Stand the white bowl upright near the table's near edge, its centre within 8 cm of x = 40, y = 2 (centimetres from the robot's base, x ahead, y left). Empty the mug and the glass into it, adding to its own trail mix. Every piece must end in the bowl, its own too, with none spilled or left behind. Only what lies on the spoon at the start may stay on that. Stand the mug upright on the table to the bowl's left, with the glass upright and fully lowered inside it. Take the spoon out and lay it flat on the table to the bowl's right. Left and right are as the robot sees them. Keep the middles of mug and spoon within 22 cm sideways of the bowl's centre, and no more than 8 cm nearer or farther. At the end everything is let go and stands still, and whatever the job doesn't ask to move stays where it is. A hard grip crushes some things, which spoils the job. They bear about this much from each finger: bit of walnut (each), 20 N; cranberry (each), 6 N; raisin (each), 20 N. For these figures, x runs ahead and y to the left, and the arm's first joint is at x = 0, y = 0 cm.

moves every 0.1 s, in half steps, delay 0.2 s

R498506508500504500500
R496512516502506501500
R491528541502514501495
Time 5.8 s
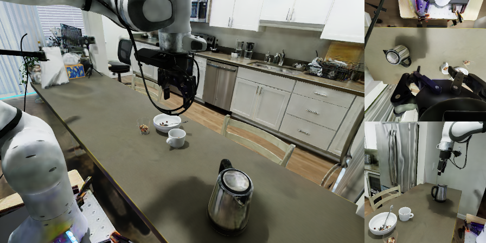C529 R498567394505600503429502571088e394499325

R487540564503522502495
R479562594505534503491
R476576617507542504495
R472592636509550505489
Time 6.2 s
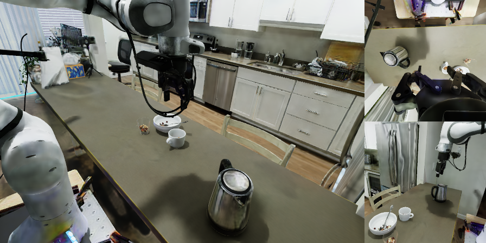C529 R496570399505600503434501575082e395498327

R470602648510554506493
R469606654510558506487
R468608656510560506493
R468608656509560508488
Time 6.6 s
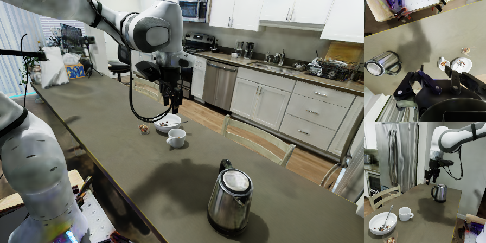C529 R492584418504600506454496589070e401496334

R468608659511560509494
R470606660511562509488
R473604663511562509493
R475598660511558509489
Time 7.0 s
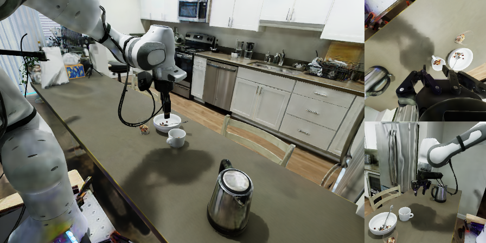C529 R486600440504599510482491598056e411495347

R480594654509554508494
R487580633508546507493
R493568615506540506500
R499546589505530503500
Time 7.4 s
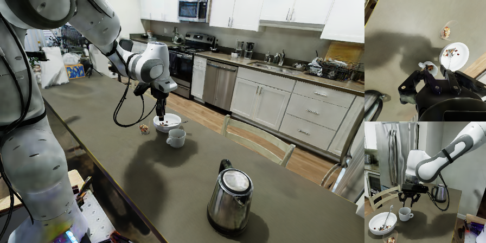C529 R480615461504599514511486598044e422497361

R501530567503522502500
R503514543503514499500
R505502528503508499500
R506496517
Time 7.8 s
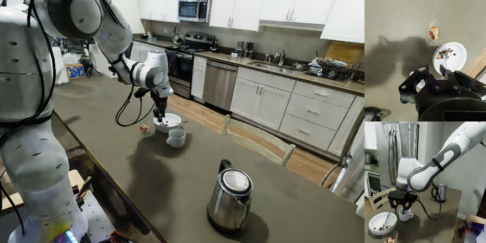C529 R478623472503599515525485595041e430501370

R507494513
R506494510
R506496510
R504498509
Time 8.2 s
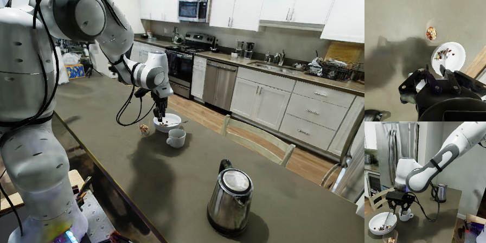C529 R478624474503599516527484595041e431502371

R503500506
R500502504
R501502503
hold
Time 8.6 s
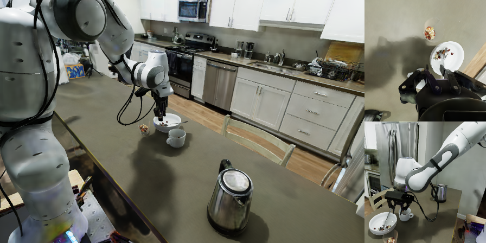C529 R479623475504599516528483595041e431502371

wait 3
R501506498
R500514500
R501536503500500500493
R500554504500500500493
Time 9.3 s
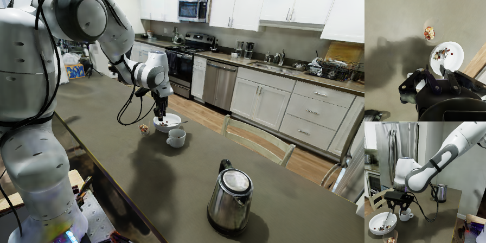C529 R479624476504599516528483595041e432503372

R499574506500500500491
R498586508
R498580508
R501570507
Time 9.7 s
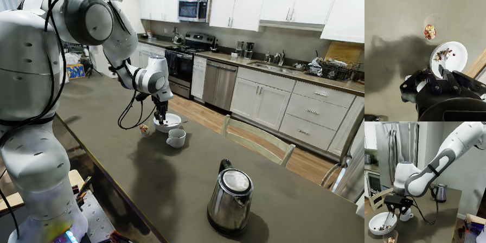C529 R479631477505599516528483595032e434505375

R502546505
R504528505
R504510505
R503502504
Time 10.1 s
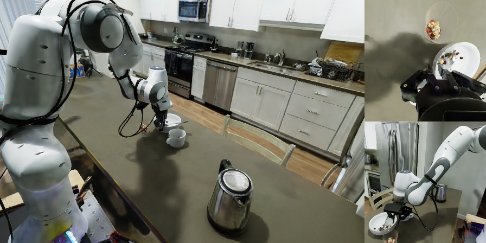C529 R478641477504599516528484595030e438509380

R503498502
hold
R503498499498502499469
R501498498498502499469
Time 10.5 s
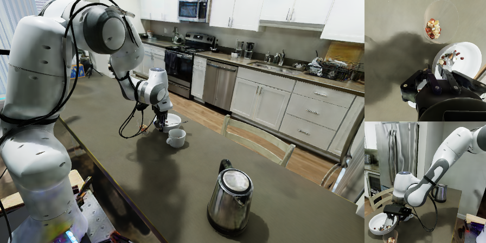C529 R479642478504599516528483595030e439510381

R501498498500500500472
R499500497500500500482
R499500497500500500491
hold
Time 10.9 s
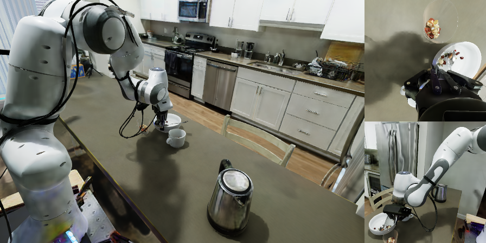C529 R479642478505599516528483595006e439510381

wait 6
R501492498
R501488498
R503474499
R504460500
R507446499
R507434499
R508432502
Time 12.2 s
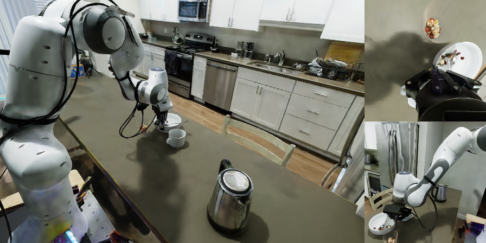C529 R479642478505599516528483595004e439509381

R505436503
R503448502
R502460501
R501468503
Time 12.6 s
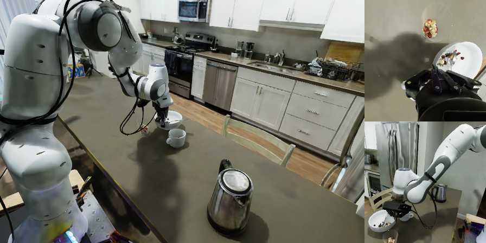C529 R480637478506599516529483594004e437508379

R499470502
R501474503
R501478503
R499488502
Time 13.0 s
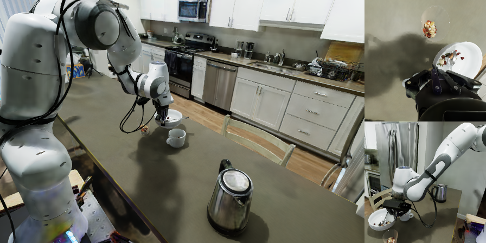C529 R480635478505599516529484594004e436507378

hold
R498504499
R500506500
R500506500
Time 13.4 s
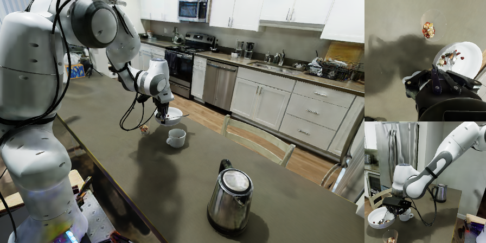C529 R480632478505599516528483595004e435506377

R500506500
R499506502
R499506502
R500500496
R502494488499498502496
R503480470500494500496
R506464453500490500496
R509440427498486499496
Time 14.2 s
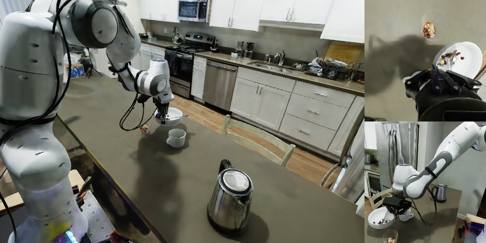C529 R480632478504599516528484595004e435506376

R508420404499484497496
R509408381499482497496
R507406364500480496496
R507418353500478496496
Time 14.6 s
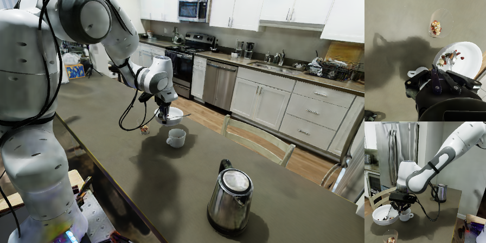C529 R483627470501599516521484596004e432503371

R507430344500476496496
R509452337500476496496
R510468334500478496496
R510488338499478497496
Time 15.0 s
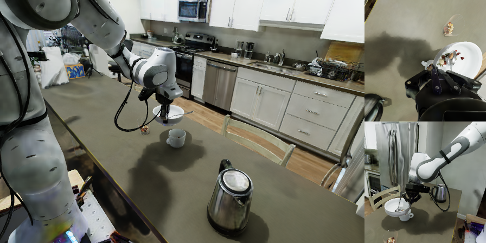C529 R485616451500599516509484598004e422497358

R510504343501478498496
R510524352501478498496
R509540361504478497496
R510558372504478497496
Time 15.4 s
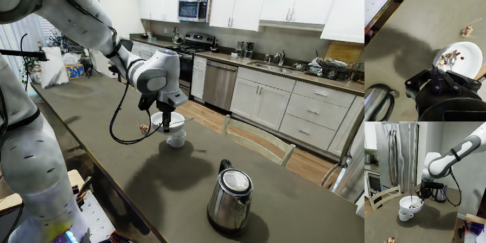C529 R488616428498599515497485599004e413495348

R513572383505478496496
R513582399505480496496
R514586414503484495496
R516580435503488495496
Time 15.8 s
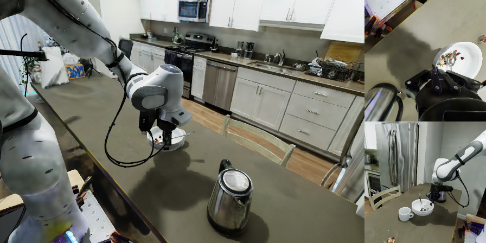C529 R489626409495599514485485598004e412495344

R518574451503490495496
R517558470502494497496
R516546484
R515530494
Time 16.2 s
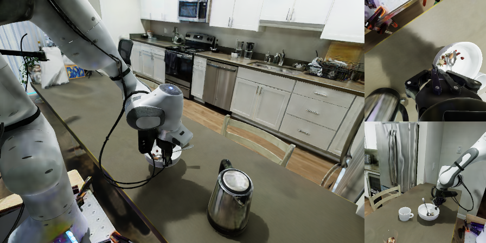C529 R489637398494599515478484596004e417495345

R513520501
R513510505
R512504507
R512500507
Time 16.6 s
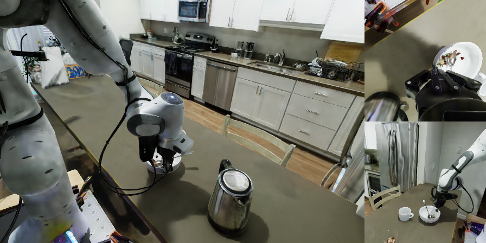C529 R489642396494599515477484596004e421495348

R511500504
R511500504501500494527
R510500503500500496527
R505502503501500498526
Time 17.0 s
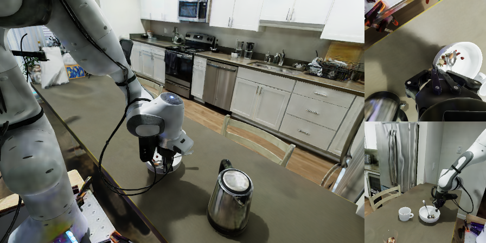C529 R490642396495599515477484596004e421495348

R499506497500500500516
R496506495499500502507
R496508495
R496508495
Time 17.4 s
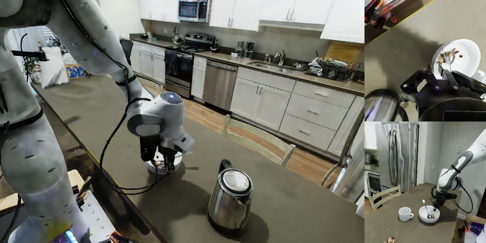C529 R492641397497599516477484596031e421495348

R496506495
R495506497
R497504498
hold
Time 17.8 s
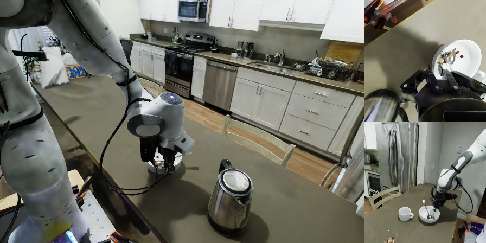C529 R491642397496599516477484596030e422495348

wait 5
R500490500
R500480500
R501456498
R501432498499500497500
R500416509497508489500
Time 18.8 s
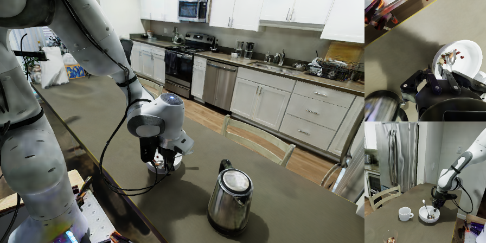C529 R491642397496599515477484596030e421495348

R500410521496516482500
R496428544491526467500
R490450559486534455500
R493472565485538446500
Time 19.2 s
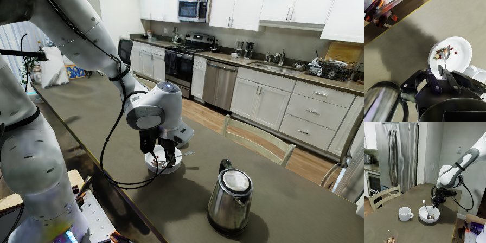C529 R493633400503599515478486597030e415495345

R495488566486540444500
R500496548490534453500
R508496534494530462500e458512563
R515494515496520475500
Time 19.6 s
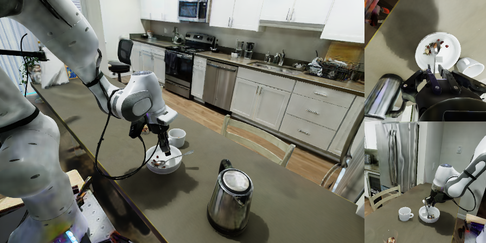C529 R491629412527596506490497599030e406495349

R520488502497514485500
R523486497499510490500
R522486494499506493500
R517488494498506495500
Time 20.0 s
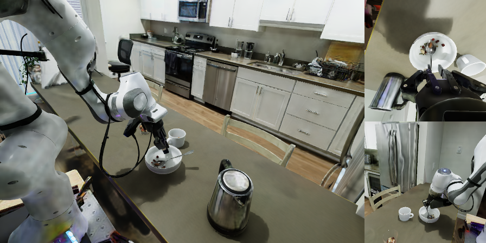C529 R490630416538593501498500600030e402496355

R515488494498504495500
R511490497498504495500
R506492497
R504496497
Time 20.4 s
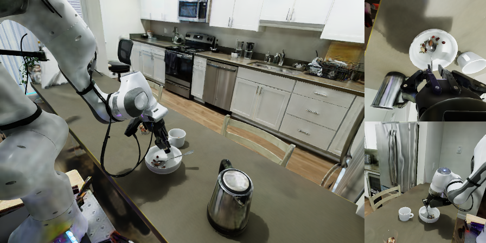C529 R491629415539592501500499600030e402496355

hold
hold
hold
hold
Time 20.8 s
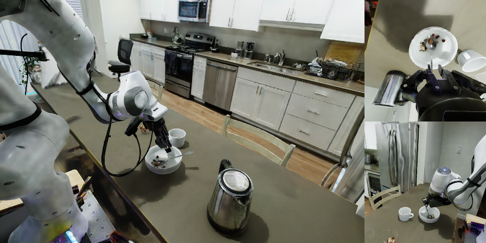C529 R492628415541591500501499600030e401497356

hold
hold
hold
hold
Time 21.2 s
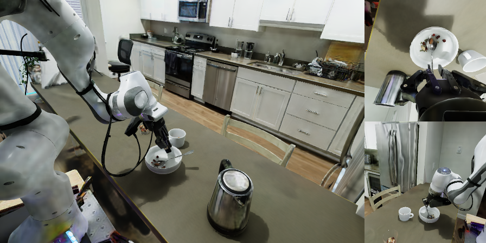C529 R492628415541591499501500600030e401497356

R502510501500496500500
R504520500
R512540500502492501500
R517560503503490504500
R520572509506488506500
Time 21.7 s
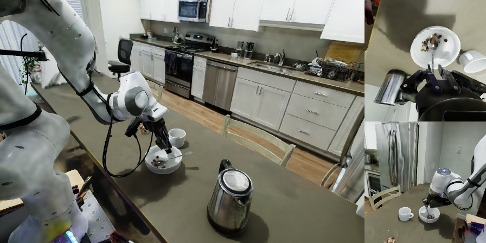C529 R493629414542591498500502600030e402497357

R519576515510490510500
R513560526515494511500
R506542533516496512500
R500500500500500500500
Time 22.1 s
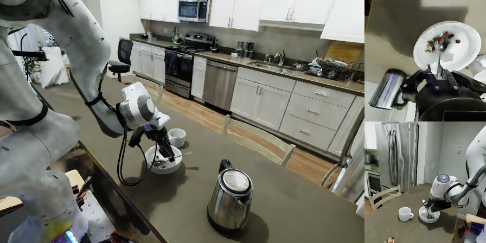C529 R497638410545589496495507600030e410497363

R500500500500500500500
hold
hold
R495500502
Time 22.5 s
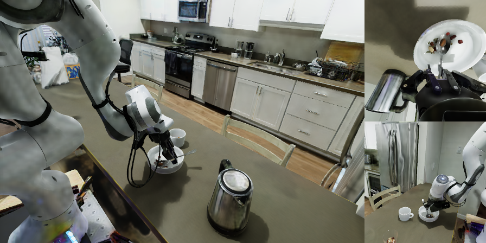C529 R500639410545589496496507600030e416497363

R495502502
R495502502
R493502501
R494502499
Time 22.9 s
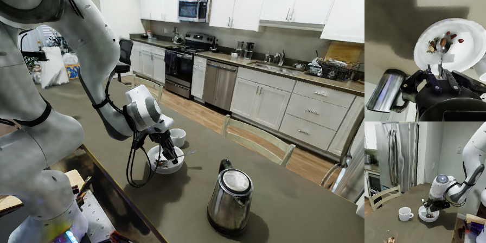C529 R500639410545589495496507600030e416497363

R496502500
R496500503
R497500505
R498500503
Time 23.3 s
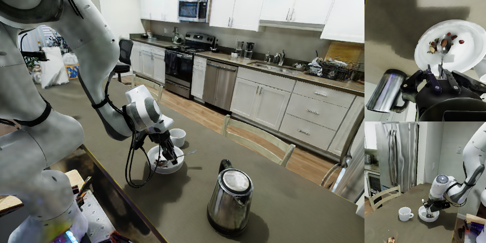C529 R499639409545589495496508600030e415497364

hold
hold
hold
hold
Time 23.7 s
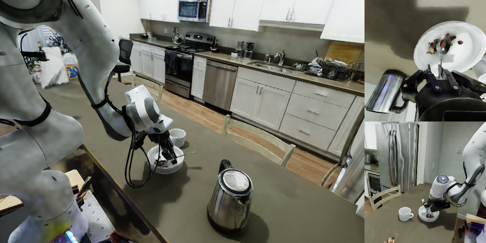C529 R499639410544589496496507600030e415498364

R500496500
R497494501
R495490504
R492488507502500501500
R489488515505498503500
R489488519506498506500
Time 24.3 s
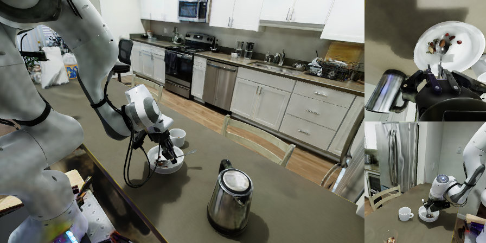C529 R499639410544590496496506600030e414497364

R490494522508498507500
R489498524507498508500
R489504519507498508500
R491506516507500508500
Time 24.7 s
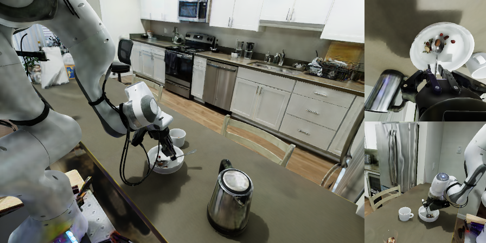C529 R498636413543590500495503600030e413497363

R491510511505500507500
R492512507502500508500
R491512504501500507500
R493510505501500507500
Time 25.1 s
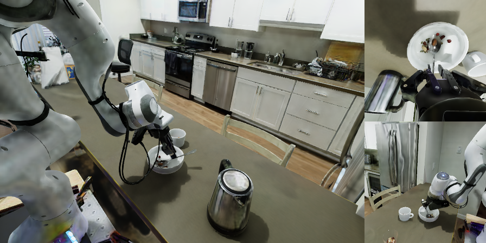C529 R498636415543590502495500600030e413497362

R493510505501500507500
R494510503502500505500
R496508503
R499504502
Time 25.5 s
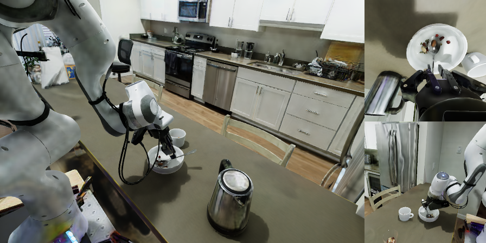C529 R497636415541591503495500600030e414497361

hold
R504496500
R504496500
R503496499
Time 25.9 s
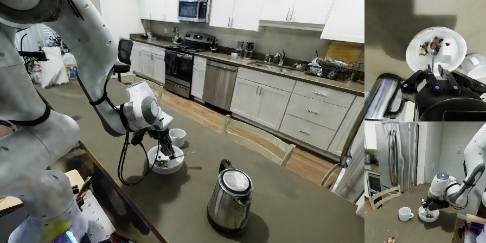C529 R496638416539592503495499600030e416497361

hold
hold
R502498497
R502498497
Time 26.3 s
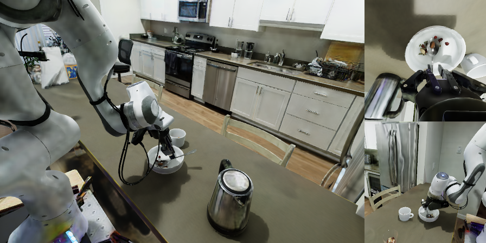C529 R496637416539592504495498600030e416497361

R504498497
hold
hold
hold
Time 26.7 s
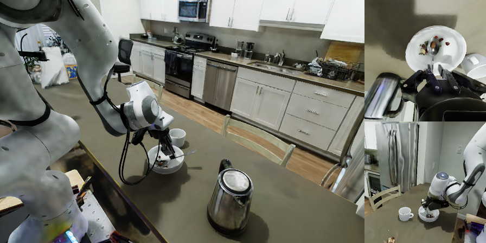C529 R496637416540592503494499600030e416497361

hold
R501502498
R504502497
R505506498
R508512498
R511518501500500500500
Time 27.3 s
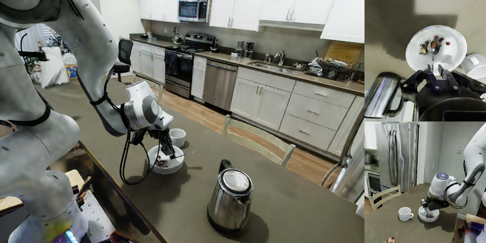C529 R497637416540592503494500600030e416497361

R511522504
R509524508
R508524514506502506500
R502520517506502506500
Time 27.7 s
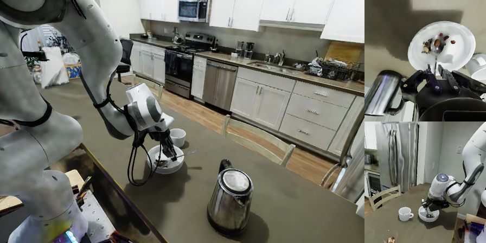C529 R499639413543590500493503600030e420497360

R498516520507502508500
R494512519507500508500
R492508518506500506500
R491506516506500506500
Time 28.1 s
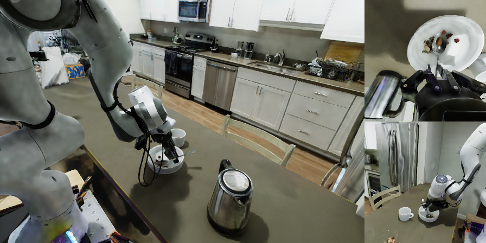C529 R501641413543590500494503600030e427497357

R490506513504500505500
R492504509504500505500
R495504504
hold
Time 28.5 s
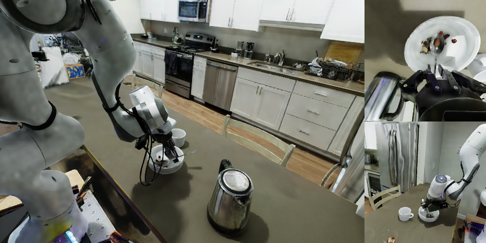C529 R500641415542591502493501600030e430498355

hold
hold
hold
hold
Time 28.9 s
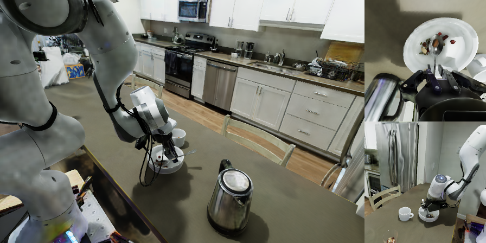C529 R500642415540592502494500600030e431498354

hold
R500498500500500500469
R500498500500500500469
R500498500500500500472
R500498500500500500482
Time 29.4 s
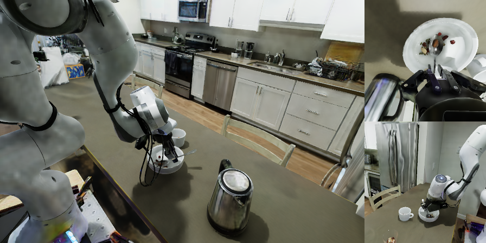C529 R500642415540592503494500600023e431498354

R500498500500500500491
R500498500500500500495
R500498500500500500495
R500498500500500500495
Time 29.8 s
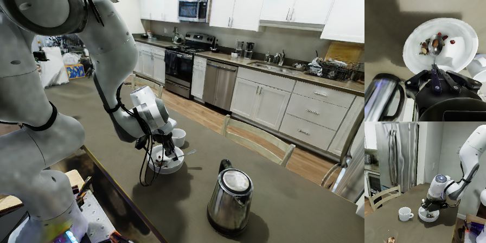C529 R500642416540592503494500600005e431498354

hold
hold
hold
hold
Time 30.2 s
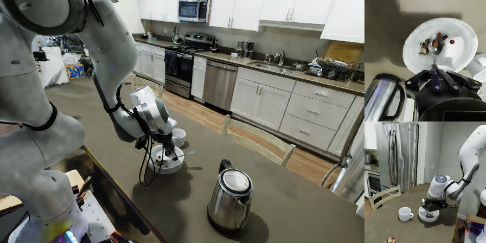C529 R500642416540592503494500600005e431498354

R497498498
R494494499
R490486497499500502495
R488480493498500503495
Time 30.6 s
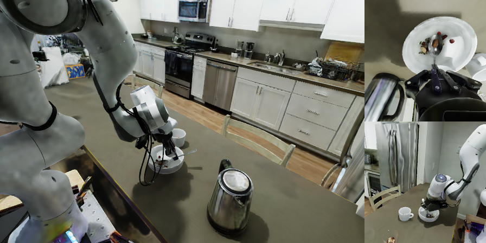C529 R500641416540592503494499600005e430498355

R487470490495500504495
R485462489494498506495
R485458494496498511495
R483460493496498519495
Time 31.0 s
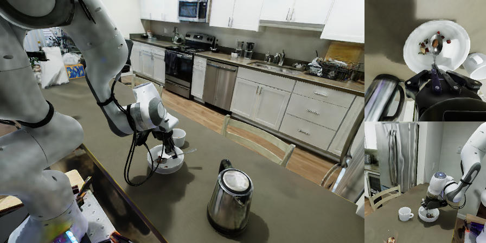C529 R499639416535593503495499600005e422497359

R482470488493498528495
R479478484490498534495
R477486487491498536495
R480490491491498536495
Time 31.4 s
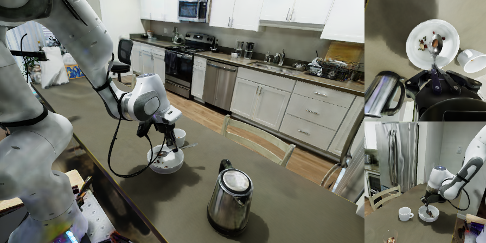C529 R499630417530595504495497600005e412496357

R479500493491498532495
R479506493492498527495
R476514494492498523495
R476518494492498518495
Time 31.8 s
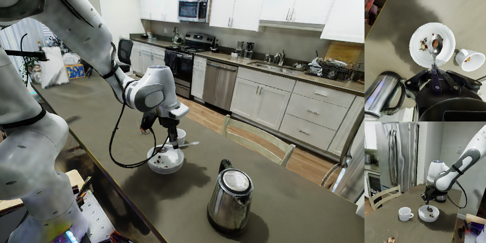C529 R499626416519598504494497600005e411496355

R476522494493498517495
R476524494494500515495
R477524492494500515495
R477524492494500515495
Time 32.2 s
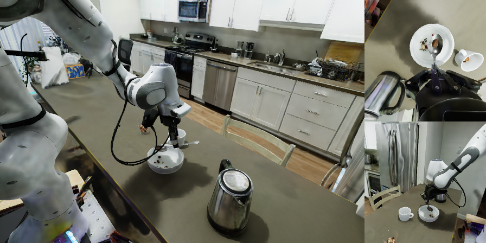C529 R499625416517599503494498600005e411496355

R482520495495500513495
R489516499497500510495
R495510502499500506495
R499506502
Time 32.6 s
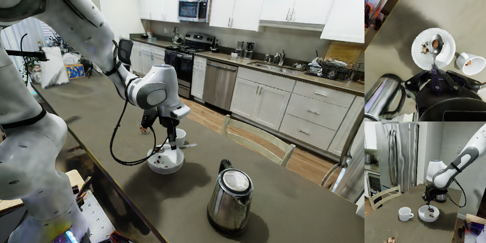C529 R497627415512599501494500600005e412496355

hold
hold
R501496498
R501496498
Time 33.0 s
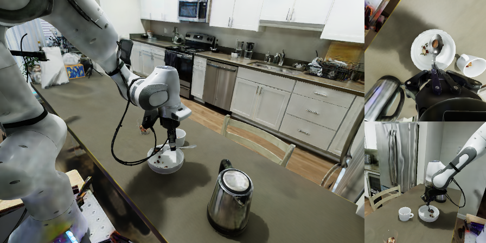C529 R496628416510600501494500600005e415496355

R499496497
R499496497
R499496497
R499496497
R499496497
R499496497
R499498497
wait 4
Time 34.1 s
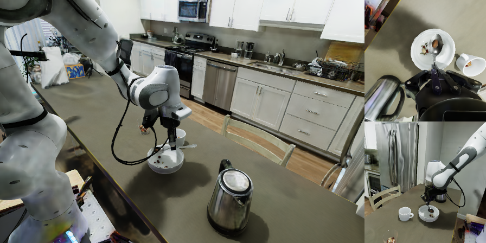C529 R497628416510600501494500600005e414496355

hold
R503502490498496499495
R507502483497494501495
R520500465498486503495
R534500448498480503495
R552500424499470506495
R562502406498464508495
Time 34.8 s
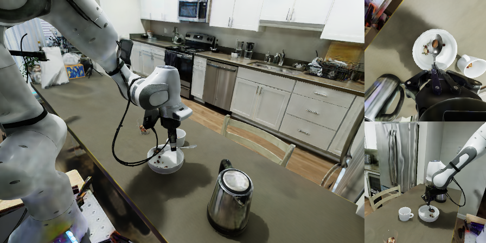C529 R497628413509600500489501599005e415496354

R567512397497458510495
R568520398496454511495
R561544415498452512495
R557566431498452512495
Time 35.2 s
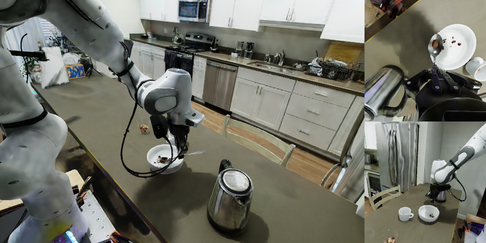C529 R506628397505600500468502595005e418495352

R547592453498456512495
R543610469496460511495
R540612486498468508495
R537610495500474504495
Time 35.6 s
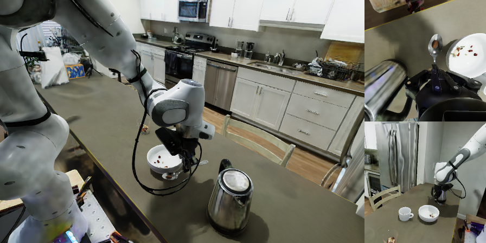C529 R510634388500600498449501586005e425496352

R534590501502482501495
R531572501503490499495
R529548502504494497495
R529534502
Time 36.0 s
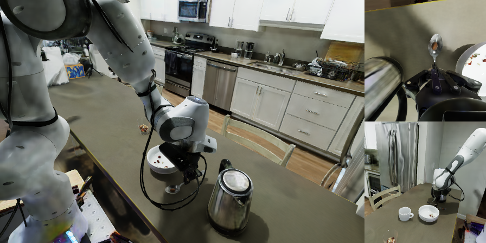C529 R511647386496600497439500579005e438499353

R527522501
R525516500
R523516499
R523516499
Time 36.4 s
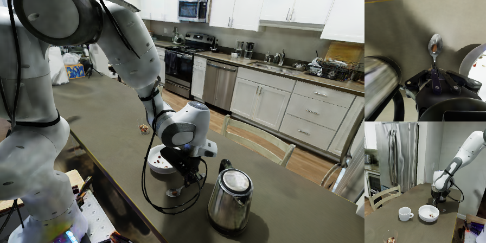C529 R512651386495600497438499578005e442501353

R523516499
R519516499
R513512501500502500526
R505508503500502500526
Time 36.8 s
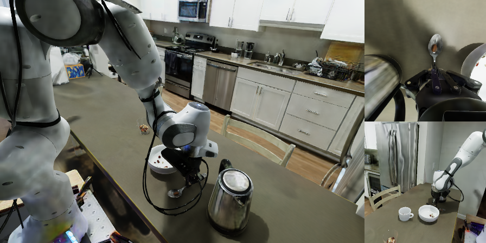C529 R514651386497600498437500578005e443501353

R503502504500502500524
R498498503500502500515
R496496503498502499506
R496496503
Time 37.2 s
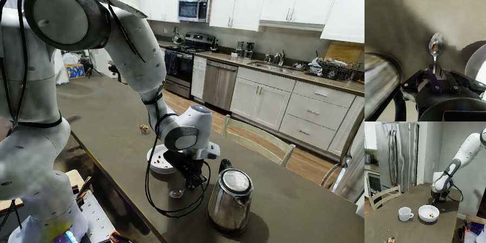C529 R515653386497600498437500578027e446503353

R496496503
R496496503
R496496503
R496496503
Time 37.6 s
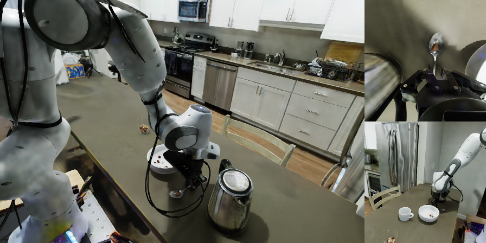C529 R515653386497600498438500578030e446503353

R495496502
R496496500
R496496500
R497496498
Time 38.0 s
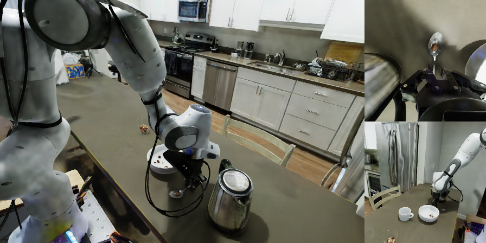C529 R515653387497600498438500578030e446503353

R497496496
R497498496
R496498495
R496500495
R496500495
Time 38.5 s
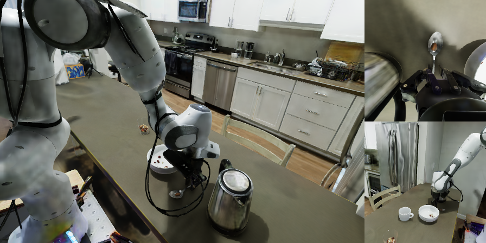C529 R515652387498600498437500578030e445502353

R497500496
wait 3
R501492498
R501482498
R500458500
R497436501
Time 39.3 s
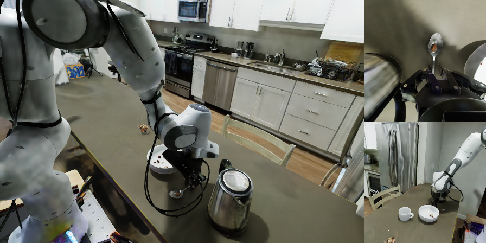C529 R515652387498600497437501578030e444502353

R495414518496490503500
R490400534493480505500
R487394564484462507500
R484396590477448508500
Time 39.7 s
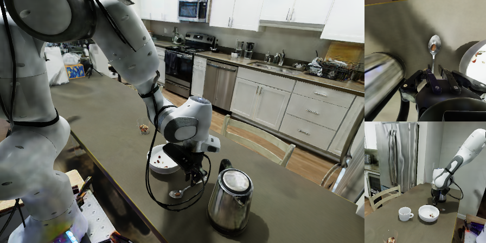C529 R515644386498600495437503577030e439500353

R482412614472436509500
R482428625466428511500
R483454637465426513500
R488478644464424514500
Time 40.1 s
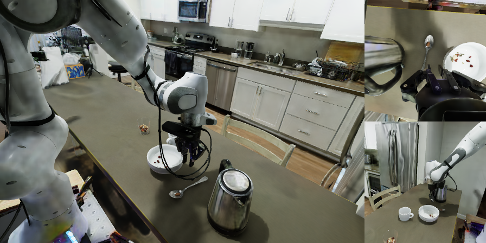C529 R511629398499598481420510559030e430498355

R491502655463424516500
R492518661464426519500
R494526666463426521500
R493528668462428522500
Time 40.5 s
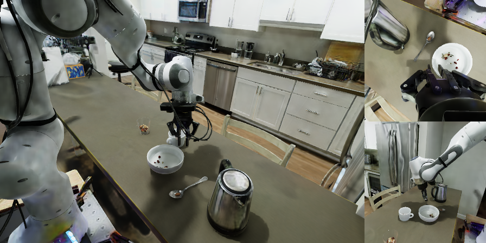C529 R507621417508592462404518522030e434500361

R494526671462428522500
R490526673460428521500e575614636
R488528672460428521500e553622642
R487528671459430520500
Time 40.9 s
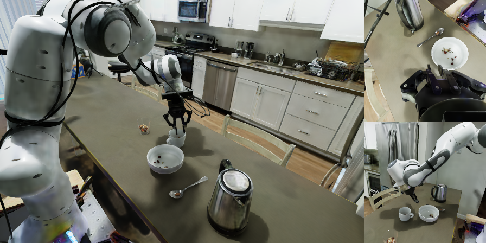C529 R504621438522583449403514481030e445509375

R489530659461434520500
R491532646461440520500
R498534614470456517500
R502534586477468517500
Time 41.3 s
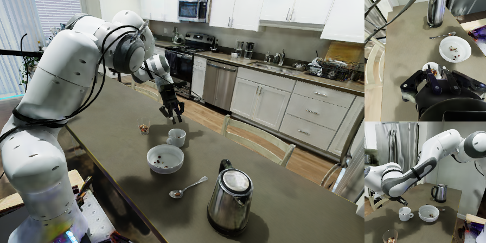C529 R500620461539574445416503445030e448522391

R507532552485482515500
R511530529490492513500
R510526515493496512500
R509524509494498510500
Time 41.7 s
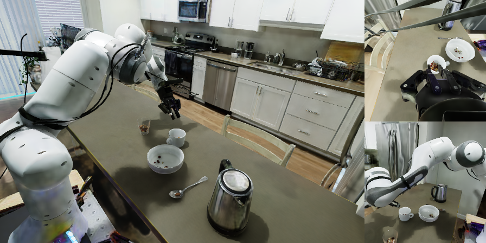C529 R499621473546570445426495432030e447531401

R504524509494498510500
R502526508495498509500
R500526509496500507500
R499520506
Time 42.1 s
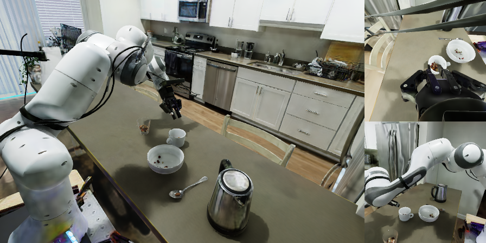C529 R500621474545570444427492432030e447533402

R498510503
hold
R499494502
R498492499
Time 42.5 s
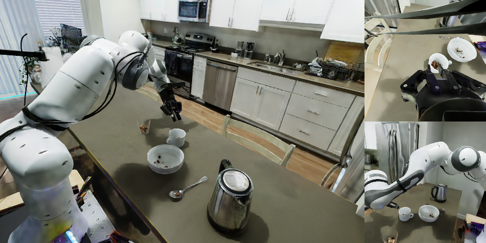C529 R500625475543570443427489432030e448536404

R499494497
R497498496
R497498496
R497498496
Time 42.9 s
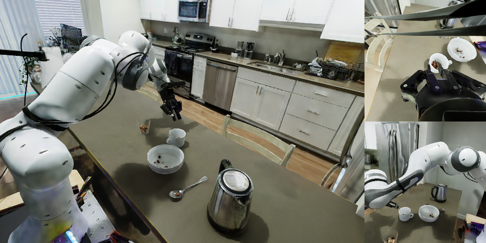C529 R500624475543570443427489432030e448537404

R497500496
R497500496
R497500496
R498498495
R498498495
R500498496
R500498496
R499498497
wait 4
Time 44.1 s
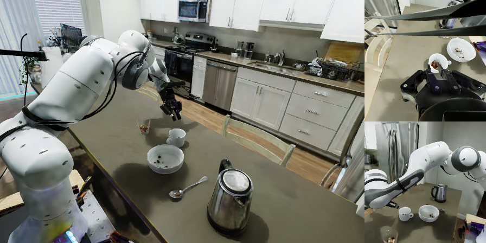C529 R500624475543570443427489432030e448536404

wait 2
R505508498
R510514494
R521530482
R533544475
R541558468
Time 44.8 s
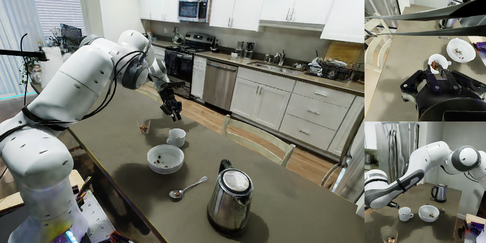C529 R500624474543569442427489432030e448536404

R547566462
R541560468
R535552474
R524536486504496497500
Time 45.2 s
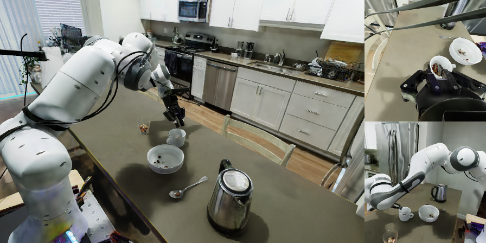C529 R505632468542569441427487433030e451536402

R517526498505496496500
R510514506505494496500
R509508509505496496500
R509504509505496496500
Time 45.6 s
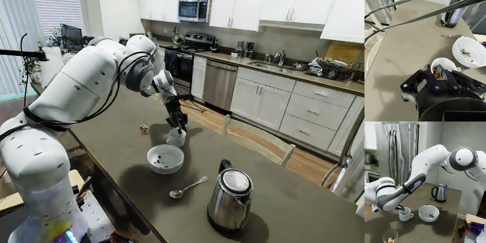C529 R508637464541570441426487434030e453536400

R510502510505496496500
R510502510505496496469
R510502510505496496469
R508502507502496497472
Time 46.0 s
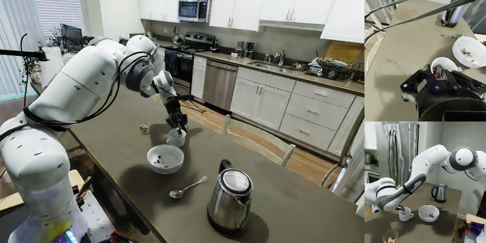C529 R508638464541570442427487433029e453536400

R504502505501498498482
R501502503500500500491
R498502503502500501492
R499502502502500501492
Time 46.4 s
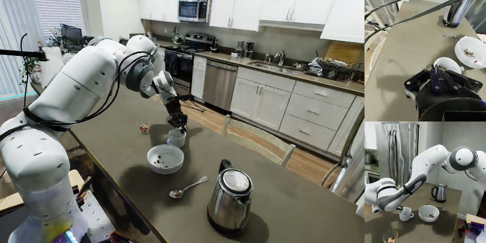C529 R510638465543570443428489432007e453536400

hold
hold
hold
hold
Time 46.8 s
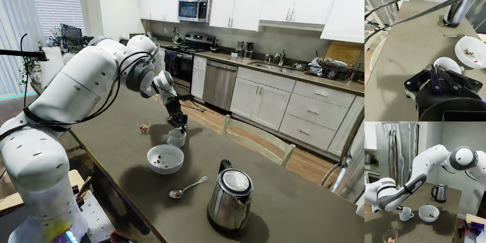C529 R510638465543570443428489432007e454536400

R498496503
R498490503
R499478502
R500464500
R499450497
R500440496
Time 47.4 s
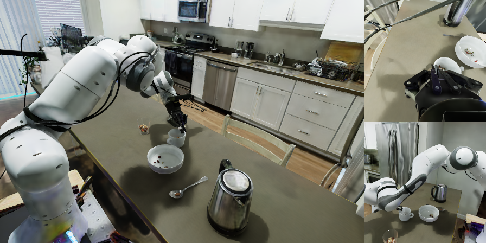C529 R509638466543571444428490432007e454536400

R499442493
R498448487495500502492
R495462484492502502492
R495470481491502504492
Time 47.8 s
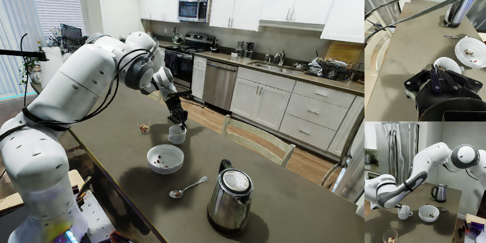C529 R510633467544571446428493431007e453534399

R495476481491502504492
R495478481491502504492
R494478483491502504492
R494478483491502504492
R493478487493500505492
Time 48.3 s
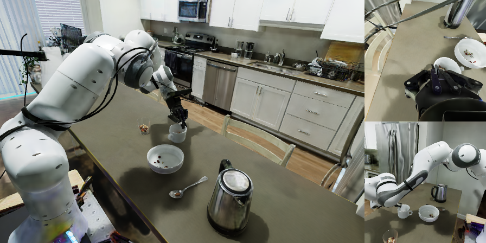C529 R510631467545571446428493431007e453533398

R497482494
R498488499
R500496500
hold
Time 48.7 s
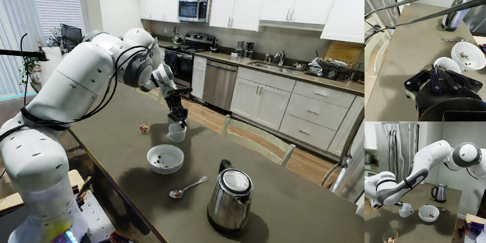C529 R509629465543570444428489432007e452532398

R501504503
R501504503
R495500497501498503492
R489496491503494504492
R473482474507486513492
R462470458512478520492
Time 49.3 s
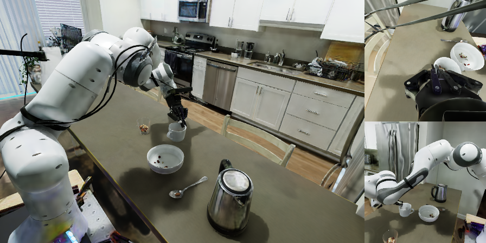C529 R509628465543570443428488431007e452531397

R444450436520466530492
R433436414523458536492
R421430392526452540492
R412432375527450538492
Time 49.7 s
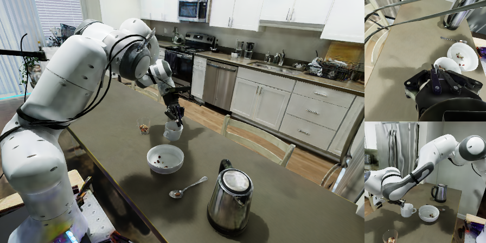C529 R503625462538578451437483424007e450522389

R406448365527448538492
R405460359526448535492
R412476362525452533492
R422484369526454531492
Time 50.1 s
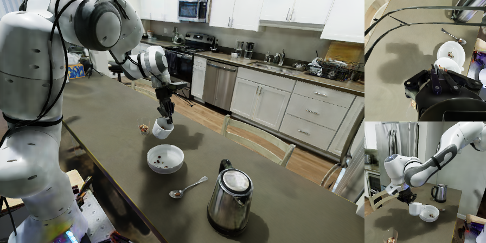C529 R489617450523593471463481409007e436503369

R447492390527464534492
R467498411527470538492
R495504444526482544492
R510512469522488551492
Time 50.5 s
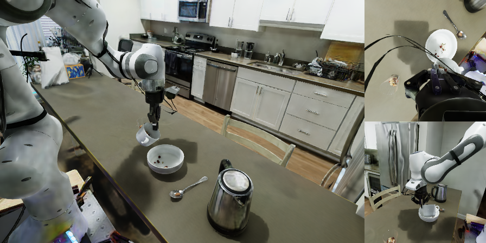C529 R475615433504599484488485402007e412496357

R520520488516494557493
R527524501513498562493
R533526514509500565493
R539528520509502565493
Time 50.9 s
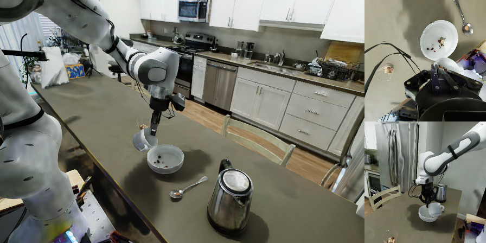C529 R474616425480598494497493400007e413496354

R541530521509502562493
R539530520508504559493
R539528517507504557493
R535526515506502554493
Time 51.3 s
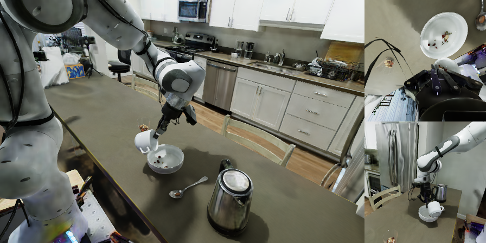C529 R477620424452588497500497400007e431499358

R535522515506502551493
R533522514505502549493
R533520511506504547493
R534520510506504547493
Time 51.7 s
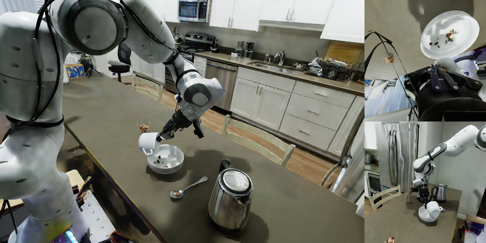C529 R479623425432573499500499400007e449506361

R533516507504504546493
R533516507504504546493
R533514507504504546493
R533514507505504544493
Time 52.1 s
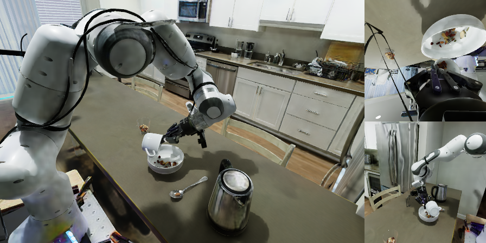C529 R482625425418557501500502400007e463516363

R533514507503504540493e590606486
R531514506503502536493e580602483
R527510506502502529493
R522510501497502521493
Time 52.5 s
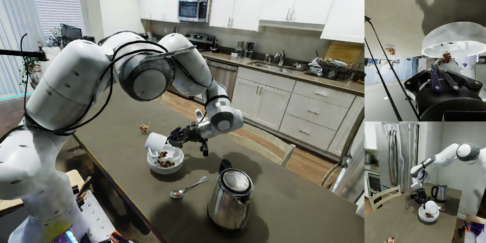C529 R484626425408540503499505400007e474527363

R518508501495502513493
R513504501493502508493
R510502499493500505493
R508500498494500503493
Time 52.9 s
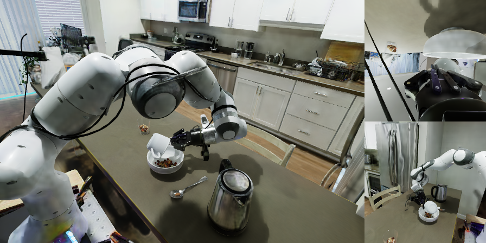C529 R486627426405531504498508400007e480535362

R507502495494500503493
R505506496
R502506497
R499506497
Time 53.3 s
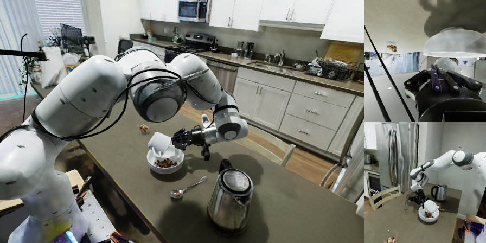C529 R487627426405530504498506400007e481537362

hold
hold
hold
hold
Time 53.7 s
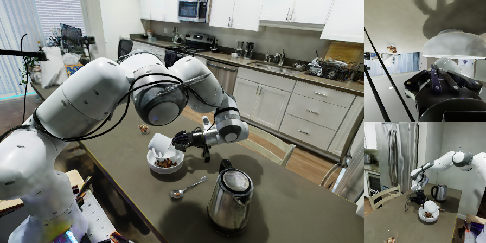C529 R487628426404529504497505400007e482538361

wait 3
R496494500499500493493
R493492501498500487493
R483484502496500470493
R471480502495500456493
R455472502492502436493e377342482
R443464500489502421493e333318480
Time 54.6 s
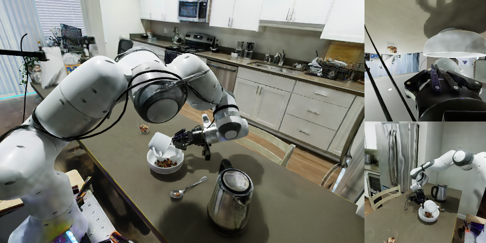C529 R487627426406533503498505400007e479534361

R435464498486502410493
R434468495485504404493
R439482498481506402493
R448494503481506402493
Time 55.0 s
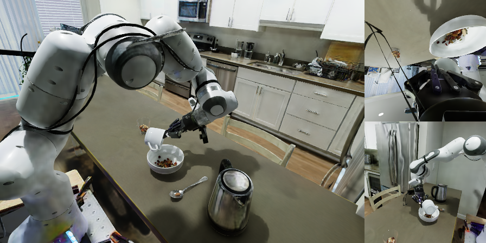C529 R482621432422562502499502400007e463516360

R458504513482508401493
R466510524482508401493
R474516529484510402493
R480518535485510404493
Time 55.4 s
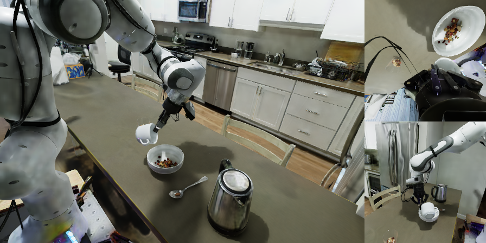C529 R474619437457590495496492400007e436501361

R486524538488510406493
R490530543490508407493
R492534543493506414493
R494528540498504437493
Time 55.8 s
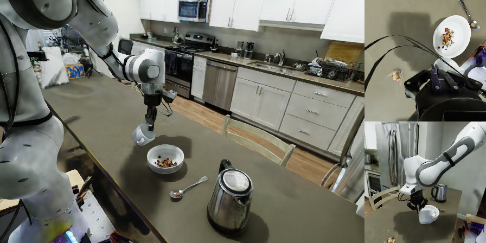C529 R469622443503599483487484402007e420497361

R487536552501504441493
R489546553497504443493
R484554557495506440493
R476562560495504451493
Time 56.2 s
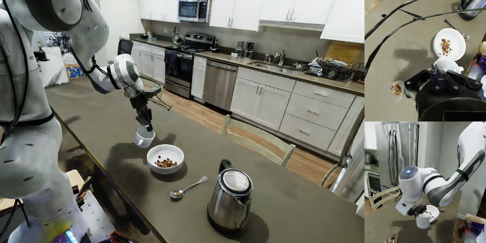C529 R468625446541588477478485404007e422499365

R477570558495504463493
R485566542496504479493
R494562531497502489493
R499546522
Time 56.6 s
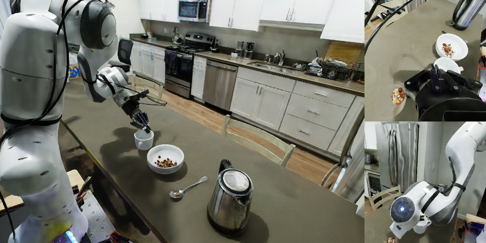C529 R466631452564572474472490404007e434505376

R500530516
R498516512
R494508510
R492504509
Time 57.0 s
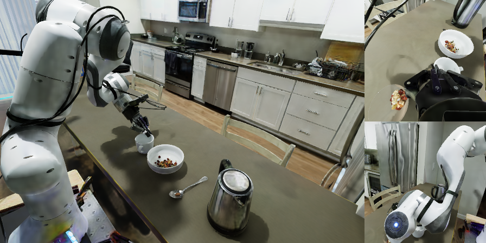C529 R466637454565570472470490405007e439511383

R492506507
R493506505499496502524
R495506504499498502524
R499506502499498502522
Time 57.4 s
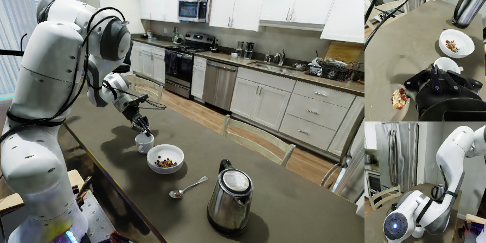C529 R466637454566570472470490405008e439511384

R500506500499498502514
R501506498499498502505
R498506499
R498506499
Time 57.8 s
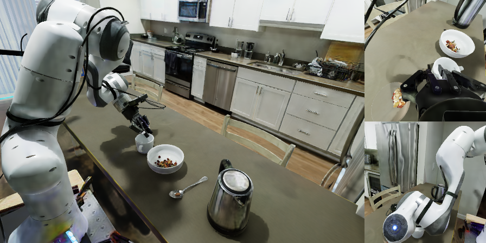C529 R465637455566569472471490405031e439512385

R498506499
R498504499
hold
hold
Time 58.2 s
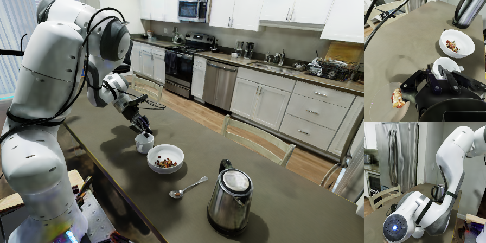C529 R465638455566569472471489405031e439512385

hold
hold
hold
hold
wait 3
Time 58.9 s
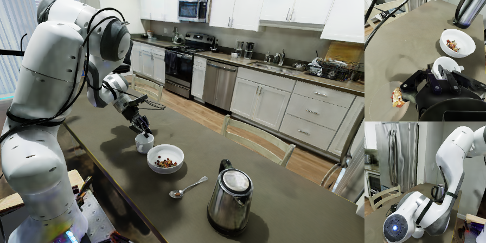C529 R465638455566570473472489405031e439512385

hold
R500490500
R499484502
R494462503
R490442506
R476426519500504500506
R464416532501506498506
R448424560501512494519
R433438582500516491514
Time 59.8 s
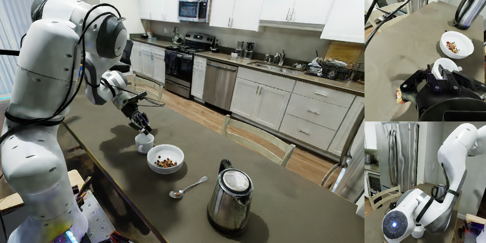C529 R464633457566570474473491404035e437510384

R415462611501522489530
R403488629503528490521
R408508627502530492532
R418522622500530491525
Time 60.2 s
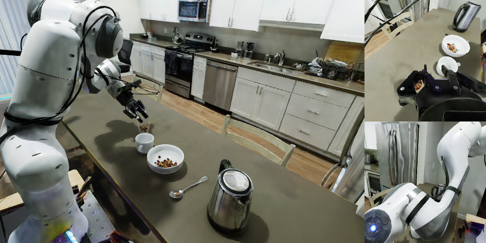C529 R456622470570567475470496405055e433512388

R443524594499528493521
R461522570498524495512
R478516540497518496500
R489508519497514496500
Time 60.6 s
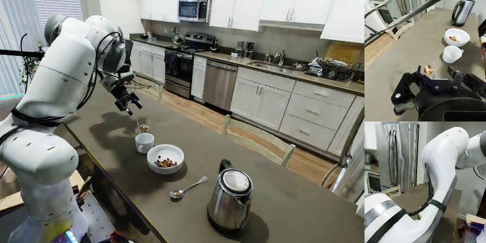C529 R445622486570566471462500408086e430525403

R494500506496512495500
R494496499496510495500
R493496496496508495500
R491498495496508495500
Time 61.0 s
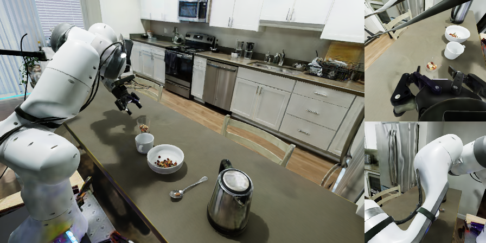C529 R444624491568566469458500409088e429530408

R491500495497506496500
R494502499
hold
hold
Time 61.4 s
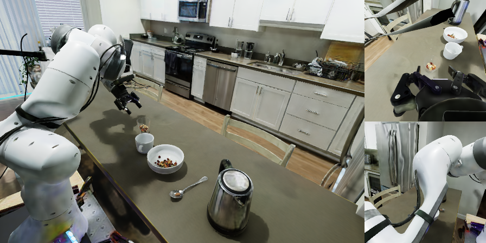C529 R443624490569564466456500410088e428532409

hold
hold
hold
hold
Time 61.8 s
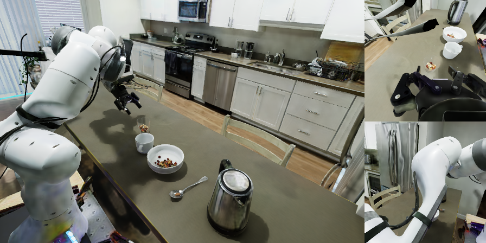C529 R443624490569564465455500411088e428533410

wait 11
R506504494
R512510491
R527526485
R541538480
R554552477
R564560476
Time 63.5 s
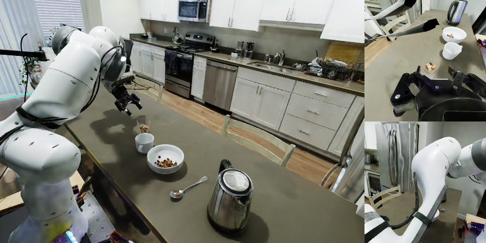C529 R444625489569563464455499411088e429533409

R562554480
R555546483
R539532492505496498500
R526520499506496497500
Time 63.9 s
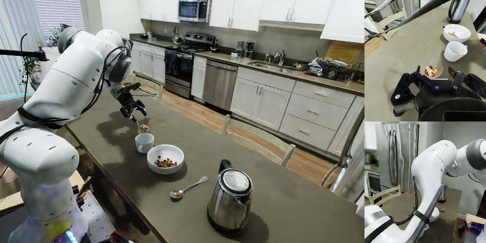C529 R452634484567564463453497412088e433533408

R516510504506496497500
R511504509506496497500
R509500509506494497500
R510500510506494497500
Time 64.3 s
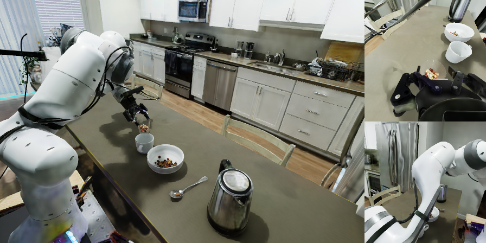C529 R455637482567564462453497412088e435533408

R510500510505496496500
R510500510505496496500
R509500509
R504500505
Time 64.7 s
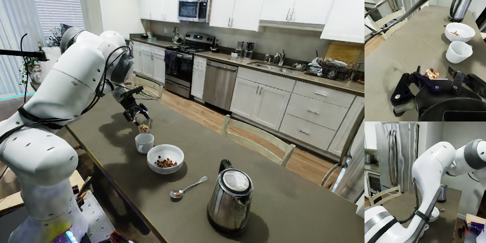C529 R455637483568564463454498411088e435533408

hold
hold
hold
hold
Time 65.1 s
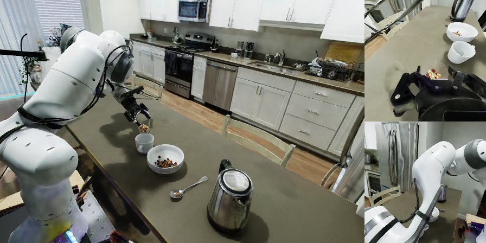C529 R456637483569564465455500411088e435533407

hold
hold
R499500502500500500460
R499500502500500500460
R499500502500500500460
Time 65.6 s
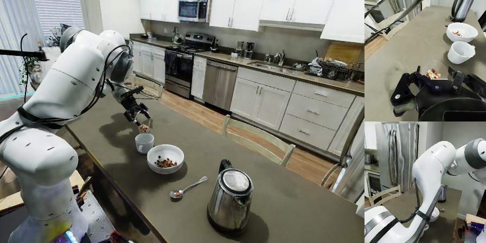C529 R456637483569564465455500411087e435532407

R499500502500500500460
R499500502499500502460
R499500502499500502460
hold
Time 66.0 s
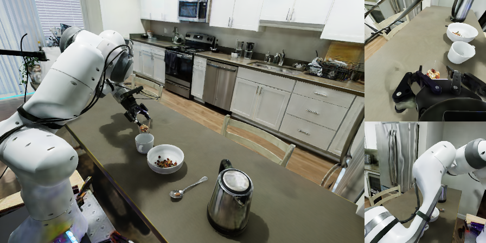C529 R456637483569564465455500411078e435532407

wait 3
R499496502
R499490502
R499476502
R500462500
R500450500
R499444497
R497450494
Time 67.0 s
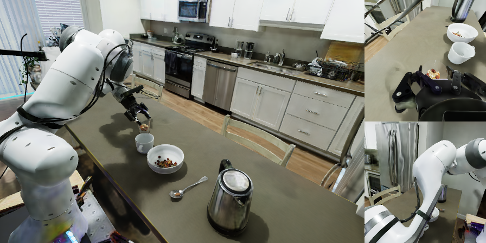C529 R456635484569564466455501411078e434531407

R496458491
R495470488
R496480486
R494486485
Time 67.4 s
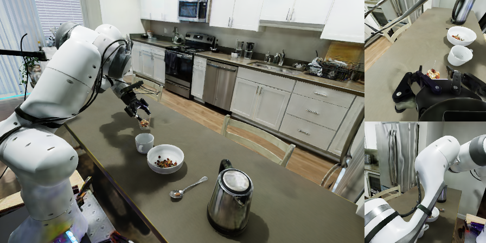C529 R457630485569564467456502410078e433529405

R495488484
R496488486
R499490490
R501494494
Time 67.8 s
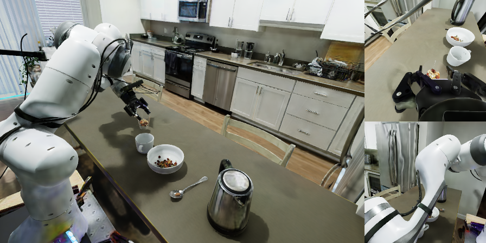C529 R456628485569564466456500410078e433528405

R504498497
hold
hold
hold
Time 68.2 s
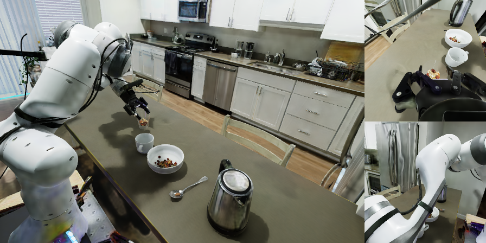C529 R456627484568564465455499411078e434528404

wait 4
R500496491501498503490
R504490481502496505490
R511474456502492513490
R520458436504486518490
R530436405508480527490
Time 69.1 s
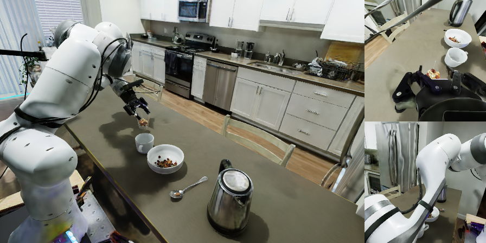C529 R456627482567565465455498411078e434526402

R539418377507476532490
R544408353508472534490
R548406337508470534490
R551422327510468531490
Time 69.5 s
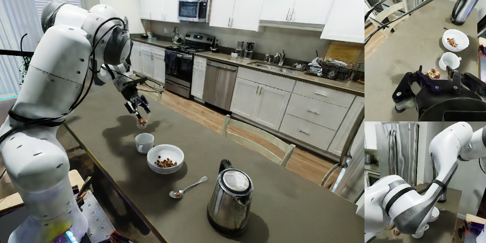C529 R458620472557577470463492408078e435513387

R557430325511468525490
R566440329515468518490
R571444336520470513490
R565464344521470519490
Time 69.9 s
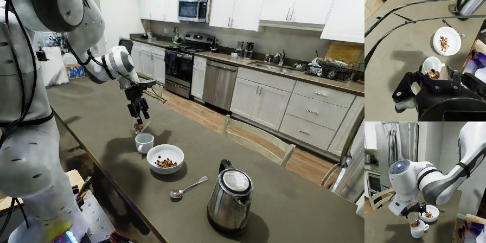C529 R462617448535590475479482404078e417498363

R550496349519472527490
R537522376516474537490
R531536403512478544490e527494456
R526538446508484551490e575488496
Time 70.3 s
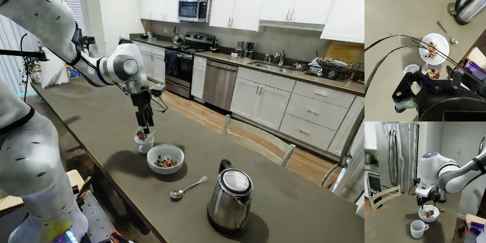C529 R472614420522596485496485401078e397496346

R523538479504490558490
R519538504499494564490
R522536522494496568490
R528534532494498568490
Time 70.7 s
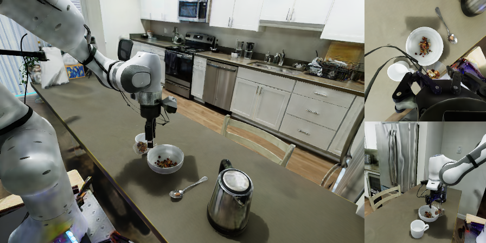C529 R475619410500599487504487401078e402495343

R532534534492500567490
R534532528493500562490
R536532525492500560490
R536530522494500556490
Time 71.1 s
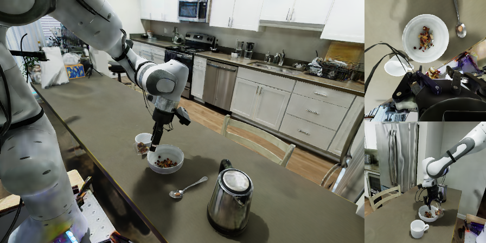C529 R475623410470594484509486401078e420496352

R535528520493500553490
R533524519494502552490
R532524516493502549490
R532520516494502547490
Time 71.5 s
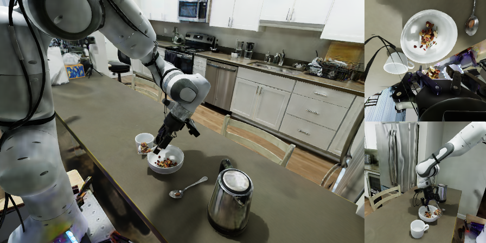C529 R477627411446582481514486402078e438502362

R533520514495502545490
R532516513493500544490
R533514511493500544490
R533512511493502544490e613602520
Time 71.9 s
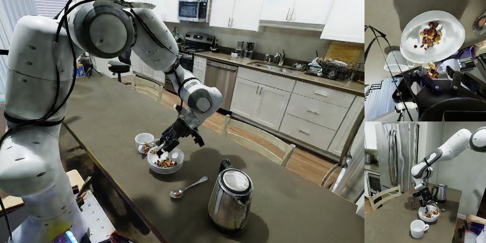C529 R478629412429567478516486402078e452510369

R533512511493502544490e610606511
R532512509495502541490
R533512507494502536490
R528512507493500526490
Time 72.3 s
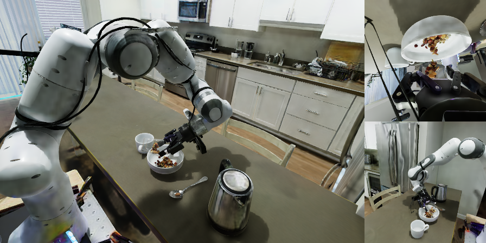C529 R480629413417550477519488403078e464521372

R523510508494500519490
R517508507496500511490e541548493
R515506506496500507490e531534490
R513504501494500503490
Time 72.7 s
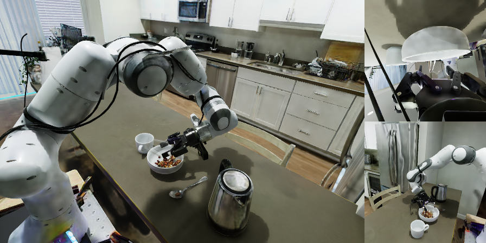C529 R482630413411539477521489403078e472529373

R515504494493500501490
R512506495495500502490
R506508497
R503506499
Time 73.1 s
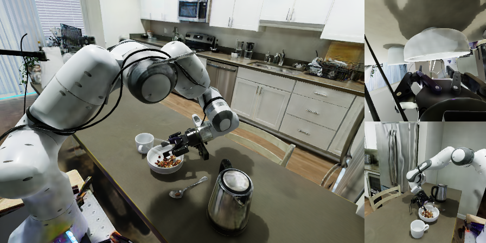C529 R483630414410537477521489403078e474532371

R500504500
hold
hold
hold
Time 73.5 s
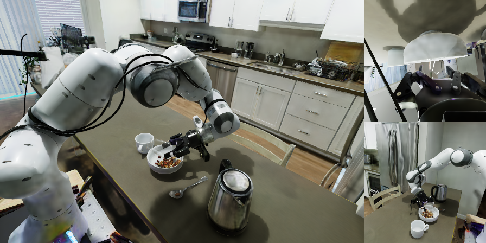C529 R484631414410536476521488403078e476534371

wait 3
R495496497501500494490
R492494498502500488490
R484488496504500472490
R477484496506500457490
R464476494507500438490e382352452
R454466488510500425490e338330441
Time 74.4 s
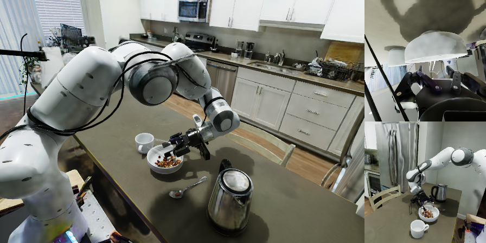C529 R484631414412541476520488403078e473531371

R448460491507504414490
R446458490505506409490
R450462504500510406490
R456466517496514404490
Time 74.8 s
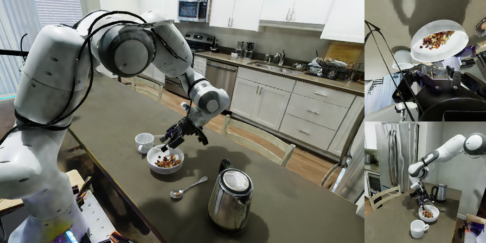C529 R481626418429567479515486402078e458513366

R463470537494518405490
R473470552493522407490
R481470563493524407490
R487468568494524408490
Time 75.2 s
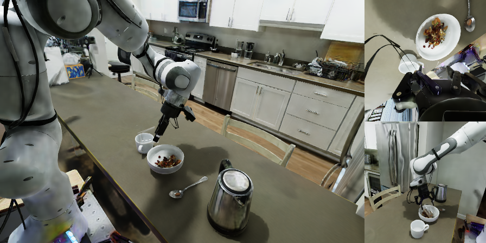C529 R475620424464591479501478402078e432499361

R490470570495524410490
R489472572497524411490
R485478563498524414490
R482484556501524416490
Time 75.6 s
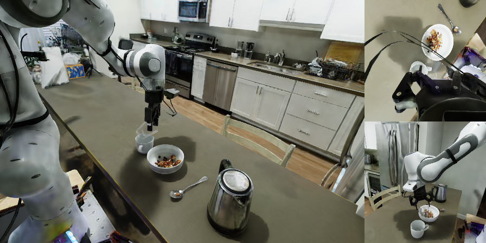C529 R472615435506596473479475405078e417496359

R474492543501522420490
R467500530497524423490
R468506521498520435490
R469512522498518446490
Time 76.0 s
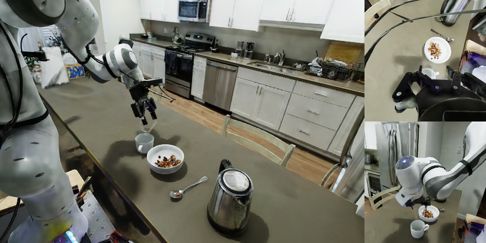C529 R469611441544583467459486410078e414497361

R477514521500514463490
R484514521500510475490
R490514517501506487490
R494510515
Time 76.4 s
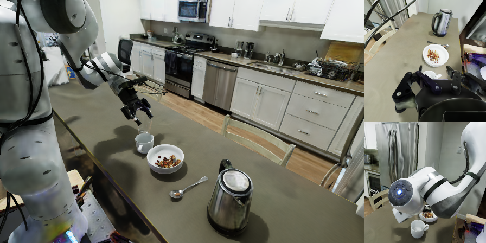C529 R465611441564566461449498414078e420499368

R493508512
R493504512
R491504511
R491504509
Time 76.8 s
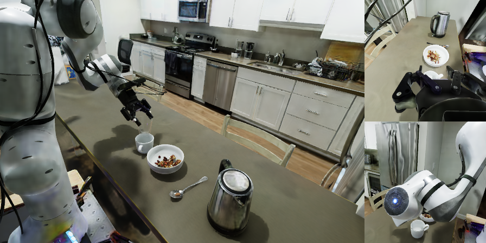C529 R465612442565564459447500415078e423501371

R492504507
R495504504
hold
R504502500
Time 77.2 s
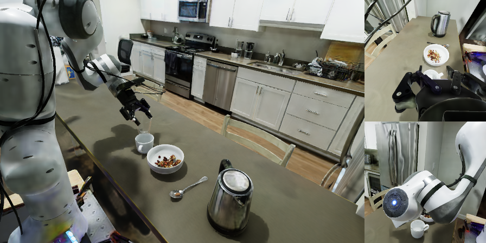C529 R464612443566564460447500415078e423501372

R504502500
hold
hold
hold
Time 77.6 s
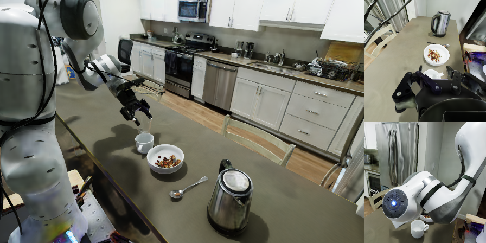C529 R464613443566564459447500415078e424501372

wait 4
R501506498
R501512498
R500532500
R500548500
R498568499
R499580497
R497582498
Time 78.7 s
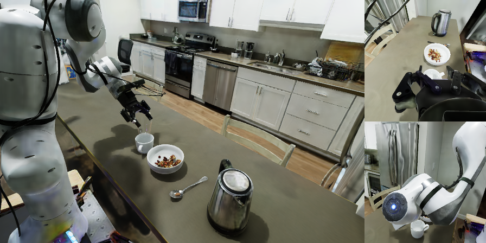C529 R464616444566563459448500415078e426502374

R497578498
R495566502
R495556504
R496544507
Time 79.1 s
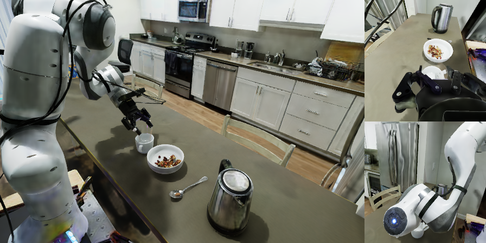C529 R465626443566562458447499415078e431506379

R495538509504500505490
R495528509504500505490
R495522509504500505490
R495516509505498503490
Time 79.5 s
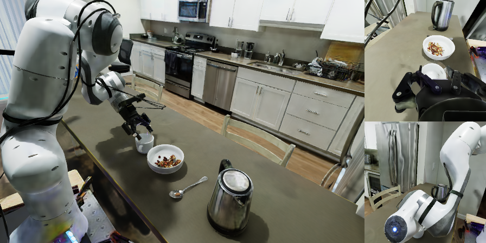C529 R465632442566562458447499415078e435509383

R496512507505498503490
R496510507505498503490
R496510507
R497510505
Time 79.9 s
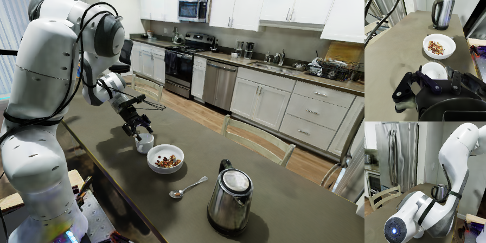C529 R465633443566562458447499415078e435510384

R496508503
R498504499
hold
R500502496
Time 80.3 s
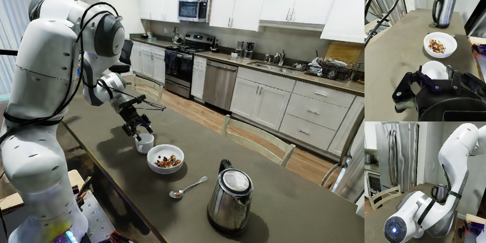C529 R464634444565564459447500415078e435510384

R500500496
R500500496
R500500496
R500500496
R500500496
R500500496
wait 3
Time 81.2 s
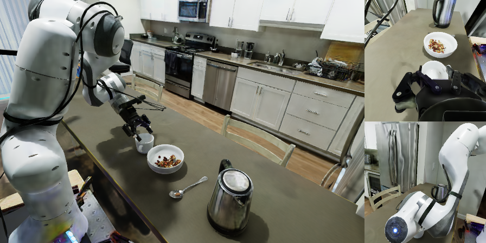C529 R464634443566564460448500415078e435510384

hold
hold
R500500500499500502514
R500500500499500502511
R500500500499500502511
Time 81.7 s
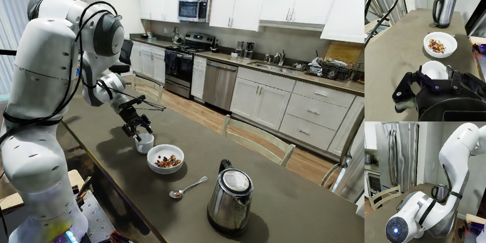C529 R464634443566564460448500415078e435510383

R499500502499500502505
R499498502
hold
hold
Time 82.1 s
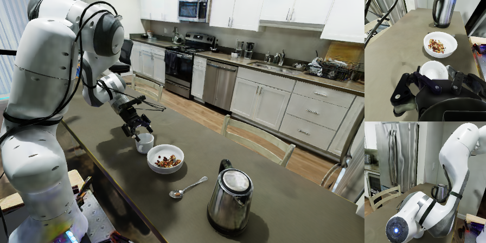C529 R464635443566564460448500415088e435509383

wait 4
R496490503
R495482504
R486462508
R479444513
R462418522
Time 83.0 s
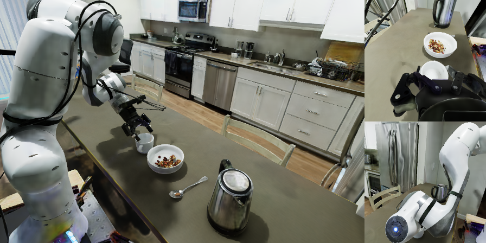C529 R464634443565564460448499415088e434509383

R450398527
R442392530
R437396531496502495500
R448420524496502495500
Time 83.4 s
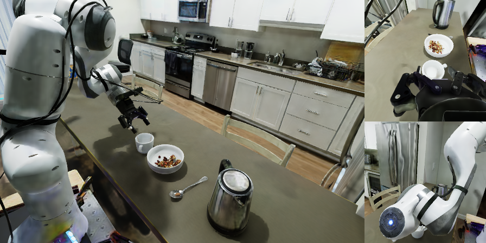C529 R459624448564566461448500415088e430506380

R459442516496502495500
R478468506495502497500
R492484498495504497500
R497492494495504497500
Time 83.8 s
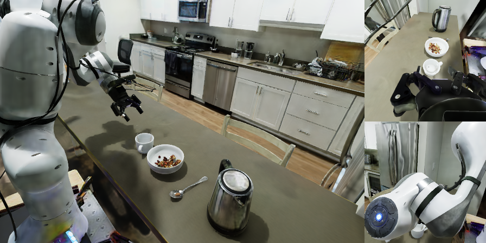C529 R451612452565566462449501414088e425504378

R498494492495504497500
R498494492495504497500
R498494492495504497500
R497496496
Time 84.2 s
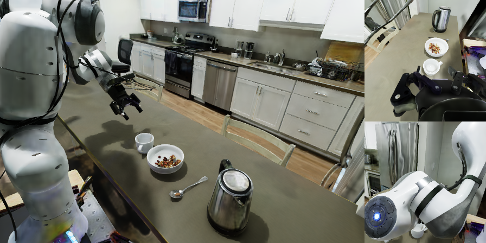C529 R451611453565565462449501414088e425504378

R496500500
R496502503
R498506503
R499506502
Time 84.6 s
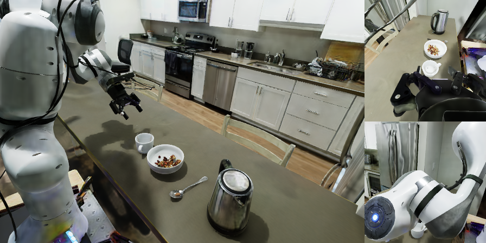C529 R450610452566564460448500415088e425504378

R501504503
hold
hold
hold
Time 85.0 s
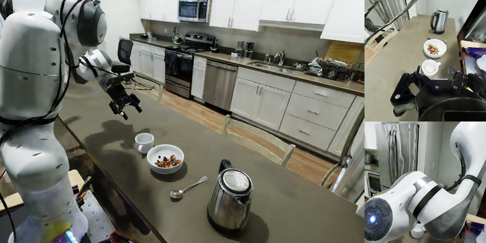C529 R450611452565564459448499415088e425505379

hold
hold
hold
hold
hold
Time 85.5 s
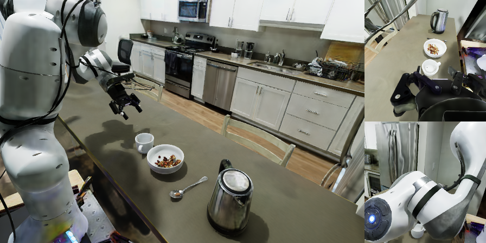C529 R450611452565564459447500415088e426505379

hold
hold
hold
hold
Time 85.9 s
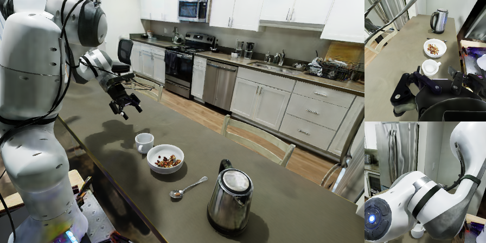C529 R450611452565564459447500415088e426505379

hold
hold
hold
hold
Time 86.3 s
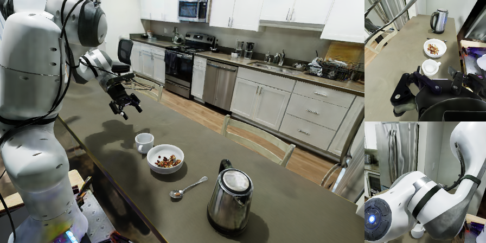C529 R450611452565564459447500415088e425505379

done
